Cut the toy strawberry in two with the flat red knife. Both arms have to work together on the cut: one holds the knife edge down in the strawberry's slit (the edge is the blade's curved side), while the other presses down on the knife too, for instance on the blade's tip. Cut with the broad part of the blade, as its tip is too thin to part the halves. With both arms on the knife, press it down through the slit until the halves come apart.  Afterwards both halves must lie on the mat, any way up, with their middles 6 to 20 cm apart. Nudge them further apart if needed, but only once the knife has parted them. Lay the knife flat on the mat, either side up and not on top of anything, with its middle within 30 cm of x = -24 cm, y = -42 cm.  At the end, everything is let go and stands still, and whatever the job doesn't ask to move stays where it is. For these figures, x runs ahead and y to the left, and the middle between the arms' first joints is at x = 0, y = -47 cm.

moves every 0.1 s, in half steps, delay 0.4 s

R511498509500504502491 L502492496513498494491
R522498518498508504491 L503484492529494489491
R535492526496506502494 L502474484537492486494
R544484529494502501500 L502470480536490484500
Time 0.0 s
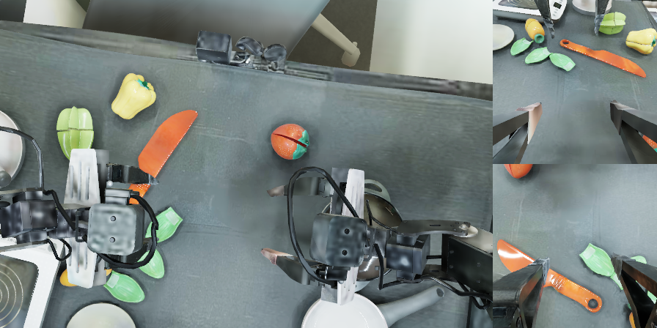C586 R472660246565576503497507400065 L506658242413548512490507401065

R545484527494504501500 L504468479534490482500
R545484525496508502500 L504468481532490480500
R545482525496508502500 L502464480530488479500
R545480527498508502500 L498460480526488477500
R544482529500508502500 L498462478521486475500
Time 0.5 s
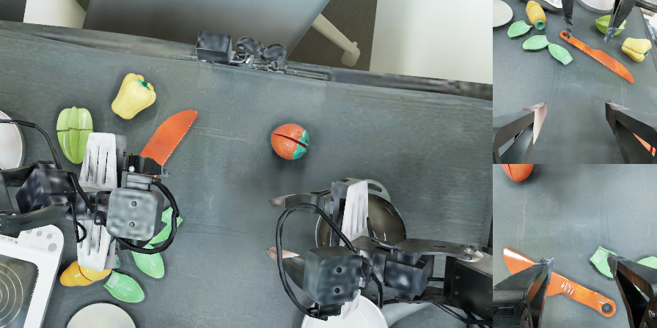C586 R476661251561579499490506401056 L508656240419555520499533406056

R544482529500510500500 L499466476519484474500
R544482529500510500500 L503470473515480470500
R546480529498510500500 L503472473509478471500
R546478529498510502500 L503474473501478472500
R543480527500510502500 L503478472495478472500
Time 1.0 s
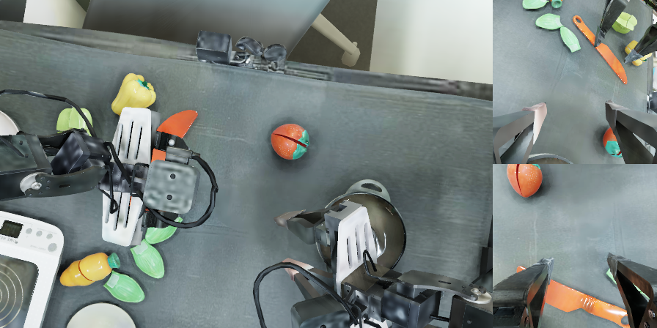C586 R483661256557582493483504402056 L511652236430568524519550415056

R543478527500510502500 L503480470491476473500
R543478527500510500500 L503482470489476473500
R544478531500510500500 L503484473485476474500
R544476531500510500500 L505486475481474476500
R544476531500510502500 L506486479477474478500
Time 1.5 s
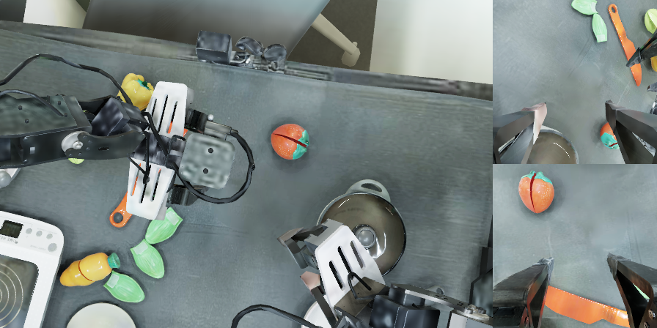C586 R489660261553584488476502403056 L515650232445582516545546423056

R544476529500512500500 L506486479476476481500
R539476528502510500500 L502486480474478485500
R537474524502508498500 L500486482477480489500
R533474523502506498500 L496486486479484494500
R524476515 L495486492488492497500
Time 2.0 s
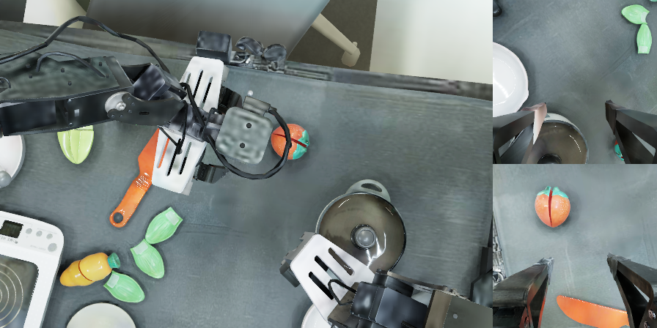C586 R497660267547586483468499405056 L518649225464593493571522433056

R522474514502504496500 L493488493488494499500
R523472511502504496500 L493488493488492499500
R524474513502504496500 L493486495488490499500
R524476513502504496500 L495488494486490500500
R524474515502504496500 L495488492486490500500
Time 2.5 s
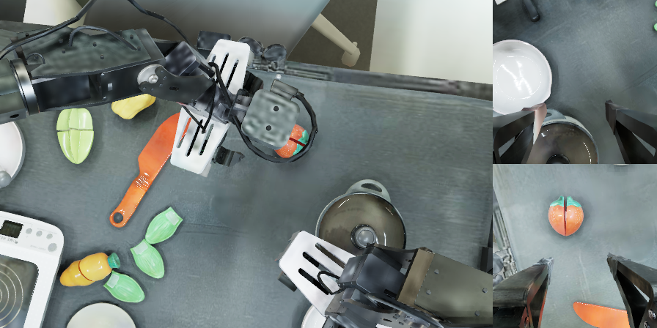C586 R501660271545587481464498407056 L520649222473594478579509440056

R519474512 L494488497490494501500
R515472508 L492488499
R511474505 L492488501
R513474505501502494500 L490488503
R513474505 L490488503
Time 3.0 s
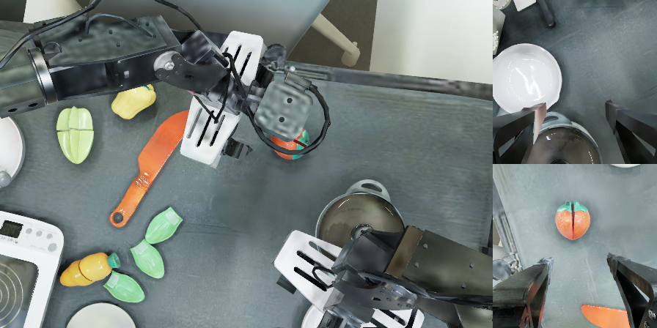C586 R503660273543588479462497408056 L521648220478592467584501446056

R511476505 L490488503
R511474505 L490490501
R512474503501500494500 L490488501
R512474501501500494500 L490490501
R512474503501500494500 L490490501
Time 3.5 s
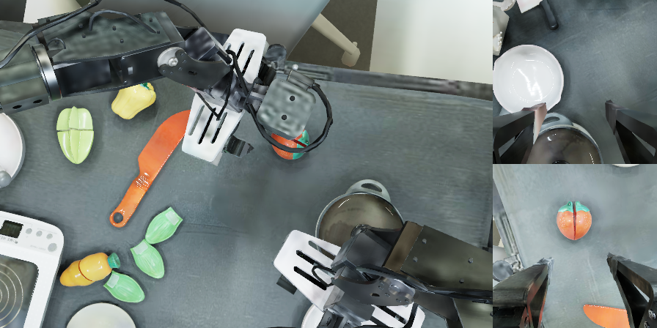C586 R504660273542588479461497408056 L521648220478591466584500446056

R510476503501500494500 L490490501
R512476501 L490488501
R510474503501500494500 L490488501
R512474503501500494500 L494492501
R510474503501500494500 L494492501
R512474501501500494500 L494492501
R512474503501500494500 L494492501
R512474503501500494500 L494492501
R510474503501500494500 L494492501
R510472503501500494500 L496494500
R510474503501500494500 L498496502
R510474503501500494500
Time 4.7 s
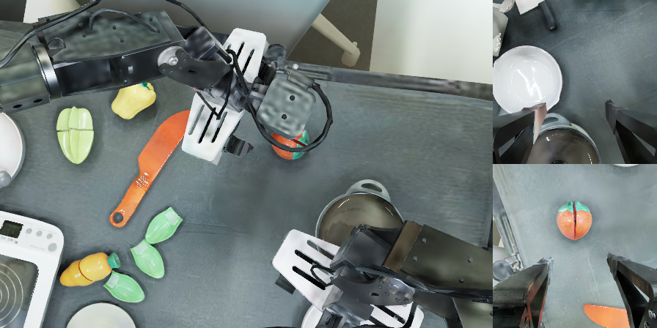C586 R504660273542588479461497408056 L521648220477591466584501446056

R510472503501500494500
R510472503501500494500
R510474503501500494500
R528496497501498494500
R543514491501500494500
R541512489501500494500
R542508483501502492500
R542504483501502492500
R540502483501500494500
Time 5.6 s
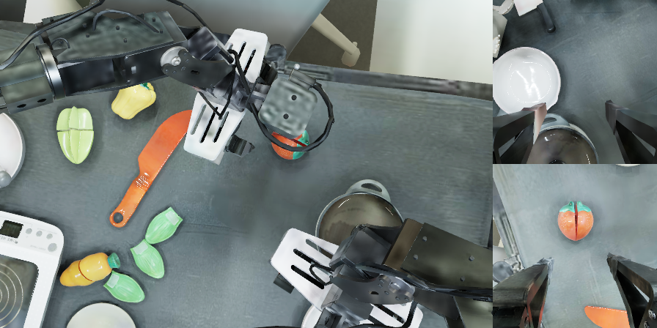C586 R505663274542588479462496408056 L520647221476591466584501446056

R534500484501500494500
R531496487501502492500
R529492489501502492500
R525482491501502492500
R525482489501502494500
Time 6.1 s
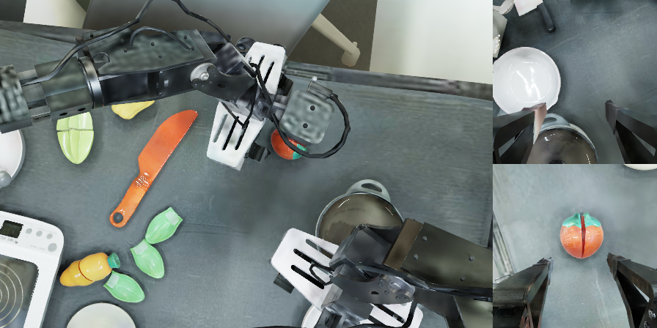C586 R510670272542588479462496408056 L520647221476591466584501446056

R525484489501502494500
R525486487501502494500
R525486487501502494500
R523482491503500492500
R521478492501500492494
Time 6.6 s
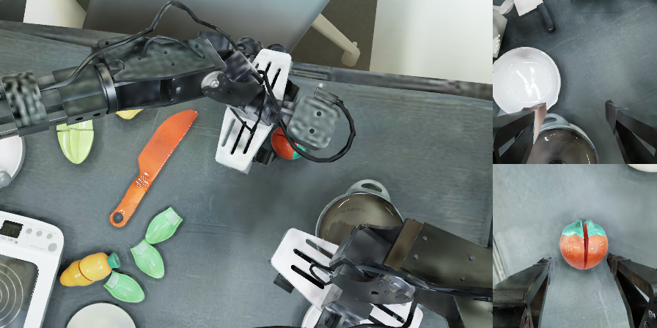C586 R512674272542588479462496408056 L520647221476591466584501446056

R517476492501500494494
R515474490501502494488
R515472490501502494488
R515472492501502494488
R515472492501502494488
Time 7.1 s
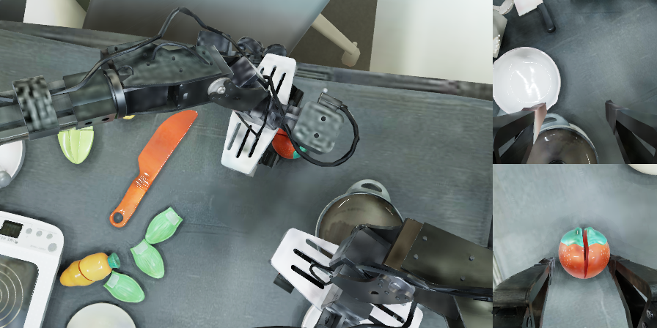C586 R513676271542588479462497408051 L520647221476591466584501446056

R515472492501502494488
R515472492501502494494
R515472490501502494494
R515472492501502494494
R513474494501502494504
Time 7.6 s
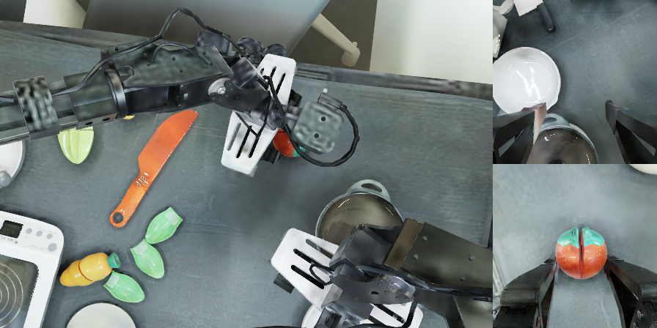C586 R513676271542588479462497408043 L520647221476591466584501446056

R513474494
R514474496501500494500
R513476494
R511476495
R513474494501502494500
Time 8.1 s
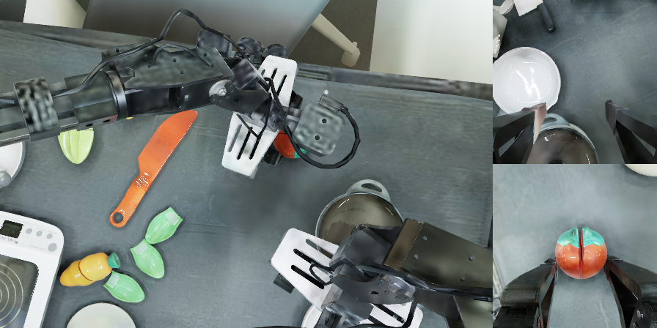C586 R514675270543588479461497408043 L520647221476591466584501446056

R511476495
R511476495
R511476495
R511476495
R511476495
R513474494
R512476497
R510478497
R508480497
R508480497
R508482497
R508480497
R508482497
R508482497
R508482497
R506482499
R506482499
R506482499
R506482499
R506482499
R506482499
R506482499
R504484500
R504484500
R506482499
R504484500
R498466496500492498500
R491448495500484498500
R477450491502474498500
R466462486502468498500
R458480483502464498500
R454488481502462498500
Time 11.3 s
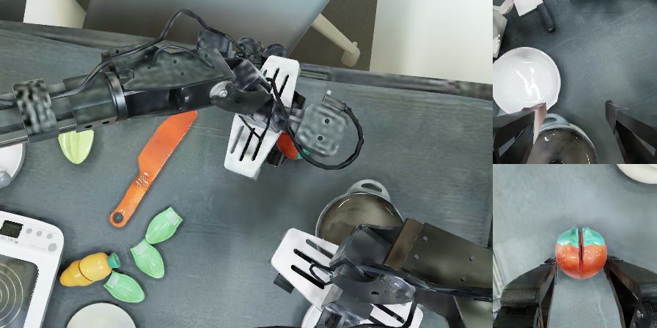C586 R514672270544588481465497406043 L520647221476591466584501446056

R452496483502462500500
R452498483502462500500
R452500483504462500500
R454500485504464500500
R469500489504478500500
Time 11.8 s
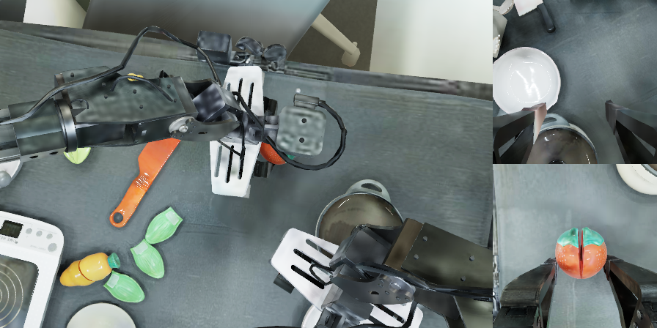C586 R507667267549587494494497400043 L520647221476591466584501446056

R479510496504490500500
R486520500
R486520500
R490520499
R492522499
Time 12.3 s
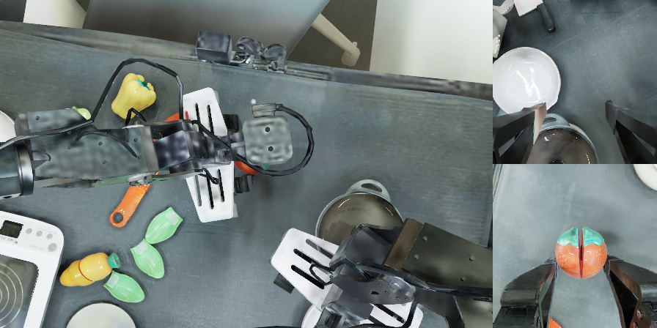C586 R500668263549587507517498401043 L520647221476591466584501446056

R492524499
R490530499
R490534499
R490532499
R490528497
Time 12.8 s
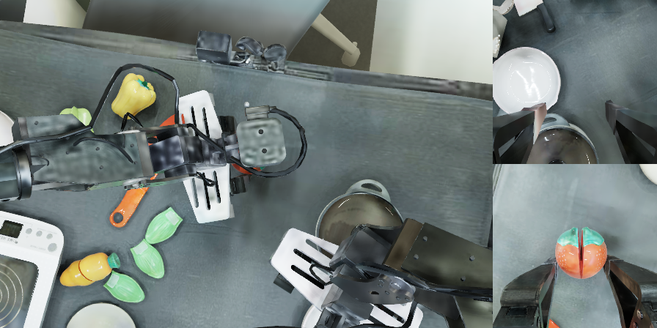C586 R500669264550586508517499402043 L520647221476591466584501446056

R488524497
R490522497
R490522497
R490522497
R490520497
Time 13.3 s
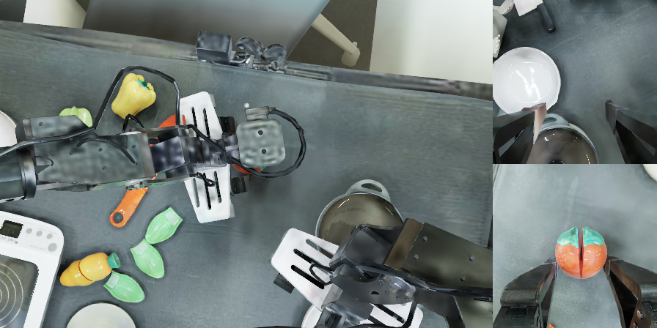C586 R500671264550586508517499402043 L520647221476591466584501446056

R490520497
R490520497
R490520497
R490520497
R490520497
R490520497
R490520497
R490526497
R492526497
R494524501
R496522500
R496518500
R496512500
R496508500
R496506500
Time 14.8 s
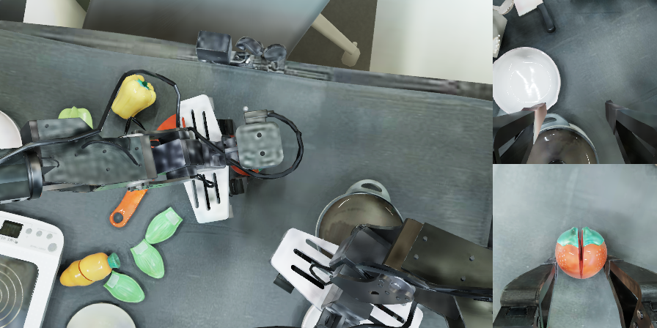C586 R499675264549587508517499402043 L520647221476591466584501446056

R498504500
hold
R498504500
hold
hold
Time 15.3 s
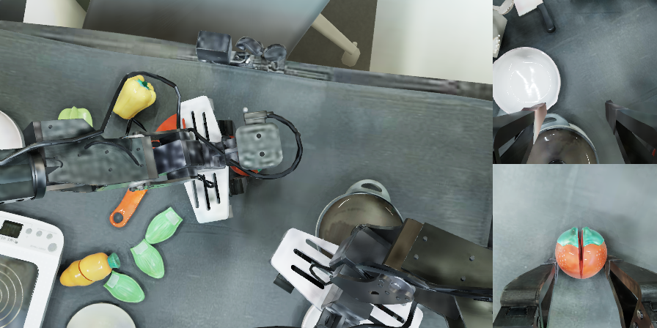C586 R499676264549587508517499402043 L520647221476591466584501446056

hold
hold
hold
R498502500500498502519
R498502500500498500519
R498502500500500502513
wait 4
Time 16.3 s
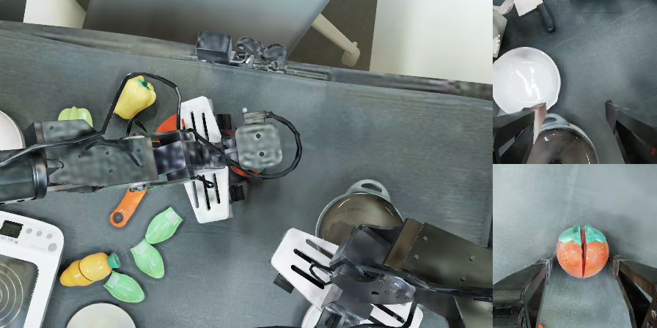C586 R498676263549587508518499402060 L520647221476591466584501446056

R488476499
R475454497
R465436492
R467422492
R459430476501502490500
R450442463500504486500
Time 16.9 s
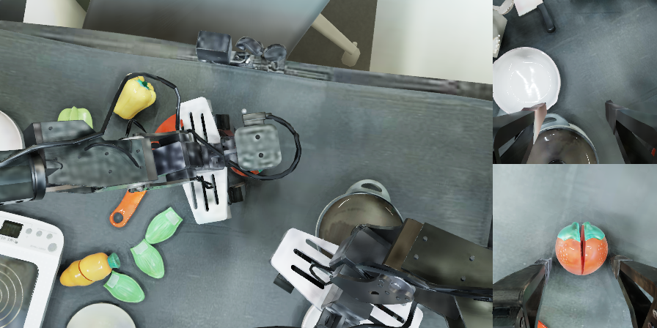C586 R496675263546588507518499402061 L520647221476591466584501446056

R444448452500504484500
R466462464501504488500
R466466462503504488500 L479506514
R455470457503506488500 L461512527
R448462447502506484500 L448518536
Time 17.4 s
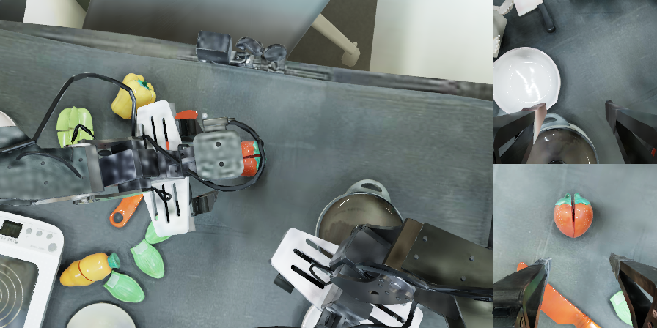C586 R486663258551586507516498401061 L520647221476591466584501446056

R463470458501506488500 L461514529
R461472460501506488500 L461514530
R455470457501506488500 L453516533
R446466448502508486500 L446518538
R459476458503508488500 L461514529
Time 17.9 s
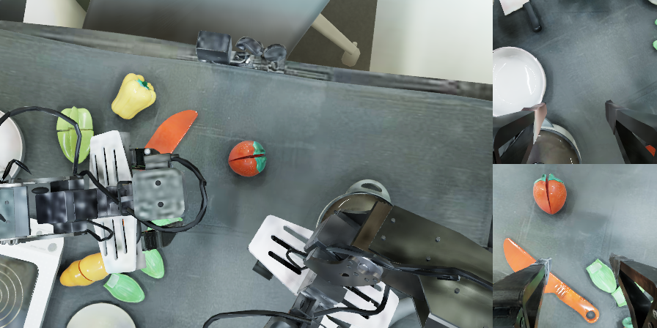C586 R477658249557582506513498401061 L514648224476591466584501446056

R459478458503508488500 L461514529
R453476457503506488500 L455514533
R446470448505508487500 L448516540
R461480458505510491500 L463514530
R457482460505510491500 L461512530
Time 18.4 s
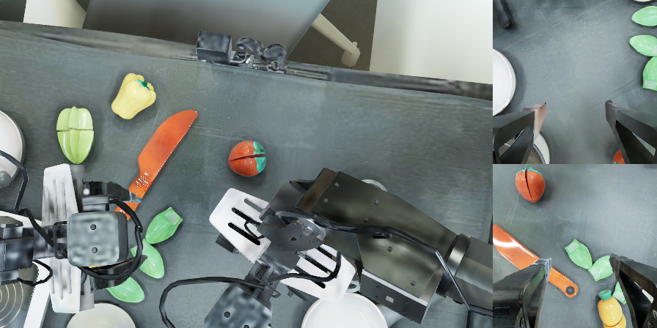C586 R467652240564577504510497401061 L503652231476591466584502446056

R449482459503508490500 L455514533
R442478448505510487500 L448516540
R457486458505510491500 L463510530
R458486462505510493500 L461510532
R451484459505508491500 L456510535
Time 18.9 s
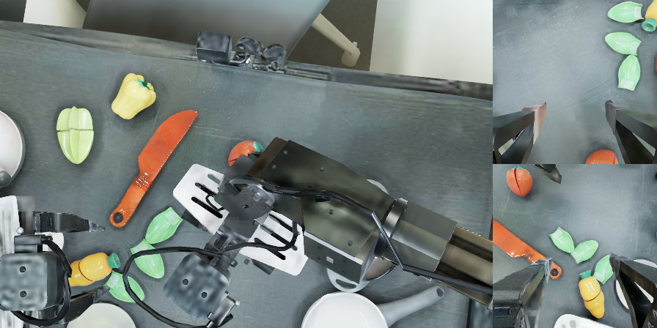C586 R457645230571571503508497400061 L493655238476591465584501446056

R444480448505508489500 L448514540
R459486458505508493500 L463508530
R480496482506506497500 L458508535
R494506501 L450508538
R498508504 L448510542
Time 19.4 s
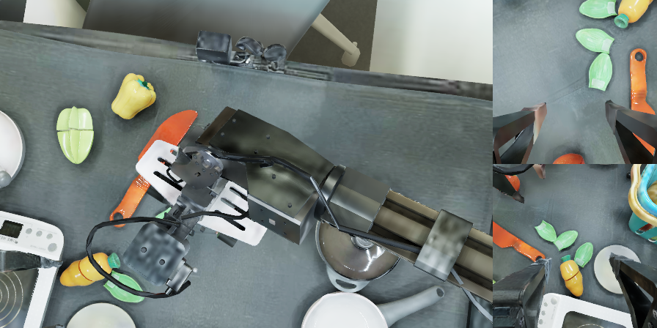C586 R448640221576565500503497400061 L484658244477591465585501447056

R500508502 L467504530
R498510500 L472502523
R498510500 L472500523
R500510502 L472500523
R500508502 L478498521
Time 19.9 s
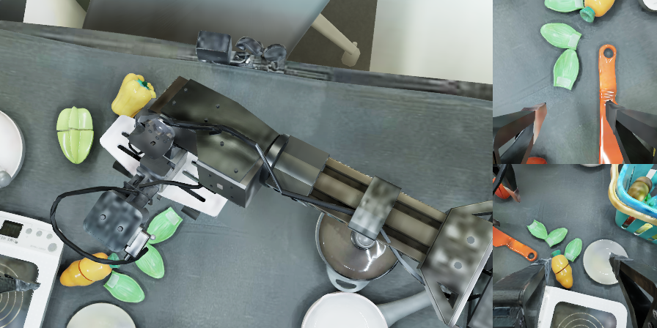C586 R444638217578563499500498400061 L474662252477591465584501446056

R500508500 L482496518
R500508500 L486496516
R500508500 L485494514
R500508500 L488494515
R500508500 L486494516
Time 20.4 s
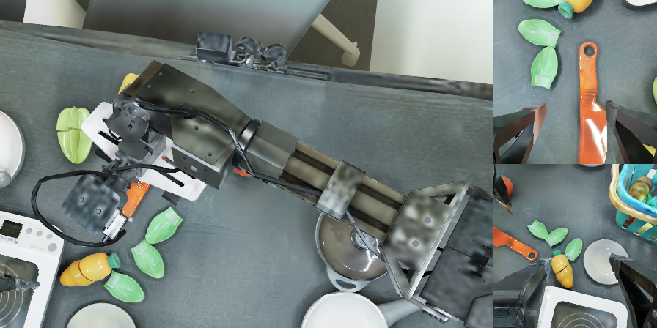C586 R444638217578563499500498400061 L468664255477591465585501447056

R500508500 L489492513
R500508502 L495490509
R500508502 L498490504
R500508500 L501488506
R500508500 L499488506
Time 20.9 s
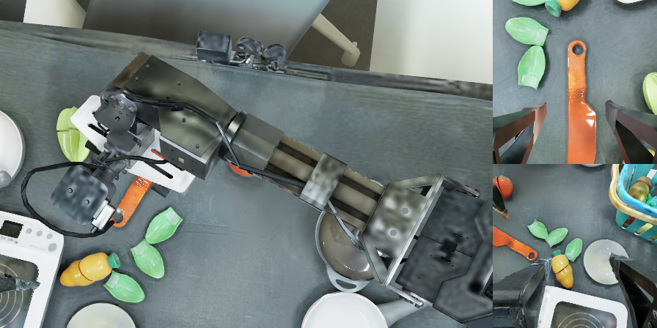C586 R444638217578563499500498400061 L465665257477591465585501447056

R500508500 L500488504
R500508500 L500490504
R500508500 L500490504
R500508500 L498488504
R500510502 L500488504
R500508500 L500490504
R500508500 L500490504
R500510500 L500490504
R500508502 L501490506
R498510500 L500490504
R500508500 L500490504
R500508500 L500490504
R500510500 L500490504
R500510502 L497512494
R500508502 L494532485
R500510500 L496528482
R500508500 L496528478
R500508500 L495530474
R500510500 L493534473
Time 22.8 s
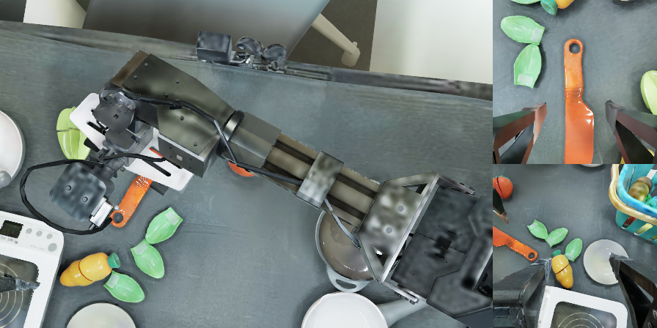C586 R444638217578563499500498400061 L465667258477591466584501446056

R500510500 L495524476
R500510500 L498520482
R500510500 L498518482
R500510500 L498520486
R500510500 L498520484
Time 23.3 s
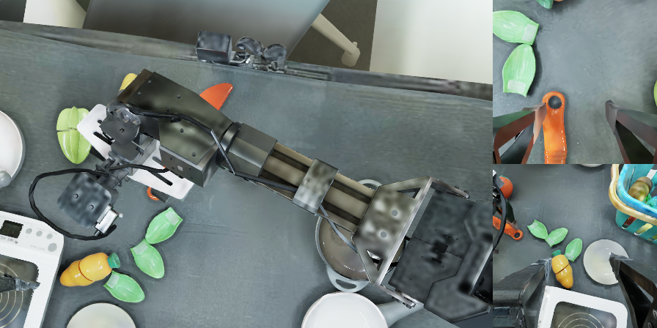C586 R444638217578563499500498400061 L464673256476591466583501445056

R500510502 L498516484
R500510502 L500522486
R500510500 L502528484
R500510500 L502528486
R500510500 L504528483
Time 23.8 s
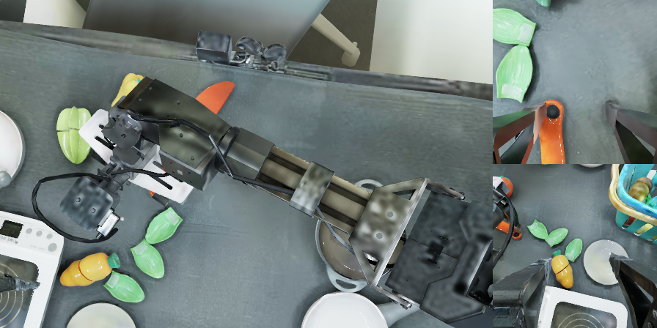C586 R444638217578563499500498400061 L464676255475591466583502444056

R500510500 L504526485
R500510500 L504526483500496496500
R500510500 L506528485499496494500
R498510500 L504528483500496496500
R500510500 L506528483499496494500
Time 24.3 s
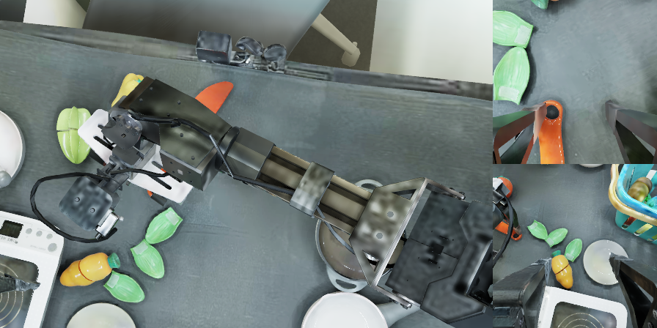C586 R444638217578563499500498400061 L463676255474590466583503444056

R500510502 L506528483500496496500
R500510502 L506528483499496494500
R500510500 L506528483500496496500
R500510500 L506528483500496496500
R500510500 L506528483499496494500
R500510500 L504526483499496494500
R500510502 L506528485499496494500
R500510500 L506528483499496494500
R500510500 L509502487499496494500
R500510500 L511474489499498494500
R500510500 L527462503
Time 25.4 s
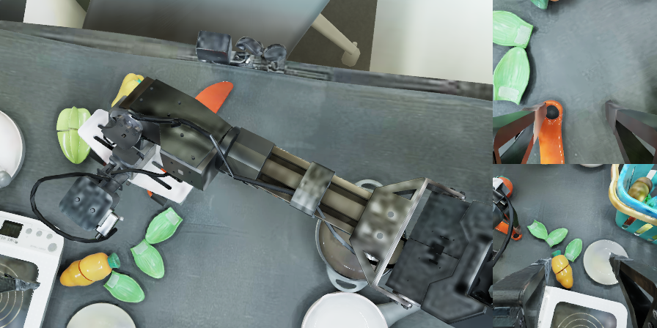C586 R444638217578563499500498400061 L463676255474590466583503444056

R500510502 L534448518
R500510500 L550452537
R500510500 L558462548
R500510500 L549474541
R500510502 L531490527
R500510500 L519504510
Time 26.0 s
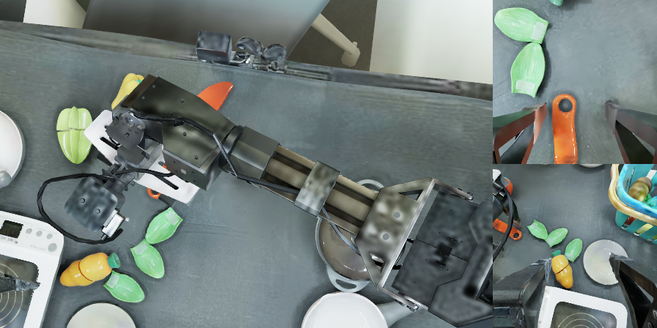C586 R444638217578563499500498400061 L469673256479591465584499446056

R500510500 L508500501
R500510500 L504500500
R498510500 L500500500
R500510500 L500500500
R500510502 L500502500
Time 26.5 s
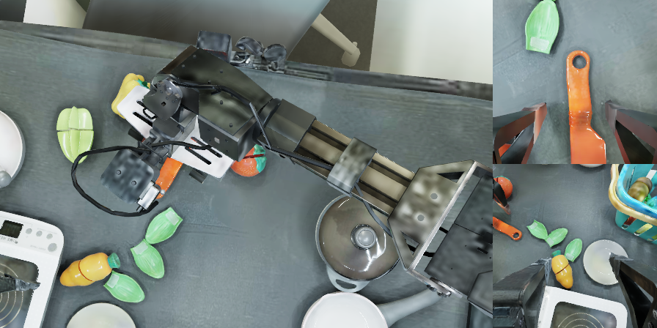C586 R444638217578563499500498400061 L476675262478591465583499445056

R500510502 L500506498
R500510500 L502510498
R500510500 L504514498
R500510500 L504518498
R500510500 L504520496
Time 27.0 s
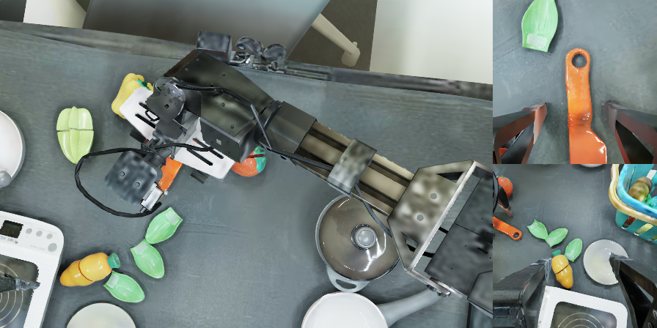C586 R444638217578563499500498400061 L476677262477591466583501445056

R500510502 L506518497
R500510500 L508518495
R500510500 L508518495
R500510500 L508516495
R500510500 L508516495
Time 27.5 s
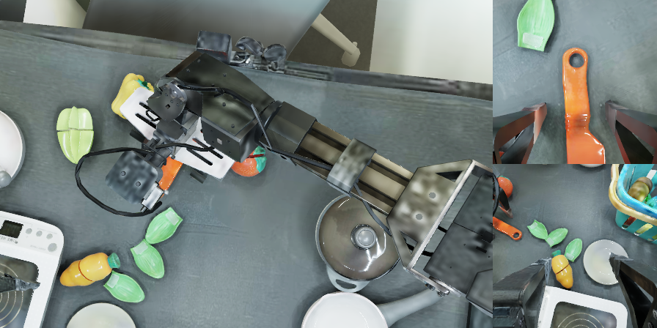C586 R444638217578563499500498400061 L475677262475591466583502444056

R500510500 L508516495
R500510500 L506514495
R500510500 L508516495
R500510500 L508518495
R500510500 L508516495
R500510500 L508518495
R500510500 L508518495
R500510500 L508516495
R500510500 L508518495
R500510500 L508516495
R500510502 L505516493
R500510502 L506516495
R500510500 L508520495500498498494
R500510500 L508522497500498498494
R500510500 L508520497500498498460
R500510500 L508522497500498498460
R498510500 L509522495500498496462
R500510502 L509522495500498496476
R500510502 L509522495500498496476
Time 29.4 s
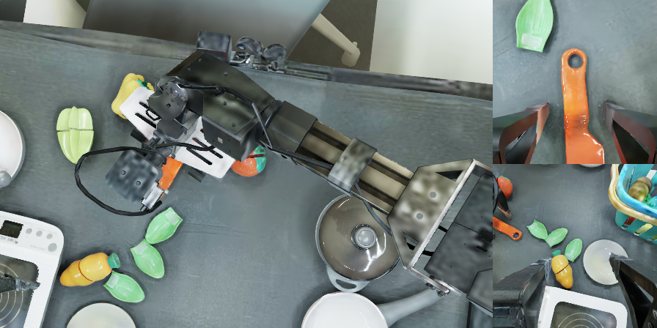C586 R444638217578563499500498400061 L475677262475591466583502444038

R500510502 L509522495500498496476
R500510500 L509522495
R500510500 L509522495
R498508500 L509522495
R498508500 L512522497
R498508502 L512522497
R500508502 L510522497
R500508500 L509522495
R500508500 L511522495
R500508500 L509522495
R500508500 L509522495
R500506502 L510522497
R500508502 L509520495
R500508500 L510522497
R498508500 L509522495
R498508500 L512522497
R500508502 L510522497
R500508502 L509522495
R500508500 L509522495
R510506515507498505474 L514496500
R521506530513496507474 L519468504
R533502541515492506485 L521454506495504491490
R537496542515492506500 L517440506489510491490
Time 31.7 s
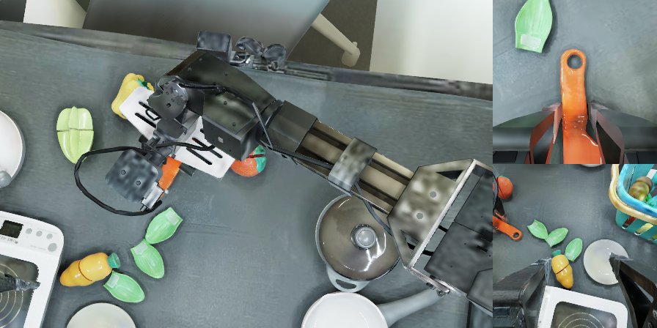C586 R444638217578563499500498400061 L475677262474590466583503444024

R539494540515492506500 L511436511483520490490
R539492542513492507500 L509440507477524489490
R537492542513492507500 L508448503474526487490
R537492542513492507500 L510460499472526483490
R539494542515492504500 L512464497472526483490
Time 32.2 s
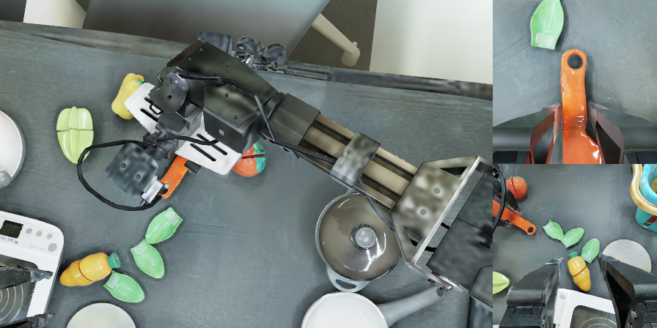C586 R448640224574566507502508400036 L478673262480590462581493442024

R539494542515492504500 L512464499470526483490
R539492542515492506500 L512464497470524483490
R539490542515492506500 L510464499470524485490
R539490544515492504500 L512462499472526485490
R537492544515492504500 L512464499472526485490
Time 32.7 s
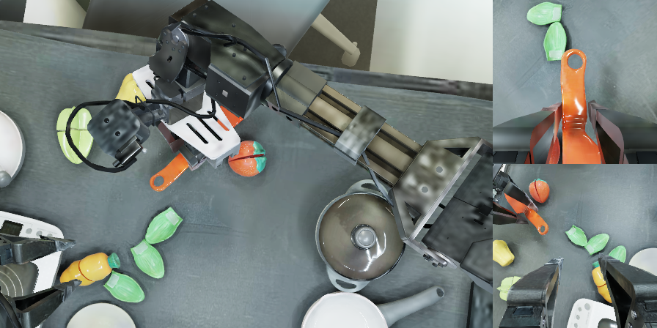C586 R455640234570569519507520402036 L481664262481583447563469429024

R539490544515492504500 L510462499472526485490
R539492544515494504500 L510464499470526485490
R539490544515494504500 L510462499470524485490
R539490544515494504500 L510462499470524485490
R537490542515494504500 L510462499474524487490
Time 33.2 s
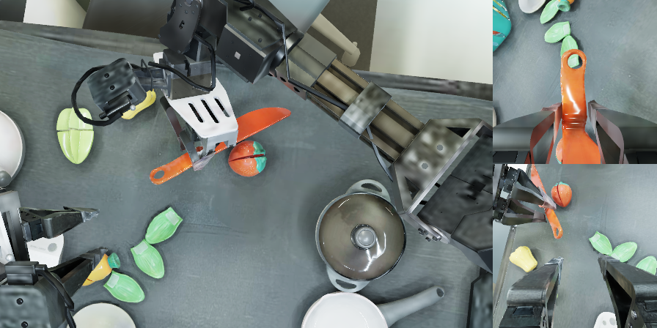C586 R461639243565570530510532406036 L483657262480572434541445427024

R532490537513494505500 L510468501477520489490
R528490531510494503500 L508472497481516490490
R520490520508496499500 L506476497487510495490
R516490516506498499500 L506480495490508497490
R516490516506496499500 L506474497492508497490
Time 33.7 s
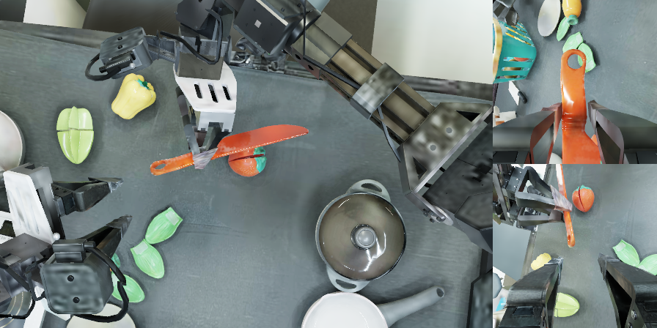C586 R468639251560570540511542410036 L485651262475561425518427435024

R518492520506496499500 L506472497492508497490
R518492520506496499500 L506468499492508499490
R516492520504496500500 L506466499492510499490
R516490518504496500500 L506464499492508499490
R513490513 L502468498496506502490
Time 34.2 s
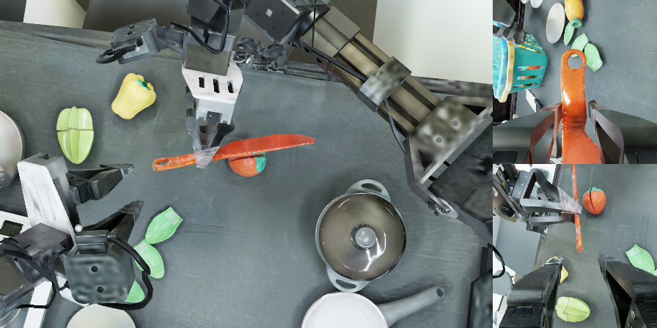C586 R470639254558569545512547413036 L486650261473556421509420441024

R509490509 L502470500
R507492507 L500474498
R509492505 L500474498
R509490505 L502474500
R509490505 L500474498
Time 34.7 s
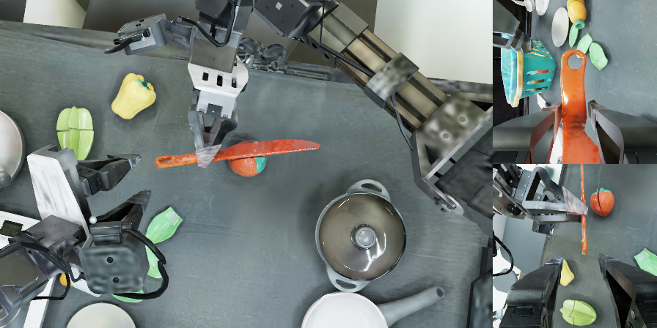C586 R472639257556568547513549414036 L487649261470552420503417445024

R507490505 L502474500
R507490505 L500474500
R507490505 L500474500
R507490505 L500474500
R507490505 L500474500
R507494505 L502474500
R504496502 L502474500
L500474500
L500476500
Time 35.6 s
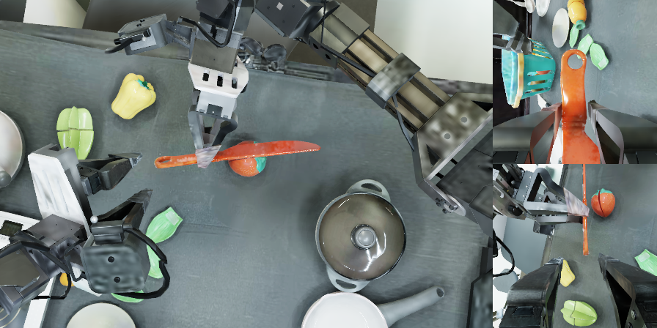C586 R472638257556568547513549414036 L487649261470552420503417445024

L500474500
L500474502
L500476500
L500476502
L500476500
L500474500
R513516505500504500500 L500474502
R523532509500506498500 L500476500
R517528510 L500476500
R515526512 L500476502
R513530511498504500500 L500476500
R513530513 L500474500
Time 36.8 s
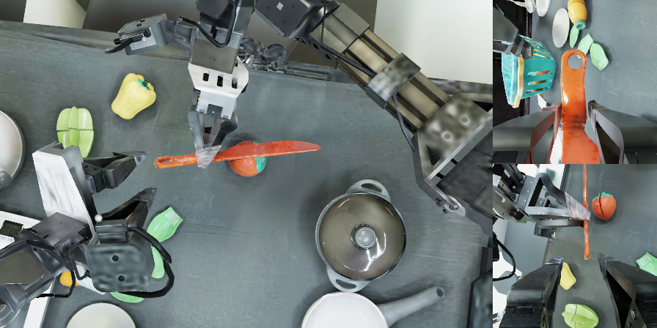C586 R475640258558567546512549414036 L487649261470552420503417445024

R511524513 L500476502
R509518511 L500476502
R509514509 L500476502
R511512509 L500476500
R509512509 L500476500
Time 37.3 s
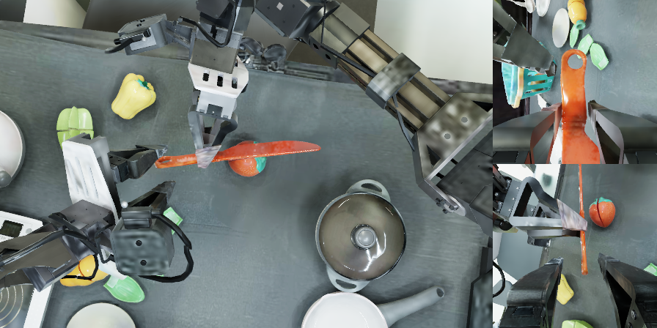C586 R478645260559567545511548413036 L487649261470552420503417445024

R509510509 L500478500
R507506507 L500480500
R505502506 L500480500
R500500504 L502480500
L500480500
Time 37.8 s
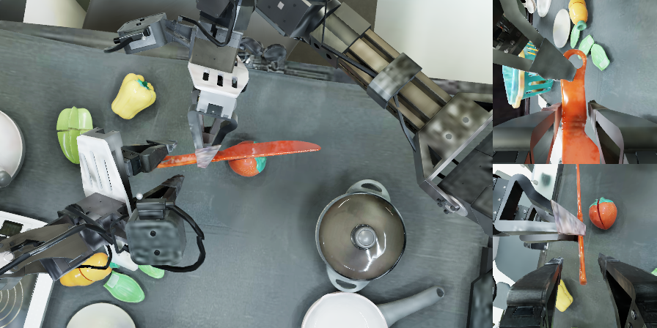C586 R480648262559567544510549413036 L487648261470552420503417445024

L502480500
L500482500
L500482500
L502484500
L502484500
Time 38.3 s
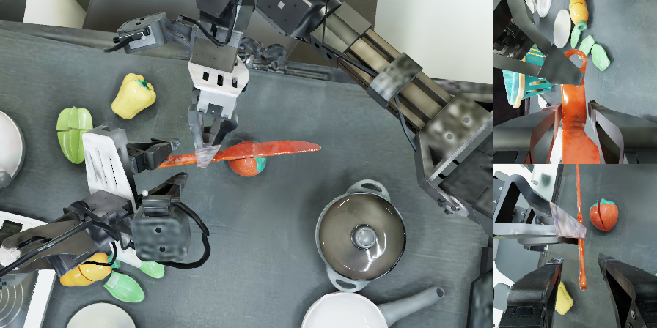C586 R481649262559567545511548413036 L487648261470552420503417445024

L502484500
L500484500
L500484500
L502486500
L500488500
L500488498
L500490498
L500490500
L500490500
L500490500
L502490500
L500490498
L500492500
L500492500
L500494500
L500494500
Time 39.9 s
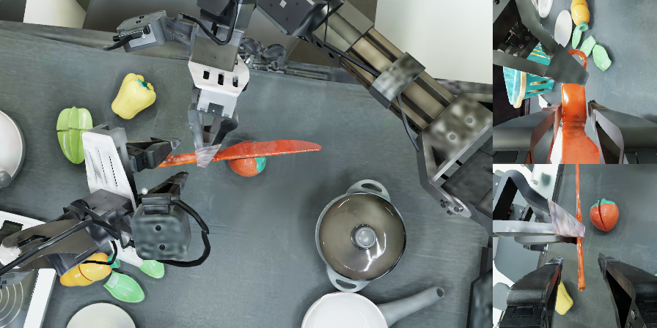C586 R481649262559567544511548413036 L487647261469552420504417444024

L500494500
L500492500
L500492500
L500492500
L500494500
L500492500
L500494500
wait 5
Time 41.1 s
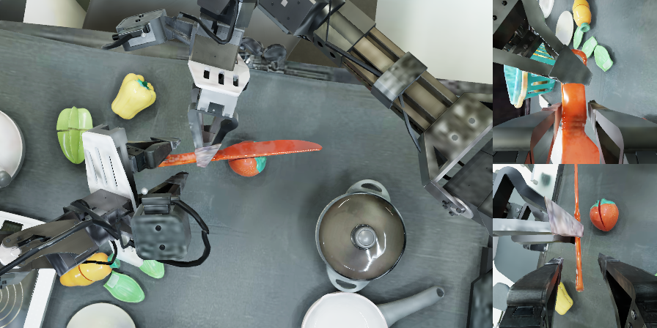C586 R481649262559567544511548413036 L487646261469552420504417444024

hold
R502492500500500500494
R502484500500500500494
R502486502500500500466
R504490500500500498469
R504494500500500498483
R504494502
R504496500
R504496500
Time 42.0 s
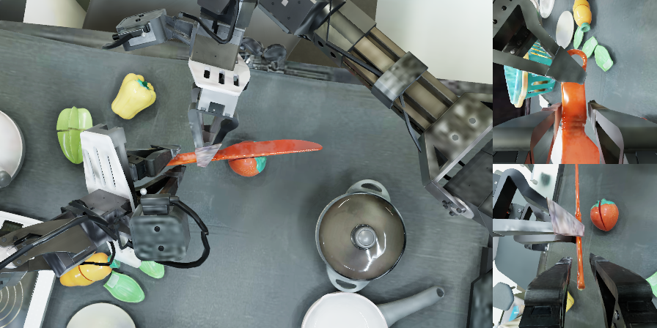C586 R481647262559568544510548413011 L487646261469552420504417444024

R504496500
R504496500
R504496500
R504496500
R504496500
R504496500
R504496500
R504496500
R502496500
R504496500
R504496500
R504496500
R504496500
R504496500
R504496500 L500500500500500500523
L500502498500498500523
R504496500 L500500500500500500519
R504496500
R504496500
R504496500
R502496500
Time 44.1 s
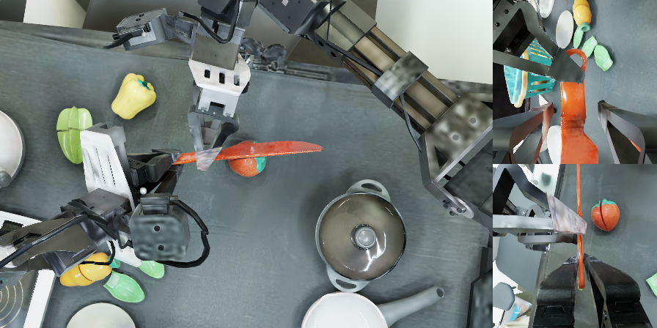C586 R481647262559567544510548413004 L487646261469552420505417444045

R502496500 L515488525
R502496500 L527474545
R502496502 L527480545
R502502498490498497496 L535496540512508499500
R500508498481498494496 L535504526527510503500
R500510498475498493496 L542498519539514506500
R494514499473498495496 L548492515541514507500
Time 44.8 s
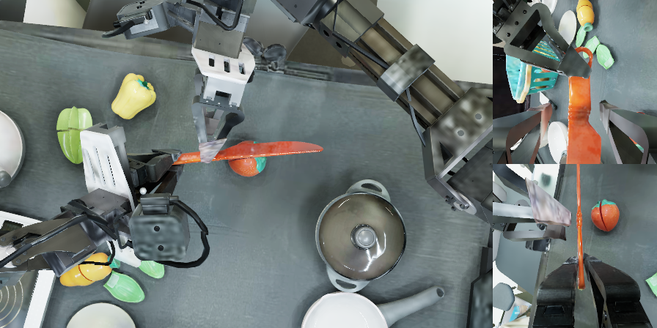C586 R481647262559567544510548413004 L490640266469553421507418443045

R491520495472500497496 L552496514541516506500
R489522495471498495496 L552500516541516506500
R489522495471498495496 L552504514541516506500
R489522495471498495496 L552504512539516506500
R491520495469498495496 L547506507539516506460
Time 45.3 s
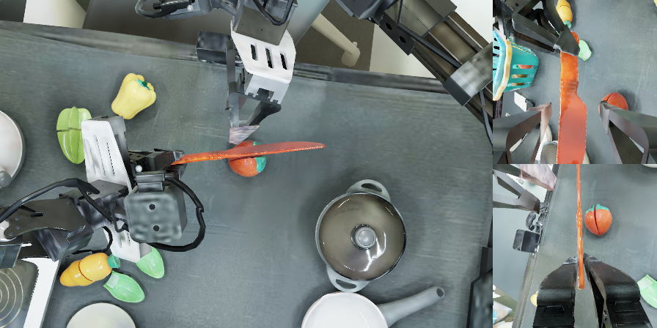C586 R481648262562571533513532406004 L498639270459569440505436423045

R491520495469496495496 L544510501539516506460
R493520495469494493496 L539516490539516506468
R493520493469494493496 L534520484539516506487
R493524495477494496496 L532526478539516506500
R494530497486492498496 L527528471539514506500
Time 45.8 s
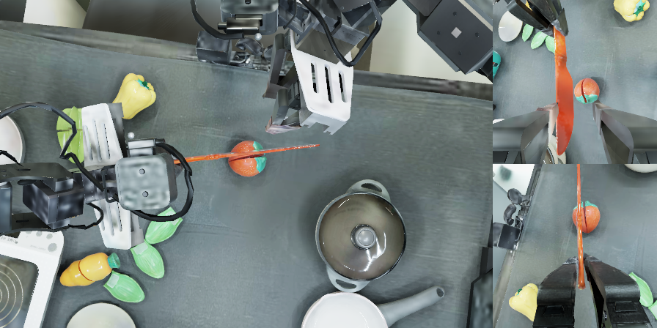C586 R480651261565574519513513402004 L508637273449580470500465406013

R494534497492494501496 L521538472532510502500
R494536497 L518546478522508500500
R492532497 L512544485512506499500
R492530497 L509544491504504498500
R494528497 L505542493
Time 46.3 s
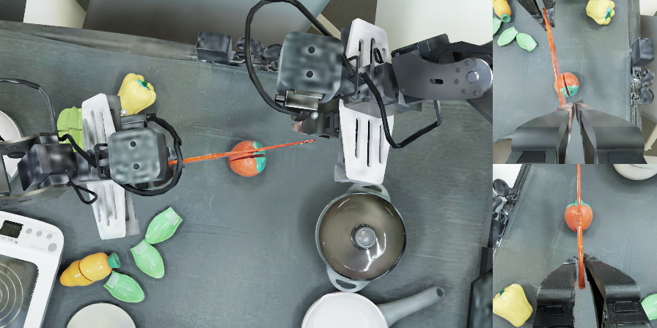C586 R480653261568573511516500401004 L514638269441581503491497400000

R494526497 L501542494496502496500
R494526497 L501542494493502495500
R492526497 L501546494493502495500
R492526497 L501550492493500495500
R494524497 L501546492493500493500
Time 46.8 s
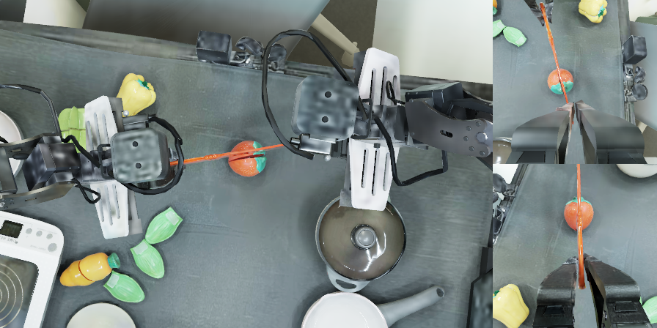C586 R480655261568573511517499401004 L516642268440579511489505401000

R492522497 L501540492493500493500
R494520497 L501536492493500493500
R494518497 L503536494491500493500
R494518497 L503536492491500493500
R494518497 L503536494491500493500
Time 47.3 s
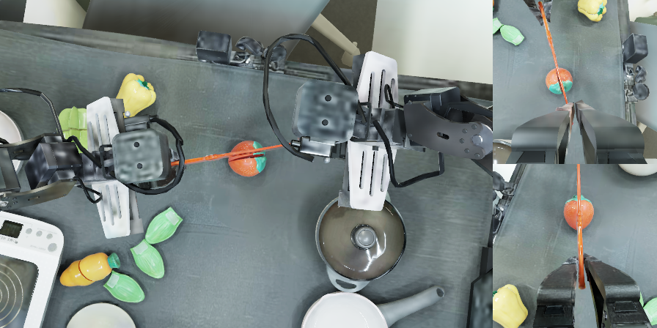C586 R480657261568573511517499401004 L516644268439579511489505401000

R492518497 L503534494493502495500
R494514499 L502534496493502495500
R498510498 L503534494493502493500
R498508498 L503534494493500493500
R498506498 L501532494493500493500
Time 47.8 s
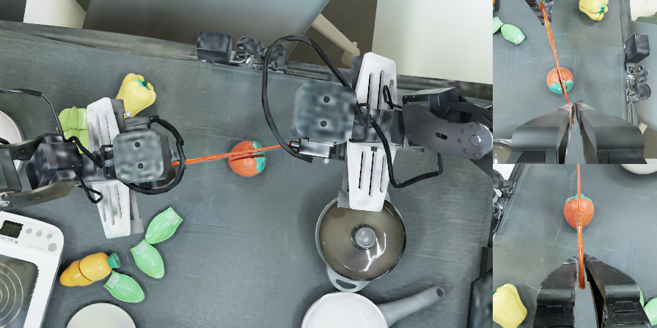C586 R480658261567573511517499401004 L516644268439579511489505401000

R498506498 L501532494493500493500
R498504498 L501532494493500495500
R498504498 L499530494493502495500
R498506498 L501532494491502495500
R496508498 L501532494493500493500
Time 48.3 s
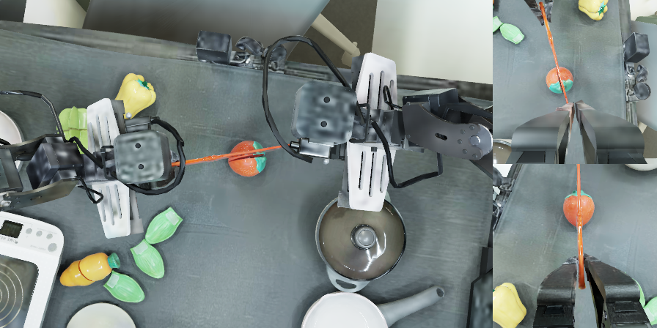C586 R480658261567573511517499401004 L516644268440579511489505401000

R498506498 L503532492491500493500
R498506498 L503532492491500493500
R498504498 L501530494493502495500
R498504498 L502530498493502495500
R498504498 L502532496493502495500
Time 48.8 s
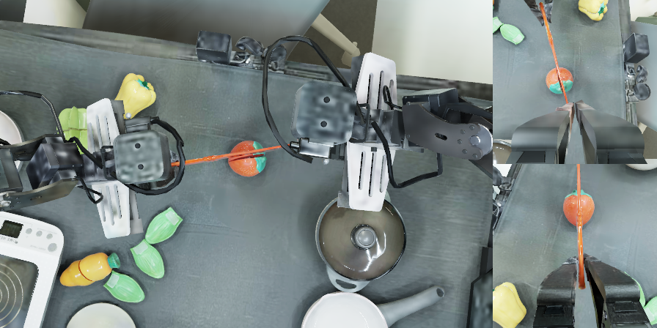C586 R479658261567574511517499401004 L516644268439579511489505401000

R498504498 L501532494493502493500
L502530496493502495500
L503532494493502495500
L501532494493502495500
L503532494493500493500
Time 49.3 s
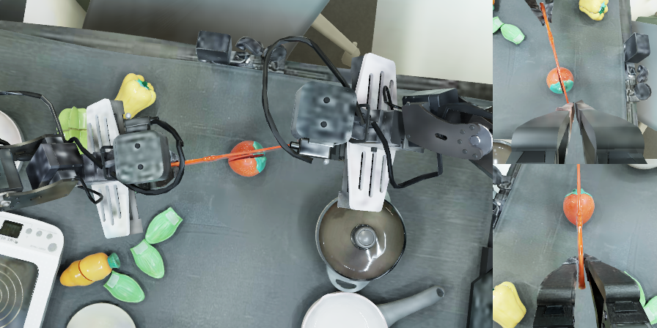C586 R479659261567574511517499401004 L516644268439579511489505401000

L503532494491500493500
L501532494491500493500
L502530496493502495500
L502528498493502495500
L502528498493502495500
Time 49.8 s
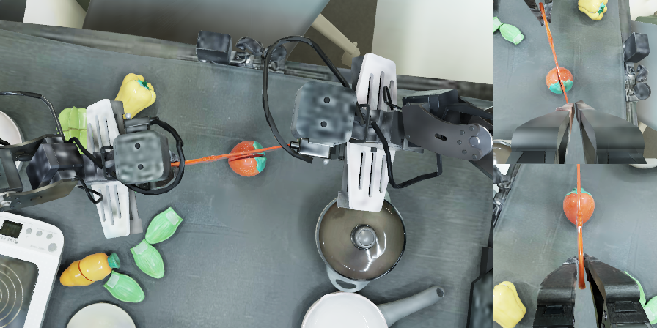C586 R479659261567574511517499401004 L516645268439579511489505401000

L501530494493500495500
L502530496493502495500
R500502500 L501536494493502495500
R502502500 L501540494493502495500
R502502498 L503548492493500493500
R500504498500502502497 L503550490491500493500
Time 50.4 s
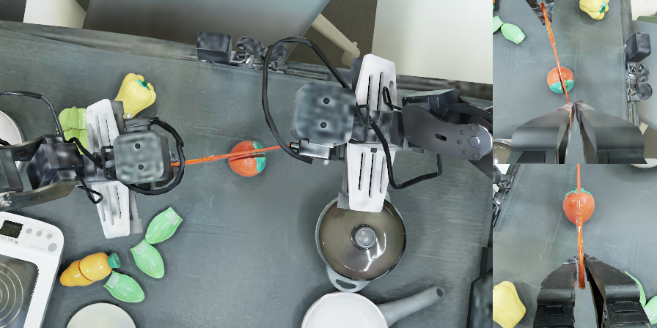C586 R479659261567574511517499401004 L516645267439579510489505401000

L501542490493500493500
L503538490491500493500
L503536492493500493500
R502496500 L503534492493500493500
R502496500 L503534494493502493500
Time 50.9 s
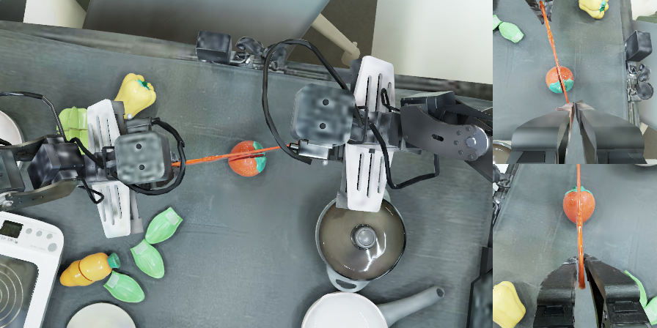C586 R479660260566575511516500401004 L516646268439579511489505401000

L503536492491502493500
R502496500 L503536492491500493500
R502498500 L503534492493500493500
R504496502 L503534492493502495500
R502496502 L505536491491502493500
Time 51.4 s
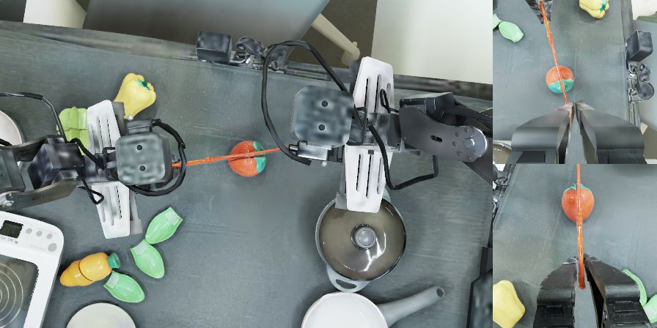C586 R479660260566575510516500401004 L516646268439579511489505401000

R502496502 L503534490491500493500
R504496502 L503534492493500493500
R502496502 L501532494493500495500
R504496502 L501530494493500495500
R504494502 L503532494493502493500
R504496502 L503532494493502493500
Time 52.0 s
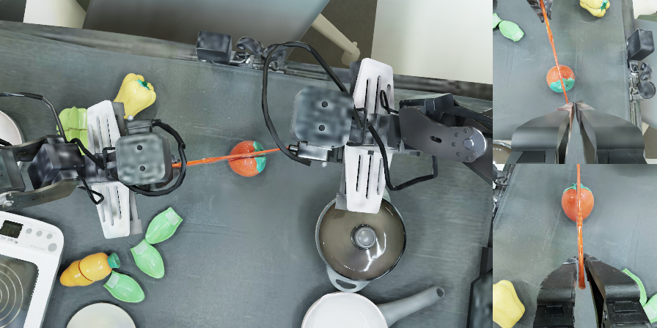C586 R479660260565575510516500401004 L516647267439579511489505401000

R504496502 L501532494493500493500
R504496502 L501532494493500495500
R504496502 L503532492491500495500
R502500502 L503540492491502493500
R502504500 L503546494493502493500
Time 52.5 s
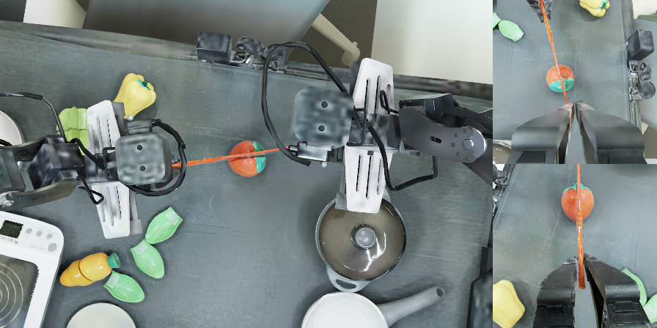C586 R479660260565575510516500401004 L516647267439579511489505401000

R502506502498498500497 L503550494493502493500
R502510500 L503550494493500493500
R500508500 L503546492491500493500
R502506500500500502497 L503546492491502495500
R500508500 L505550491491502495500
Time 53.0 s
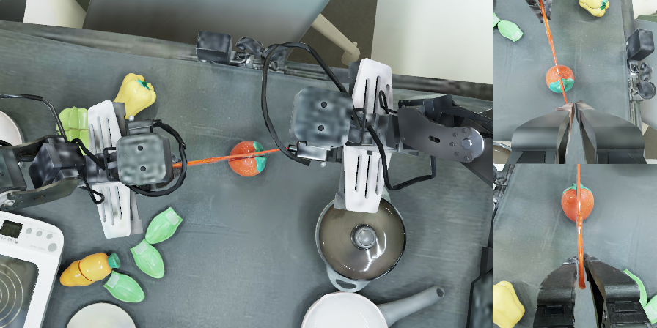C586 R479661260565575510516499401004 L515648268439579511488505401000

R502506500 L505546493493502493500
L505540493493502493500
R504496502 L505536493493500493500
R504496502 L507536491493500493500
R504496502 L507536491491500493500
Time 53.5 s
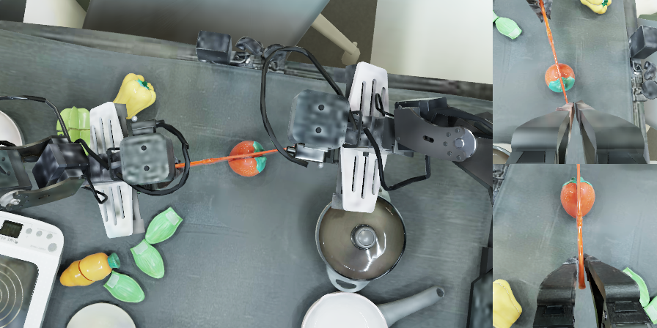C586 R478663260564576510516499401004 L515651267439578511489505401000

R502496502 L505536491491502493500
R504496500 L505534491493500493500
R502496500 L505534493493502493500
R502496502 L505534491493502493500
R502496502 L505534491493502493500
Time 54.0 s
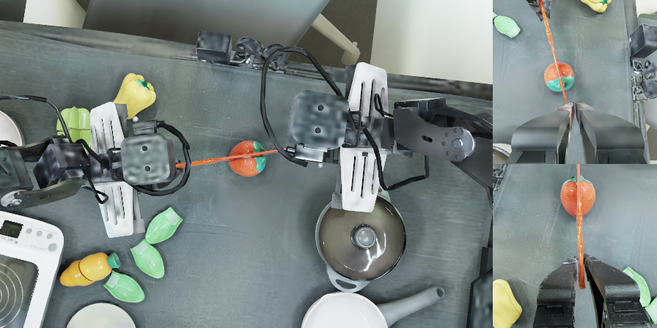C586 R478663260564576510516500401004 L515651268439579511489505401000

L505534491491500493500
R504496500 L505534491491500493500
R502496500 L505534491491502493500
L505532493493502495500
L505532493493502495500
R502496502 L505532491493502493500
R502496502 L505530493493500493500
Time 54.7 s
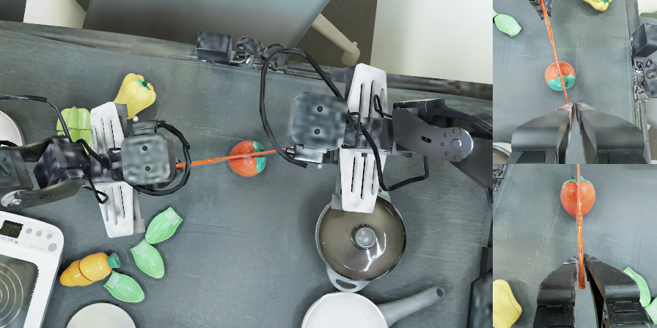C586 R478663260564576510516499401004 L515652267439579511489505401000

L505530493493500493500
L505530491491502495500
L503530494493502495500
L503530494493502495500
L503530494493500495500
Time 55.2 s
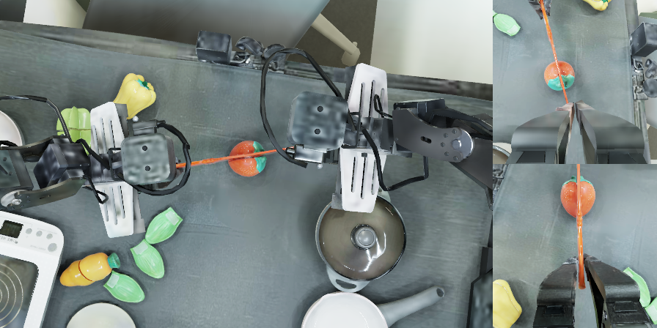C586 R478663260564576510516499401004 L515652267439579511489505401000

L505530493493500493500
L505530493491502493500
L503530494493502493500
L505530493493502495500
L503530494493502495500
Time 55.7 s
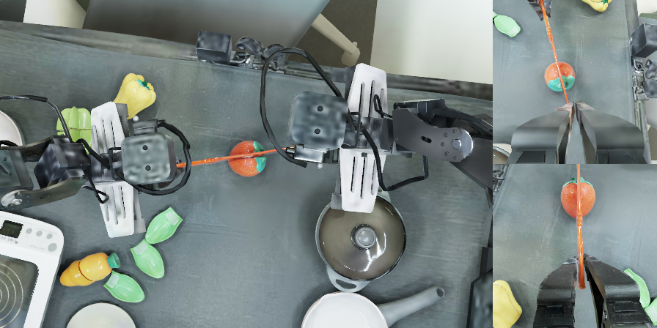C586 R479663260564576510516499401004 L515652267439579511489505401000

L503530494493502495500
L505530493493500495500
L503532492493500493500
L505530491493500493500
L505530493493500493500
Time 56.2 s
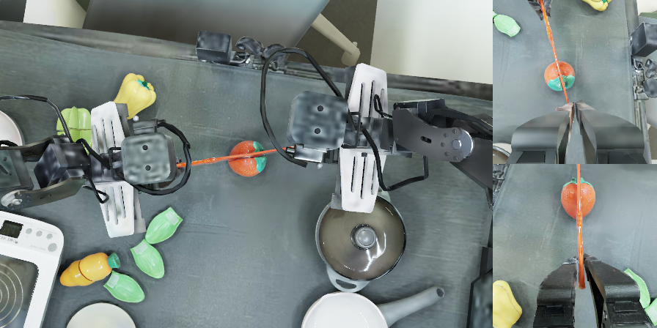C586 R479663260564576510516499401004 L515652267439579511488505401000

L505532493491502495500
L503530492491502495500
L503530494491502495500
L505534493493502493500
L505530493493502493500
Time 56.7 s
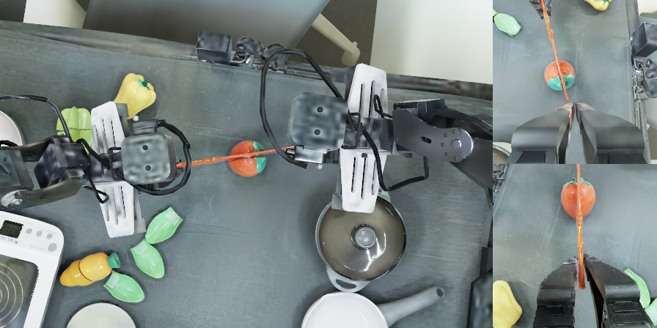C586 R479663260564576510516499401004 L515652267439579511489505401000

L506536495493502493500
L505542493493502495500
L505550491491500493500
L505552491491500493500
L507552491491502493500
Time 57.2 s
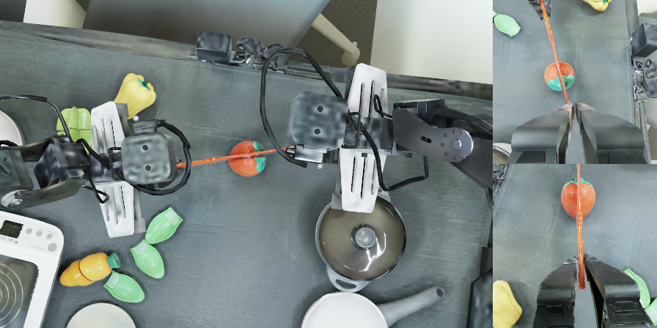C586 R479663260564576510516499401004 L515652267439579511489505401000

L507552491493502493500
L507546493493502493500
L507546489493500493500
L507548489493500493500
L507546489491502493500
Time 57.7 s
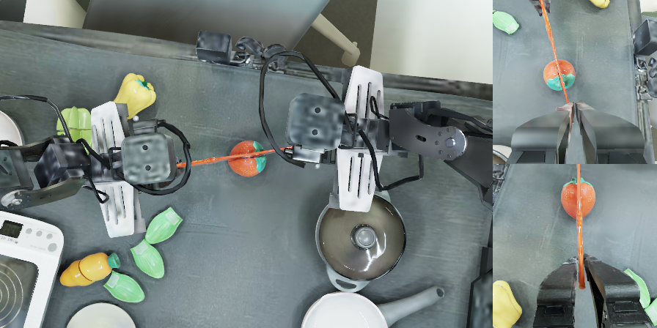C586 R479663260564576510516499401004 L515655267439579511489505401000

L509544489491502493500
L509540489491500493500
L509538489491500493500
L511540489491500491500
L509538491493500493500
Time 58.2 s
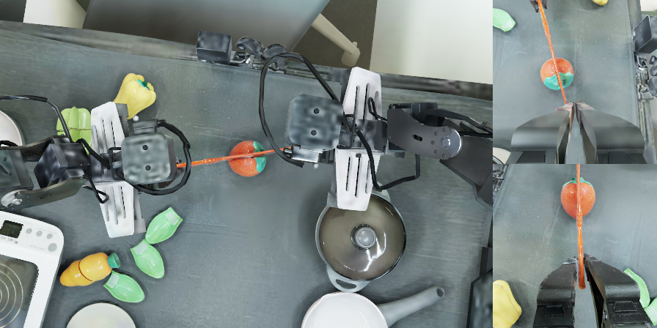C586 R479663260564576510516499401004 L515657268439578511488505401000

L509538491493500493500
L509538489491502493500
L511538489491502491500
L511538489491502491500
L509538489491502491500
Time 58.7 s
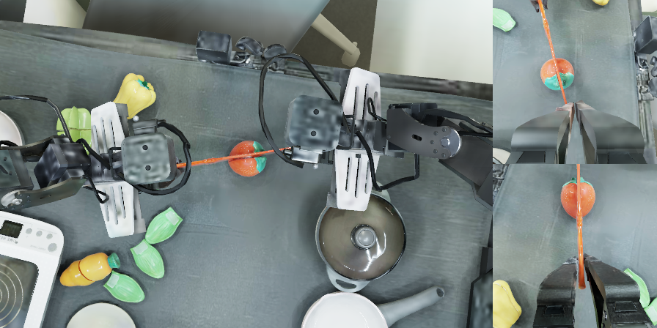C586 R479663260564576510516499401004 L515657268438578511489506401000

L509536489491500493500
L509538489491500493500
L509536489491500493500
L509538489491502491500
L509536491491502493500
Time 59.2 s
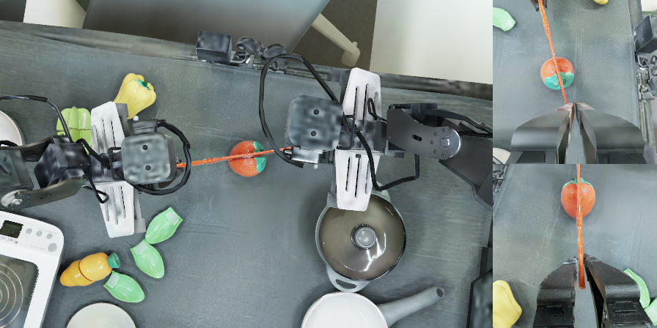C586 R479663260564576510516499401004 L515657268439578511489505401000

L509536491493500493500
L509536489491500493500
L509536491491502491500
L509536491491502491500
L509536491493502493500
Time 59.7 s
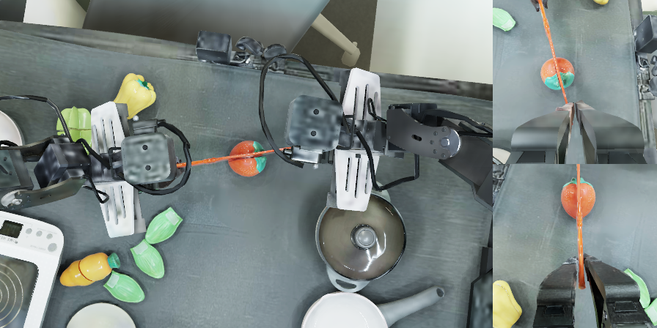C586 R479663260564576510516499401004 L515657268439578511489505401000

L507534491493500493500
L507534489491500493500
L507528489491500493500
L507522491493500493500
L507522491493500493500
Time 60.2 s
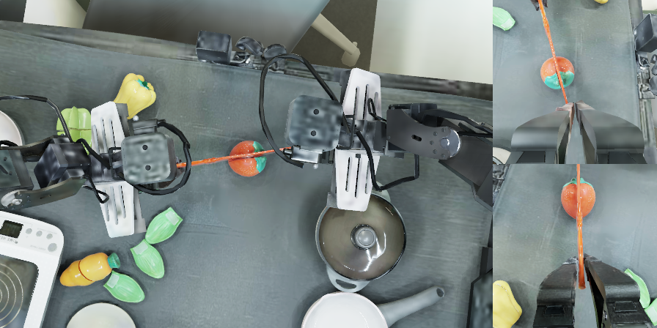C586 R479663260564576510516499401004 L515657268439578511488505401000

L505522493493502495500
L503522494493502495500
L504522496493502495500
L504522496495502494500
L504520496496502496500
L503522494494500497500
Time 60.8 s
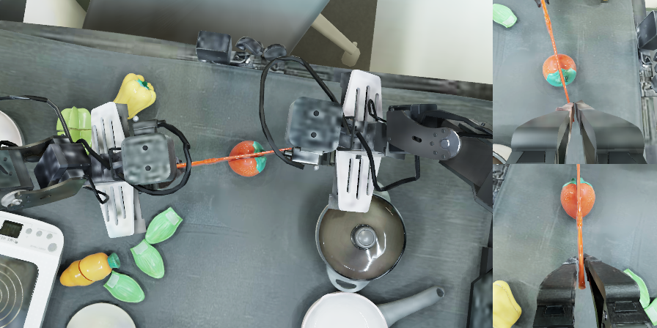C586 R479663260564576510516499401004 L516658267440579510489504401000

L503520494494500497500
L504522496495500494500
L504522496495502494500
L504522496495502494500
L504522496495502494500
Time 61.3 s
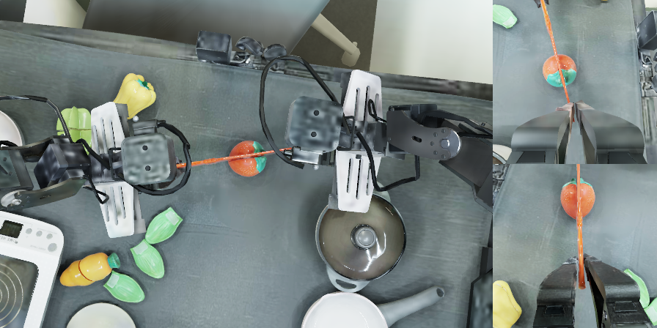C586 R479663260564576510516499401004 L515658267440579510489504401000

L504522496495500494500
L504522496496500496500
L502522496494502497500
L504522496493502495500
L504522496493502495500
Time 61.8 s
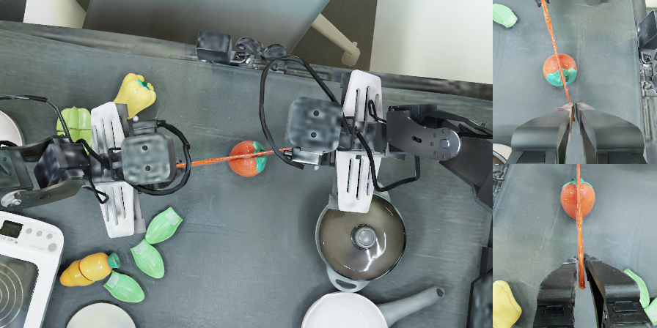C586 R479663260564576510516499401004 L516658267440579510489504401000

L504522496495502494500
L504522496495502494500
L503522494493500495500
L504522496494502497500
L504522496496502496500
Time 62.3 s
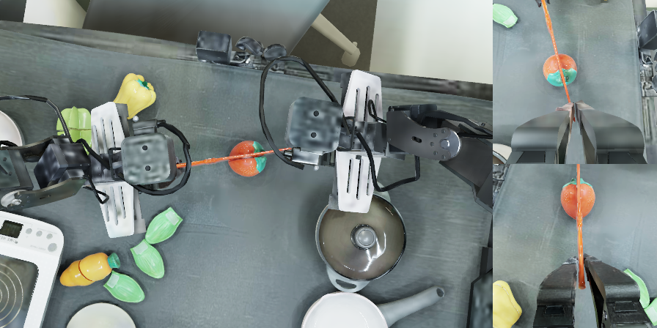C586 R479663260564576510516499401004 L516658267440579510489504401000

L504522496496502496500
L504522498495500494500
L503522494495500494500
L506524495493502495500
L504522498496502496500
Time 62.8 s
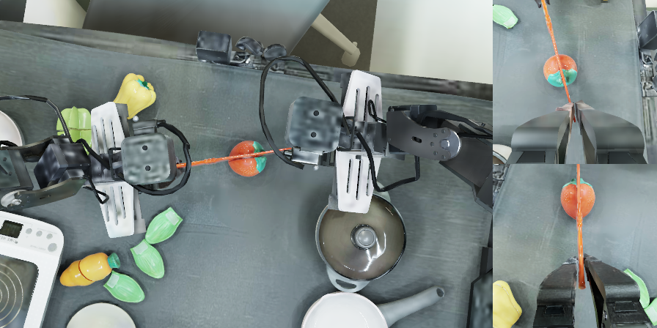C586 R479663260564576510516499401004 L515657267440579510489504401000

L504522496496502496500
L503528494493502495500
L505532493493500495500
R502502500 L507538493493500495500
R500504500 L507542493493502495500
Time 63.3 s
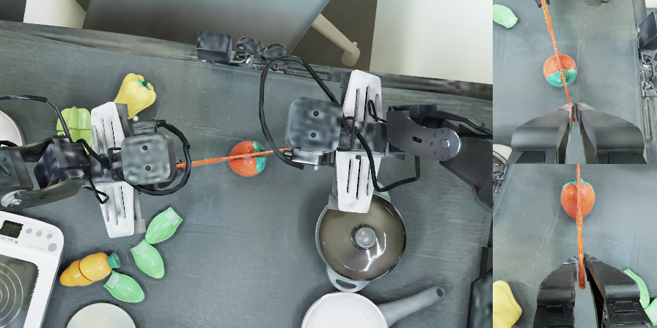C586 R479663260564576510516499401004 L515657267440579510489504401000

R500506500 L509548491493502493500
R500506500500500502497 L511548491493502493500
R498508498 L513546489493502493500
R500506500 L511542491491502493500
L511540489491502491500
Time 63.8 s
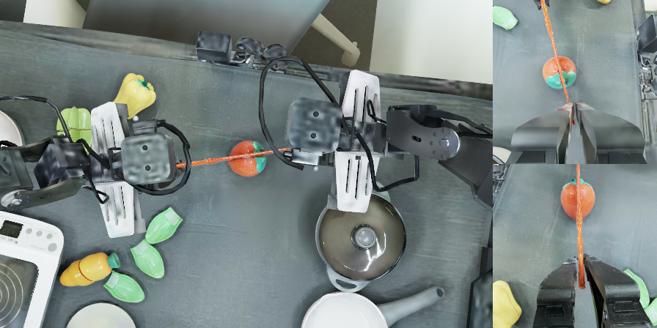C586 R479663260564576510516499401004 L515658267439578511489505401000

L511540489491500491500
L511538489491500491500
L511536489491500493500
L511536491491502493500
L509536489491502493500
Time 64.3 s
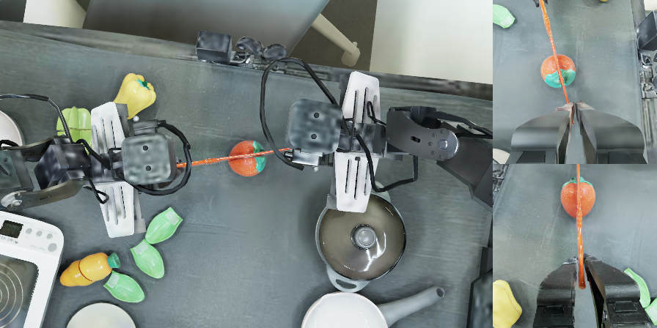C586 R479663260564576510516500401004 L515659267439578511489505401000

L509534489493502493500
L511536489491502493500
L511534489491500493500
L509534491491500493500
L509534491493500493500
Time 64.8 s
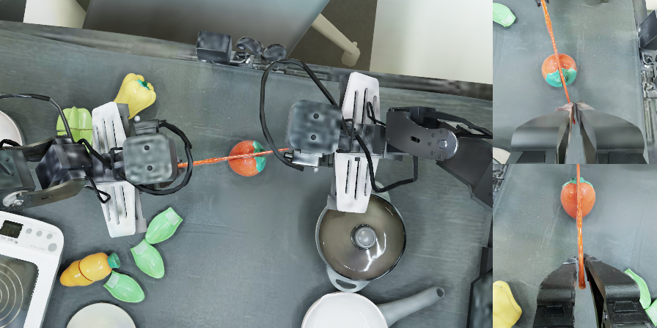C586 R479663260564576510516499401004 L515659267439578511489505401000

L507534491493502493500
L509534491493502493500
L509534493493502493500
L509534491491500493500
L509534491491502493500
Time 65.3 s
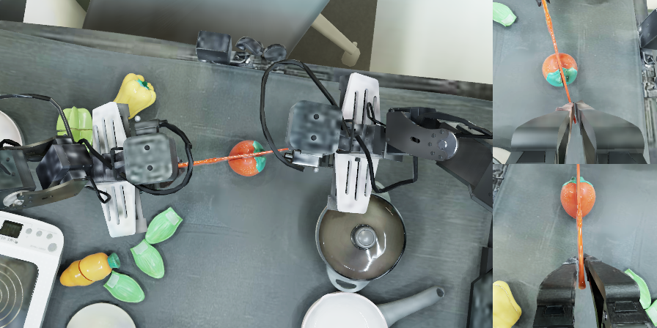C586 R479664260564576510516499401004 L515660267439578511489505401000

L509540491491502493500
L509544491493502493500
L509548491493500493500
L511552491493500491500
R500504500 L513556489491502491500
R500506500 L513554489491502491500
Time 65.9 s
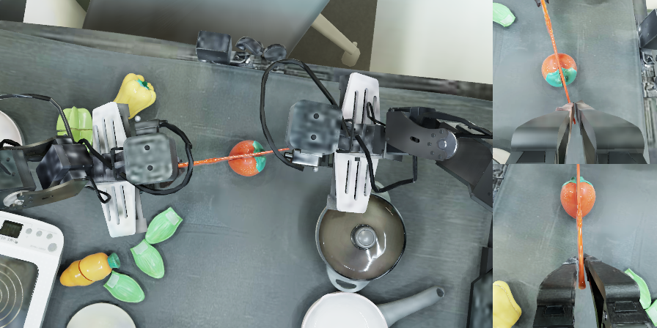C586 R479664260564576510516499401004 L515660267439578511489505401000

R500512500 L513554487491502491500
R500514500 L511554489491500493500
R500516498 L511554487491500493500
R498518498 L513552487491502493500
R496518498 L513552487491502491500
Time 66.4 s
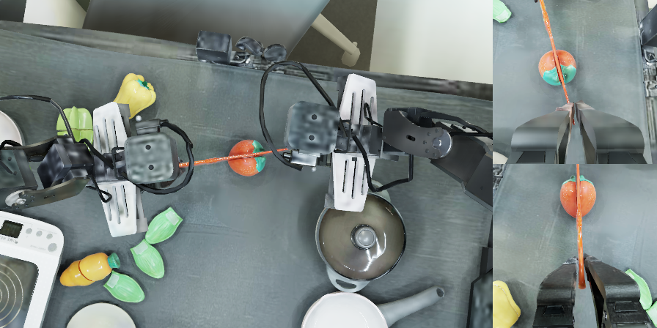C586 R479664260564577510517499401004 L515663268439578511489506401000

R496518496 L513552489491502491500
R494514497 L513548487491500493500
R496508496 L512542485491500493500
R494506497 L512538485491502493500
R496504496 L513536487491502491500
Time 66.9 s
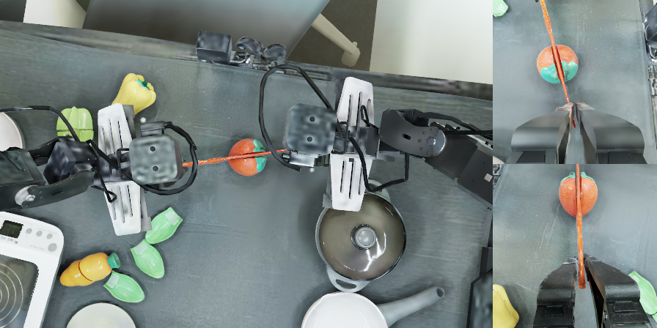C586 R480667261564576511516500401004 L515666268439578511489505401000

R494504499 L513536487491502491500
R494506499 L513536487491500493500
R494506499 L511536487493500493500
R494506497 L511536487493500493500
R494504499 L513536487491502491500
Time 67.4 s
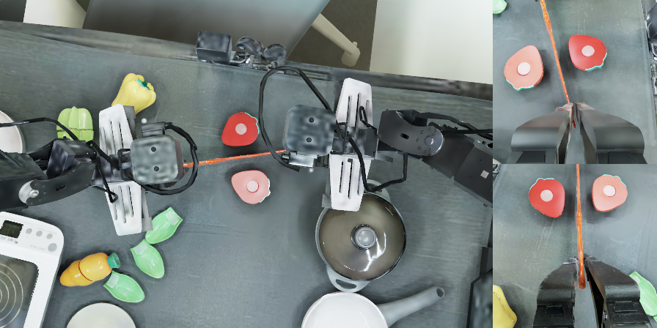C586 R480668261564576510516500401004 L515667267439578511489505401000

R492506499 L513536487491500493500
R492506497 L511536487491500493500
R494506497 L513536487491502493500
R494504497 L513536487491502491500
R494504497 L513534489491502493500
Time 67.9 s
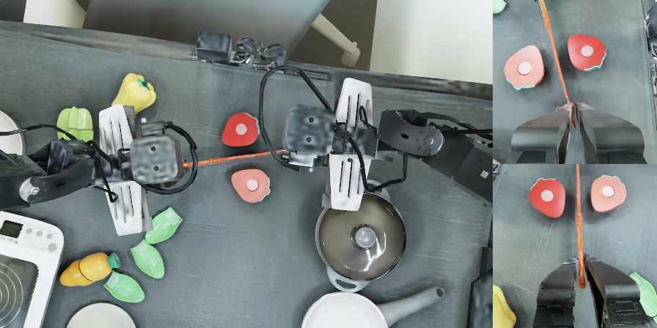C586 R480668261564576511517500401004 L515667268439578511489506401000

R492506497 L513536487491500493500
R494504497 L513534487491500493500
R494506499 L513536487491500491500
R494504497 L512536485491500491500
R494506497 L513534487491502493500
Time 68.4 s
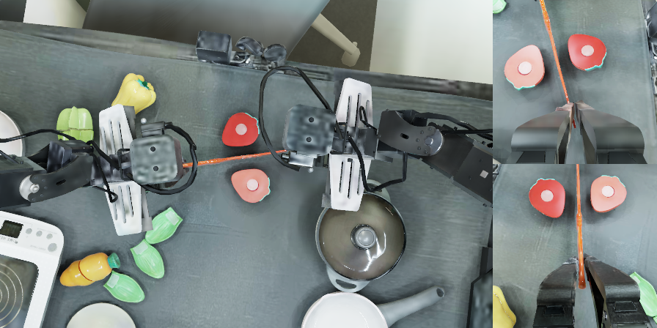C586 R480668261564576511517500401004 L515667267439578511489505401000

R494504497 L511534489491502493500
R494504499 L511534489493502493500
R492506499 L511534489493502493500
R494506497 L513534487491500493500
R494504497 L513534487491500493500
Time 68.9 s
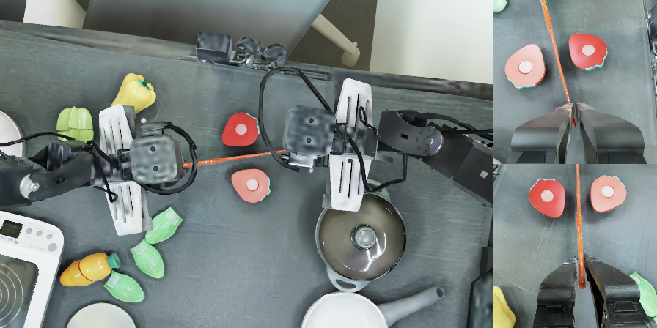C586 R480668261564576511517500401004 L515667267439578511489505401000

R492504499 L513534487491502493500
R492504499 L511534487493500493500
R492504499 L511534487491500493500
R494504497 L517506486493500493500
R494504497 L521474488493500493500
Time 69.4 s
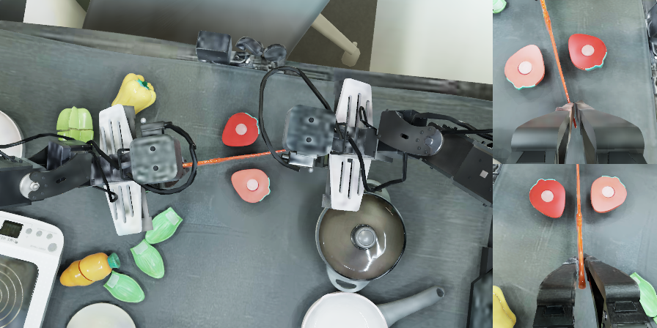C586 R480668261564576511517500401004 L515667267439578511489505401000

R494504497 L519452490493502495500
R494504497 L523442491495500494540
R492506499 L527438491497500494540
R492506499 L527440491497502494532
R508458499505508491496 L550440476498506496512
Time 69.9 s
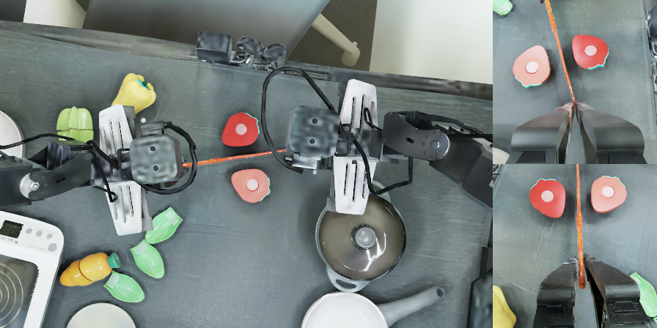C586 R480668261564576511517500401004 L516663266440579510489504401000

R518414502512514483496 L572440462496512496500
R543412509514516482496 L579456455495514494500
R563434519515514486496 L575474453493512493500
R575452526513512489496 L568484456493512493500
R553474524509506493496 L547502473493508493500
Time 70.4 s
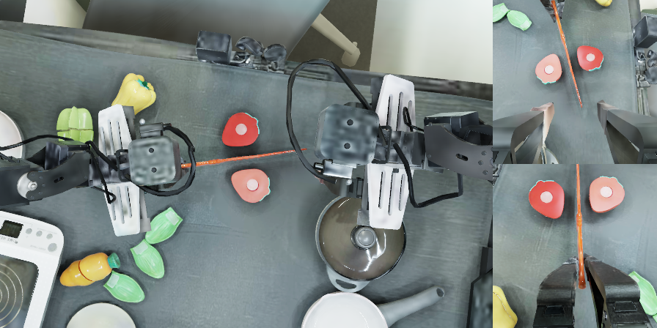C586 R480663260567573510513502401004 L525643261439579512486504401041

R557490524508506495496 L545500473493508493500
R569496526508506497496 L553496468491510493500
R582498531510508497497 L560488463491512495500
R559498526508506497496 L546500477491510493500
R561498525509506495496 L544498475489510493500
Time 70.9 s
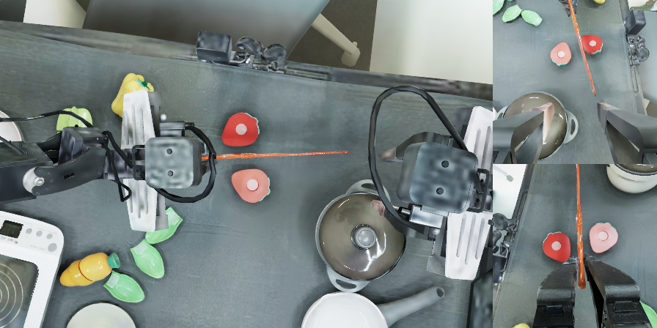C586 R492655263573567510504510401004 L537634253440579516481506402041

R572498528509506495496 L551494470489512493500
R582498531511506495496 L561488465489514495500
R559494526508504495496 L544498477489510495500
R561492527509504493496 L521512492489508493500
R572492530511504493496 L504522502489504493500
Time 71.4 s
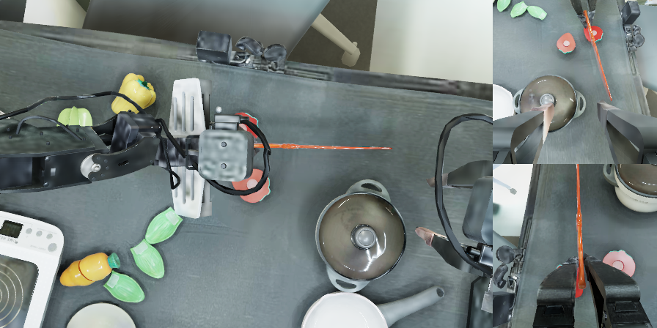C586 R505656267574566509499516401004 L546627247441578520476506403041

R582494533513506492496 L498524504489502493500
R561488525509506493496 L498524504489502495500
R561490527511504491496 L498524504489502495500
R572490530513504490496 L498524504489502495500
R582492535515504488496 L498524504489502493500
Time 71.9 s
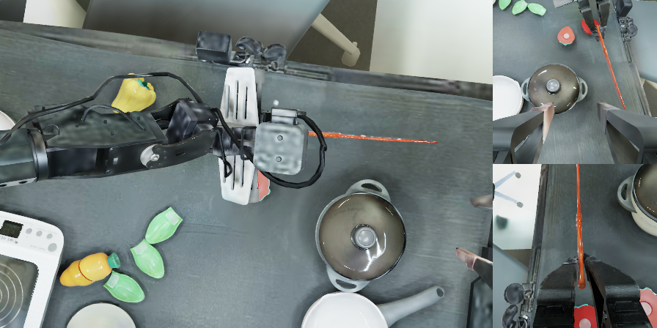C586 R520658271577563510494523403004 L553623243442578523471507404041

R561488525511504491496 L498524502487502493500
R538504520512506499496 L498524504489502493500
R524520515513508505496 L496524504489502495500
R518524516515508506496 L496524504489502495500
R515518512513506505496 L496524504487502495500
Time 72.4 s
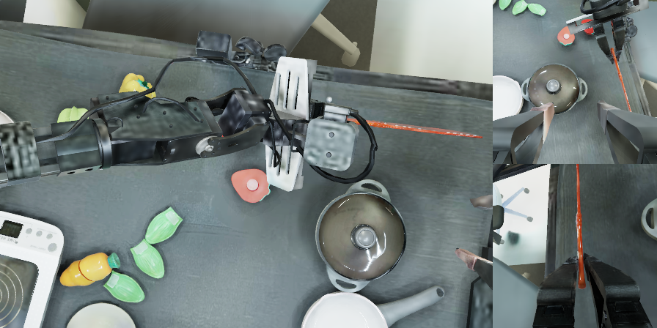C586 R535661276580559512490532406004 L553623243442578523472507404041

R513508513510504503496 L496524504487502495500
R511502509510504503496 L498524504489502495500
R509500507510504503496 L499524506489502495500
R509496505510504503496 L499524506489502495500
R508496503510506503496 L499524506489504493500
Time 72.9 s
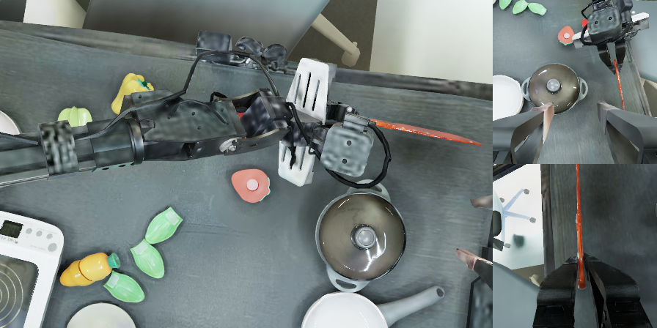C586 R537669278577563513482540410004 L553622242442578522472506404041

R508494501510506503496 L499526506489504493500
R506502499511506505496 L499524506489504495500
R506504497508504503496 L496524504489502495500
R503502494 L496524504487502495500
R503500492 L496524504487502495500
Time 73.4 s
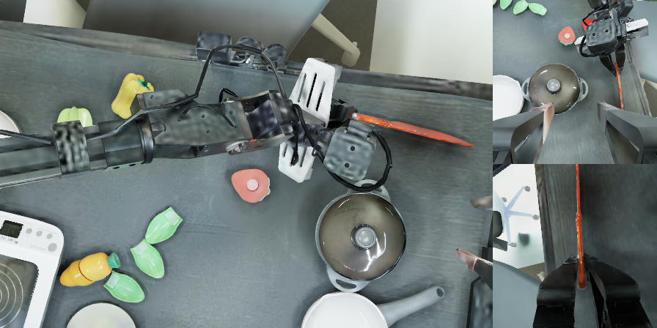C586 R538671279575565515478545414004 L553623243442578523472507404041

R503496492 L498524504487502493500
R503498490 L499526506489502493500
R503498490 L499526506489502493500
R501498492 L499524506489502495500
R503498490 L497524506489502495500
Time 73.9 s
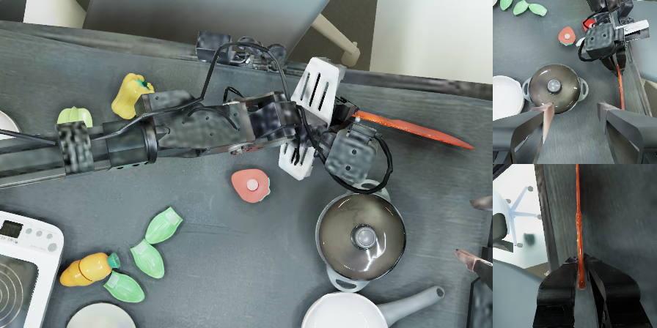C586 R538672280574565516475549416004 L553622242442578522472506404041

R501498492 L497524506489502495500
R503498490 L499524506489504493500
R503500490 L499526506489504493500
R501498492 L499524506489502495500
R503500490 L496524504489502495500
R503498490 L496524504487502495500
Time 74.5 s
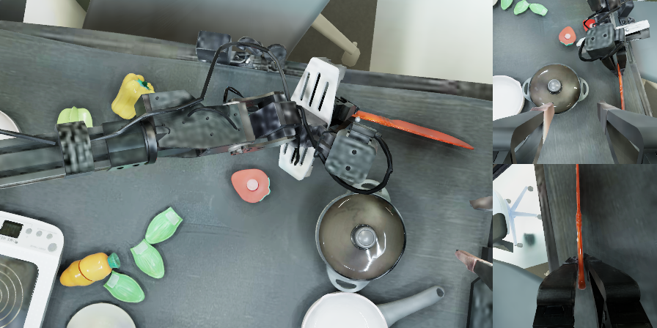C586 R538672280574565516475549416004 L553622242442578522472506404041

R503498490 L498524504489502493500
R501498492 L499524506489504493500
R503502490 L499524506489504495500
R503502490 L496524504487502495500
R503502490498500500540 L496524504489502495500
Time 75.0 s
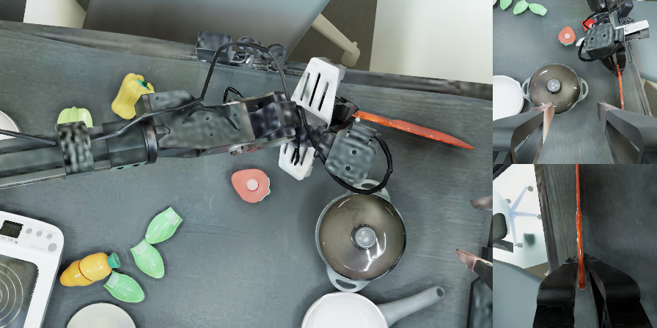C586 R538672280574565516475549416004 L553622242442578522472506404041

R503502490498502500540 L497524506489502495500
R503496492498500500532 L497524506489502495500
R504490496498500498512 L499524506489502493500
R501494490 L499524506489502493500
R501496488 L499524506489502493500
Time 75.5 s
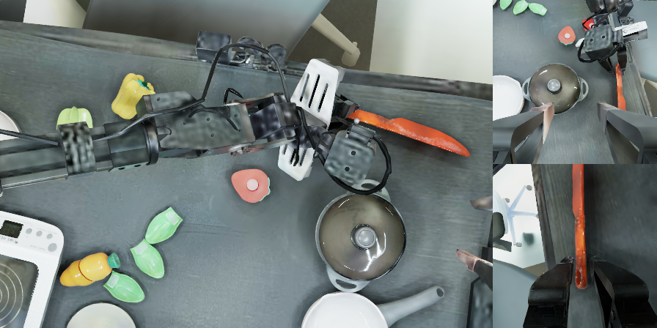C586 R538673280574566516475549417023 L553622242442578523471506404041

R501494490 L499524506489502495500
R501494492 L497524506489502495500
R493488491 L497524506489502495500
R484484486 L496526504487502493500
R478474486 L499524506489502493500
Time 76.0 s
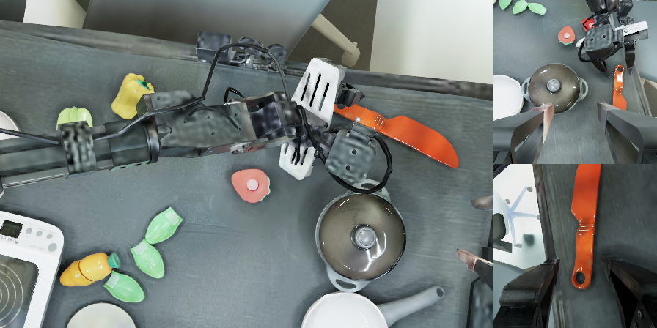C586 R538673280574565516475549416044 L553622242442578523472507404041

R479466488 L499524506489504495500
R477444489 L499526506487502493500
R477422489 L497524506487502495500
R479402488 L497524506489504495500
R479396490 L499524506489504495500
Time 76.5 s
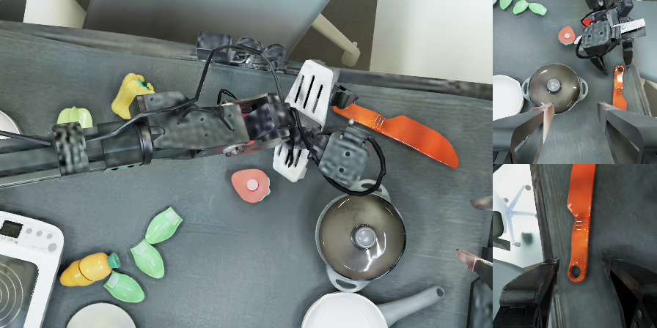C586 R535673279573567515474548416044 L553622242442578523472507404041

R479396490 L499524506489504495500
R479398490 L498524504489502493500
R477400491 L498524504489502493500
R477400491 L499524506489504495500
R485424494 L496524504487504495500
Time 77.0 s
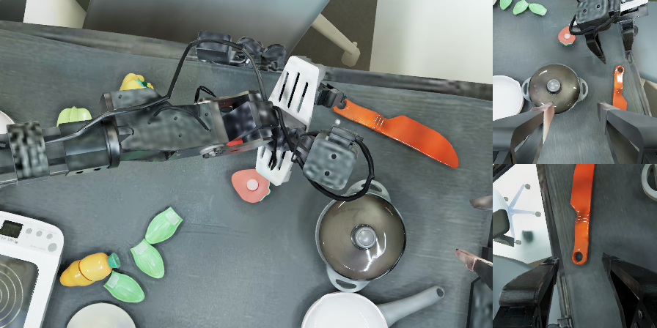C586 R529661278572567515473548416045 L553622242442578523472507404041

R493450495 L496524504487504495500
R498468496 L496524504487502495500
R500470496 L496524504487502495500
R500470496 L496524504489502495500
R500470496 L499524506489502495500
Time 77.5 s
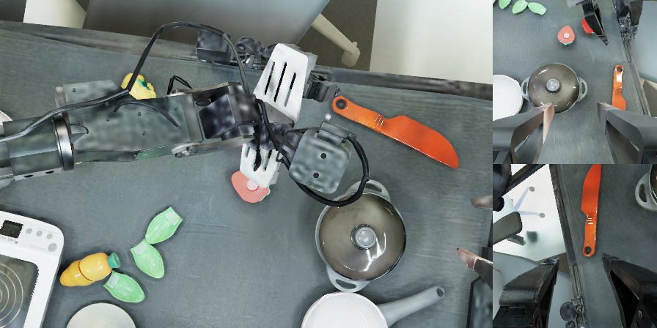C586 R526649277573567515473548416045 L553623243442578523472507404041

R502468496 L499524506489502493500
R502468496 L499526506489502493500
R502470496 L499524506489502493500
R502470496 L499524506487504493500
R502468498 L499524506487504493500
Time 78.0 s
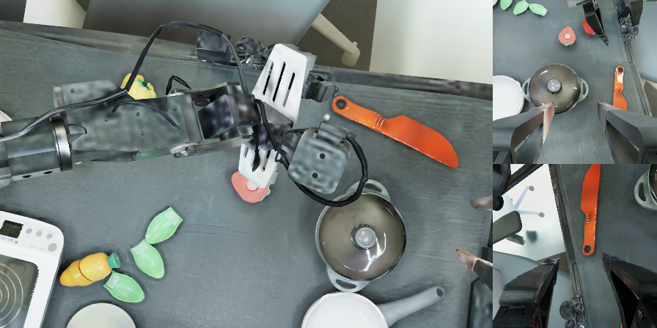C586 R525650277573567515473548416045 L553622242442578522472506404041

R502468498 L497524506489504495500
R502468496 L497522506489502495500
R502468498 L497524506489502495500
R502470496 L496524504487502495500
R502468498 L496524504489502495500
R502470496 L498524504489502493500
R502468498 L499524506489502493500
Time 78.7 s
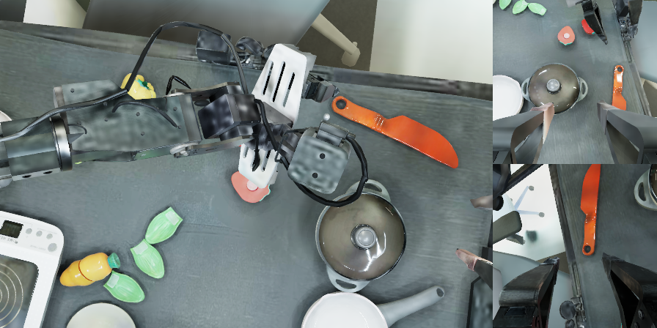C586 R525650277572567515473548416045 L553622242442578523472507404041

R502468498 L499524506489502495500
R502468498 L496524504487502495500
R502468498 L496524504487504495500
R502468498 L499526506489502493500
R502474498 L499524506489502493500
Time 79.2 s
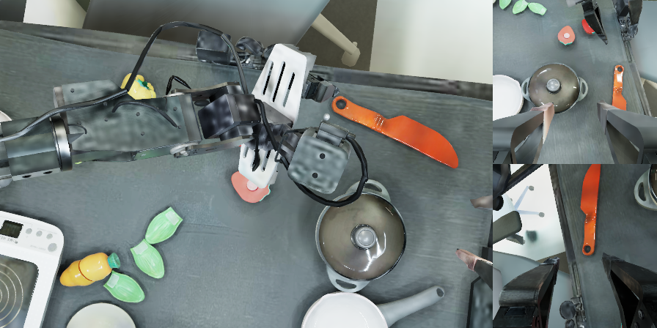C586 R525650277572567515473548416045 L553623242442578523472507404041

R500488496 L499524506489504493500
R500496496 L497524506489504495500
L497524506489502495500
L496524504489502495500
L496524504487502495500
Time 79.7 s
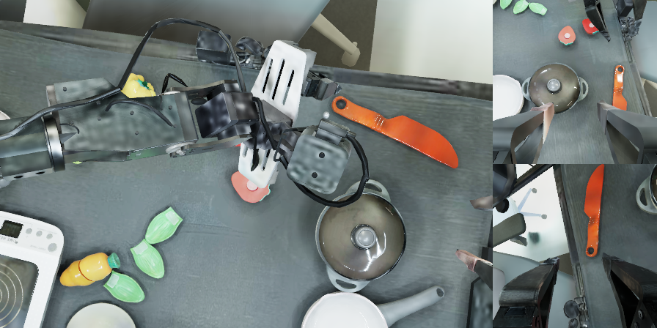C586 R525646277574566515474549416045 L553623242442578523472507404041

L498524504487502495500
L498524504489502493500
L499524506489502493500
L497524506489502493500
L497524506489502495500
L497522506489504495500
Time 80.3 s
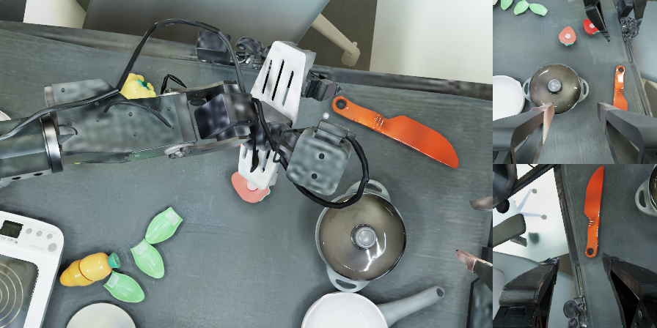C586 R525646276574566515475548416045 L553623242442578522472506404041

L497524506489504495500
L497524506489504495500
L498524504489502495500
L498524504487502493500
L498524504487502495500
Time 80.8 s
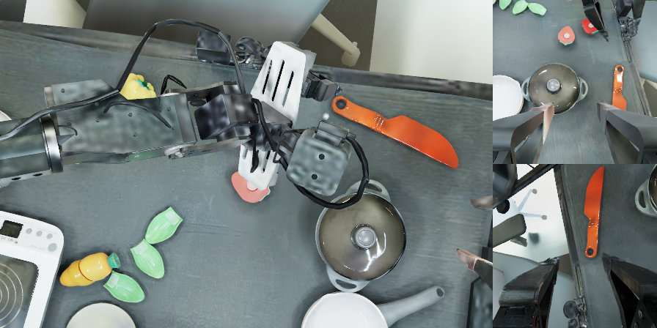C586 R525646276574565515475548416045 L553622242442578523471507404041

done
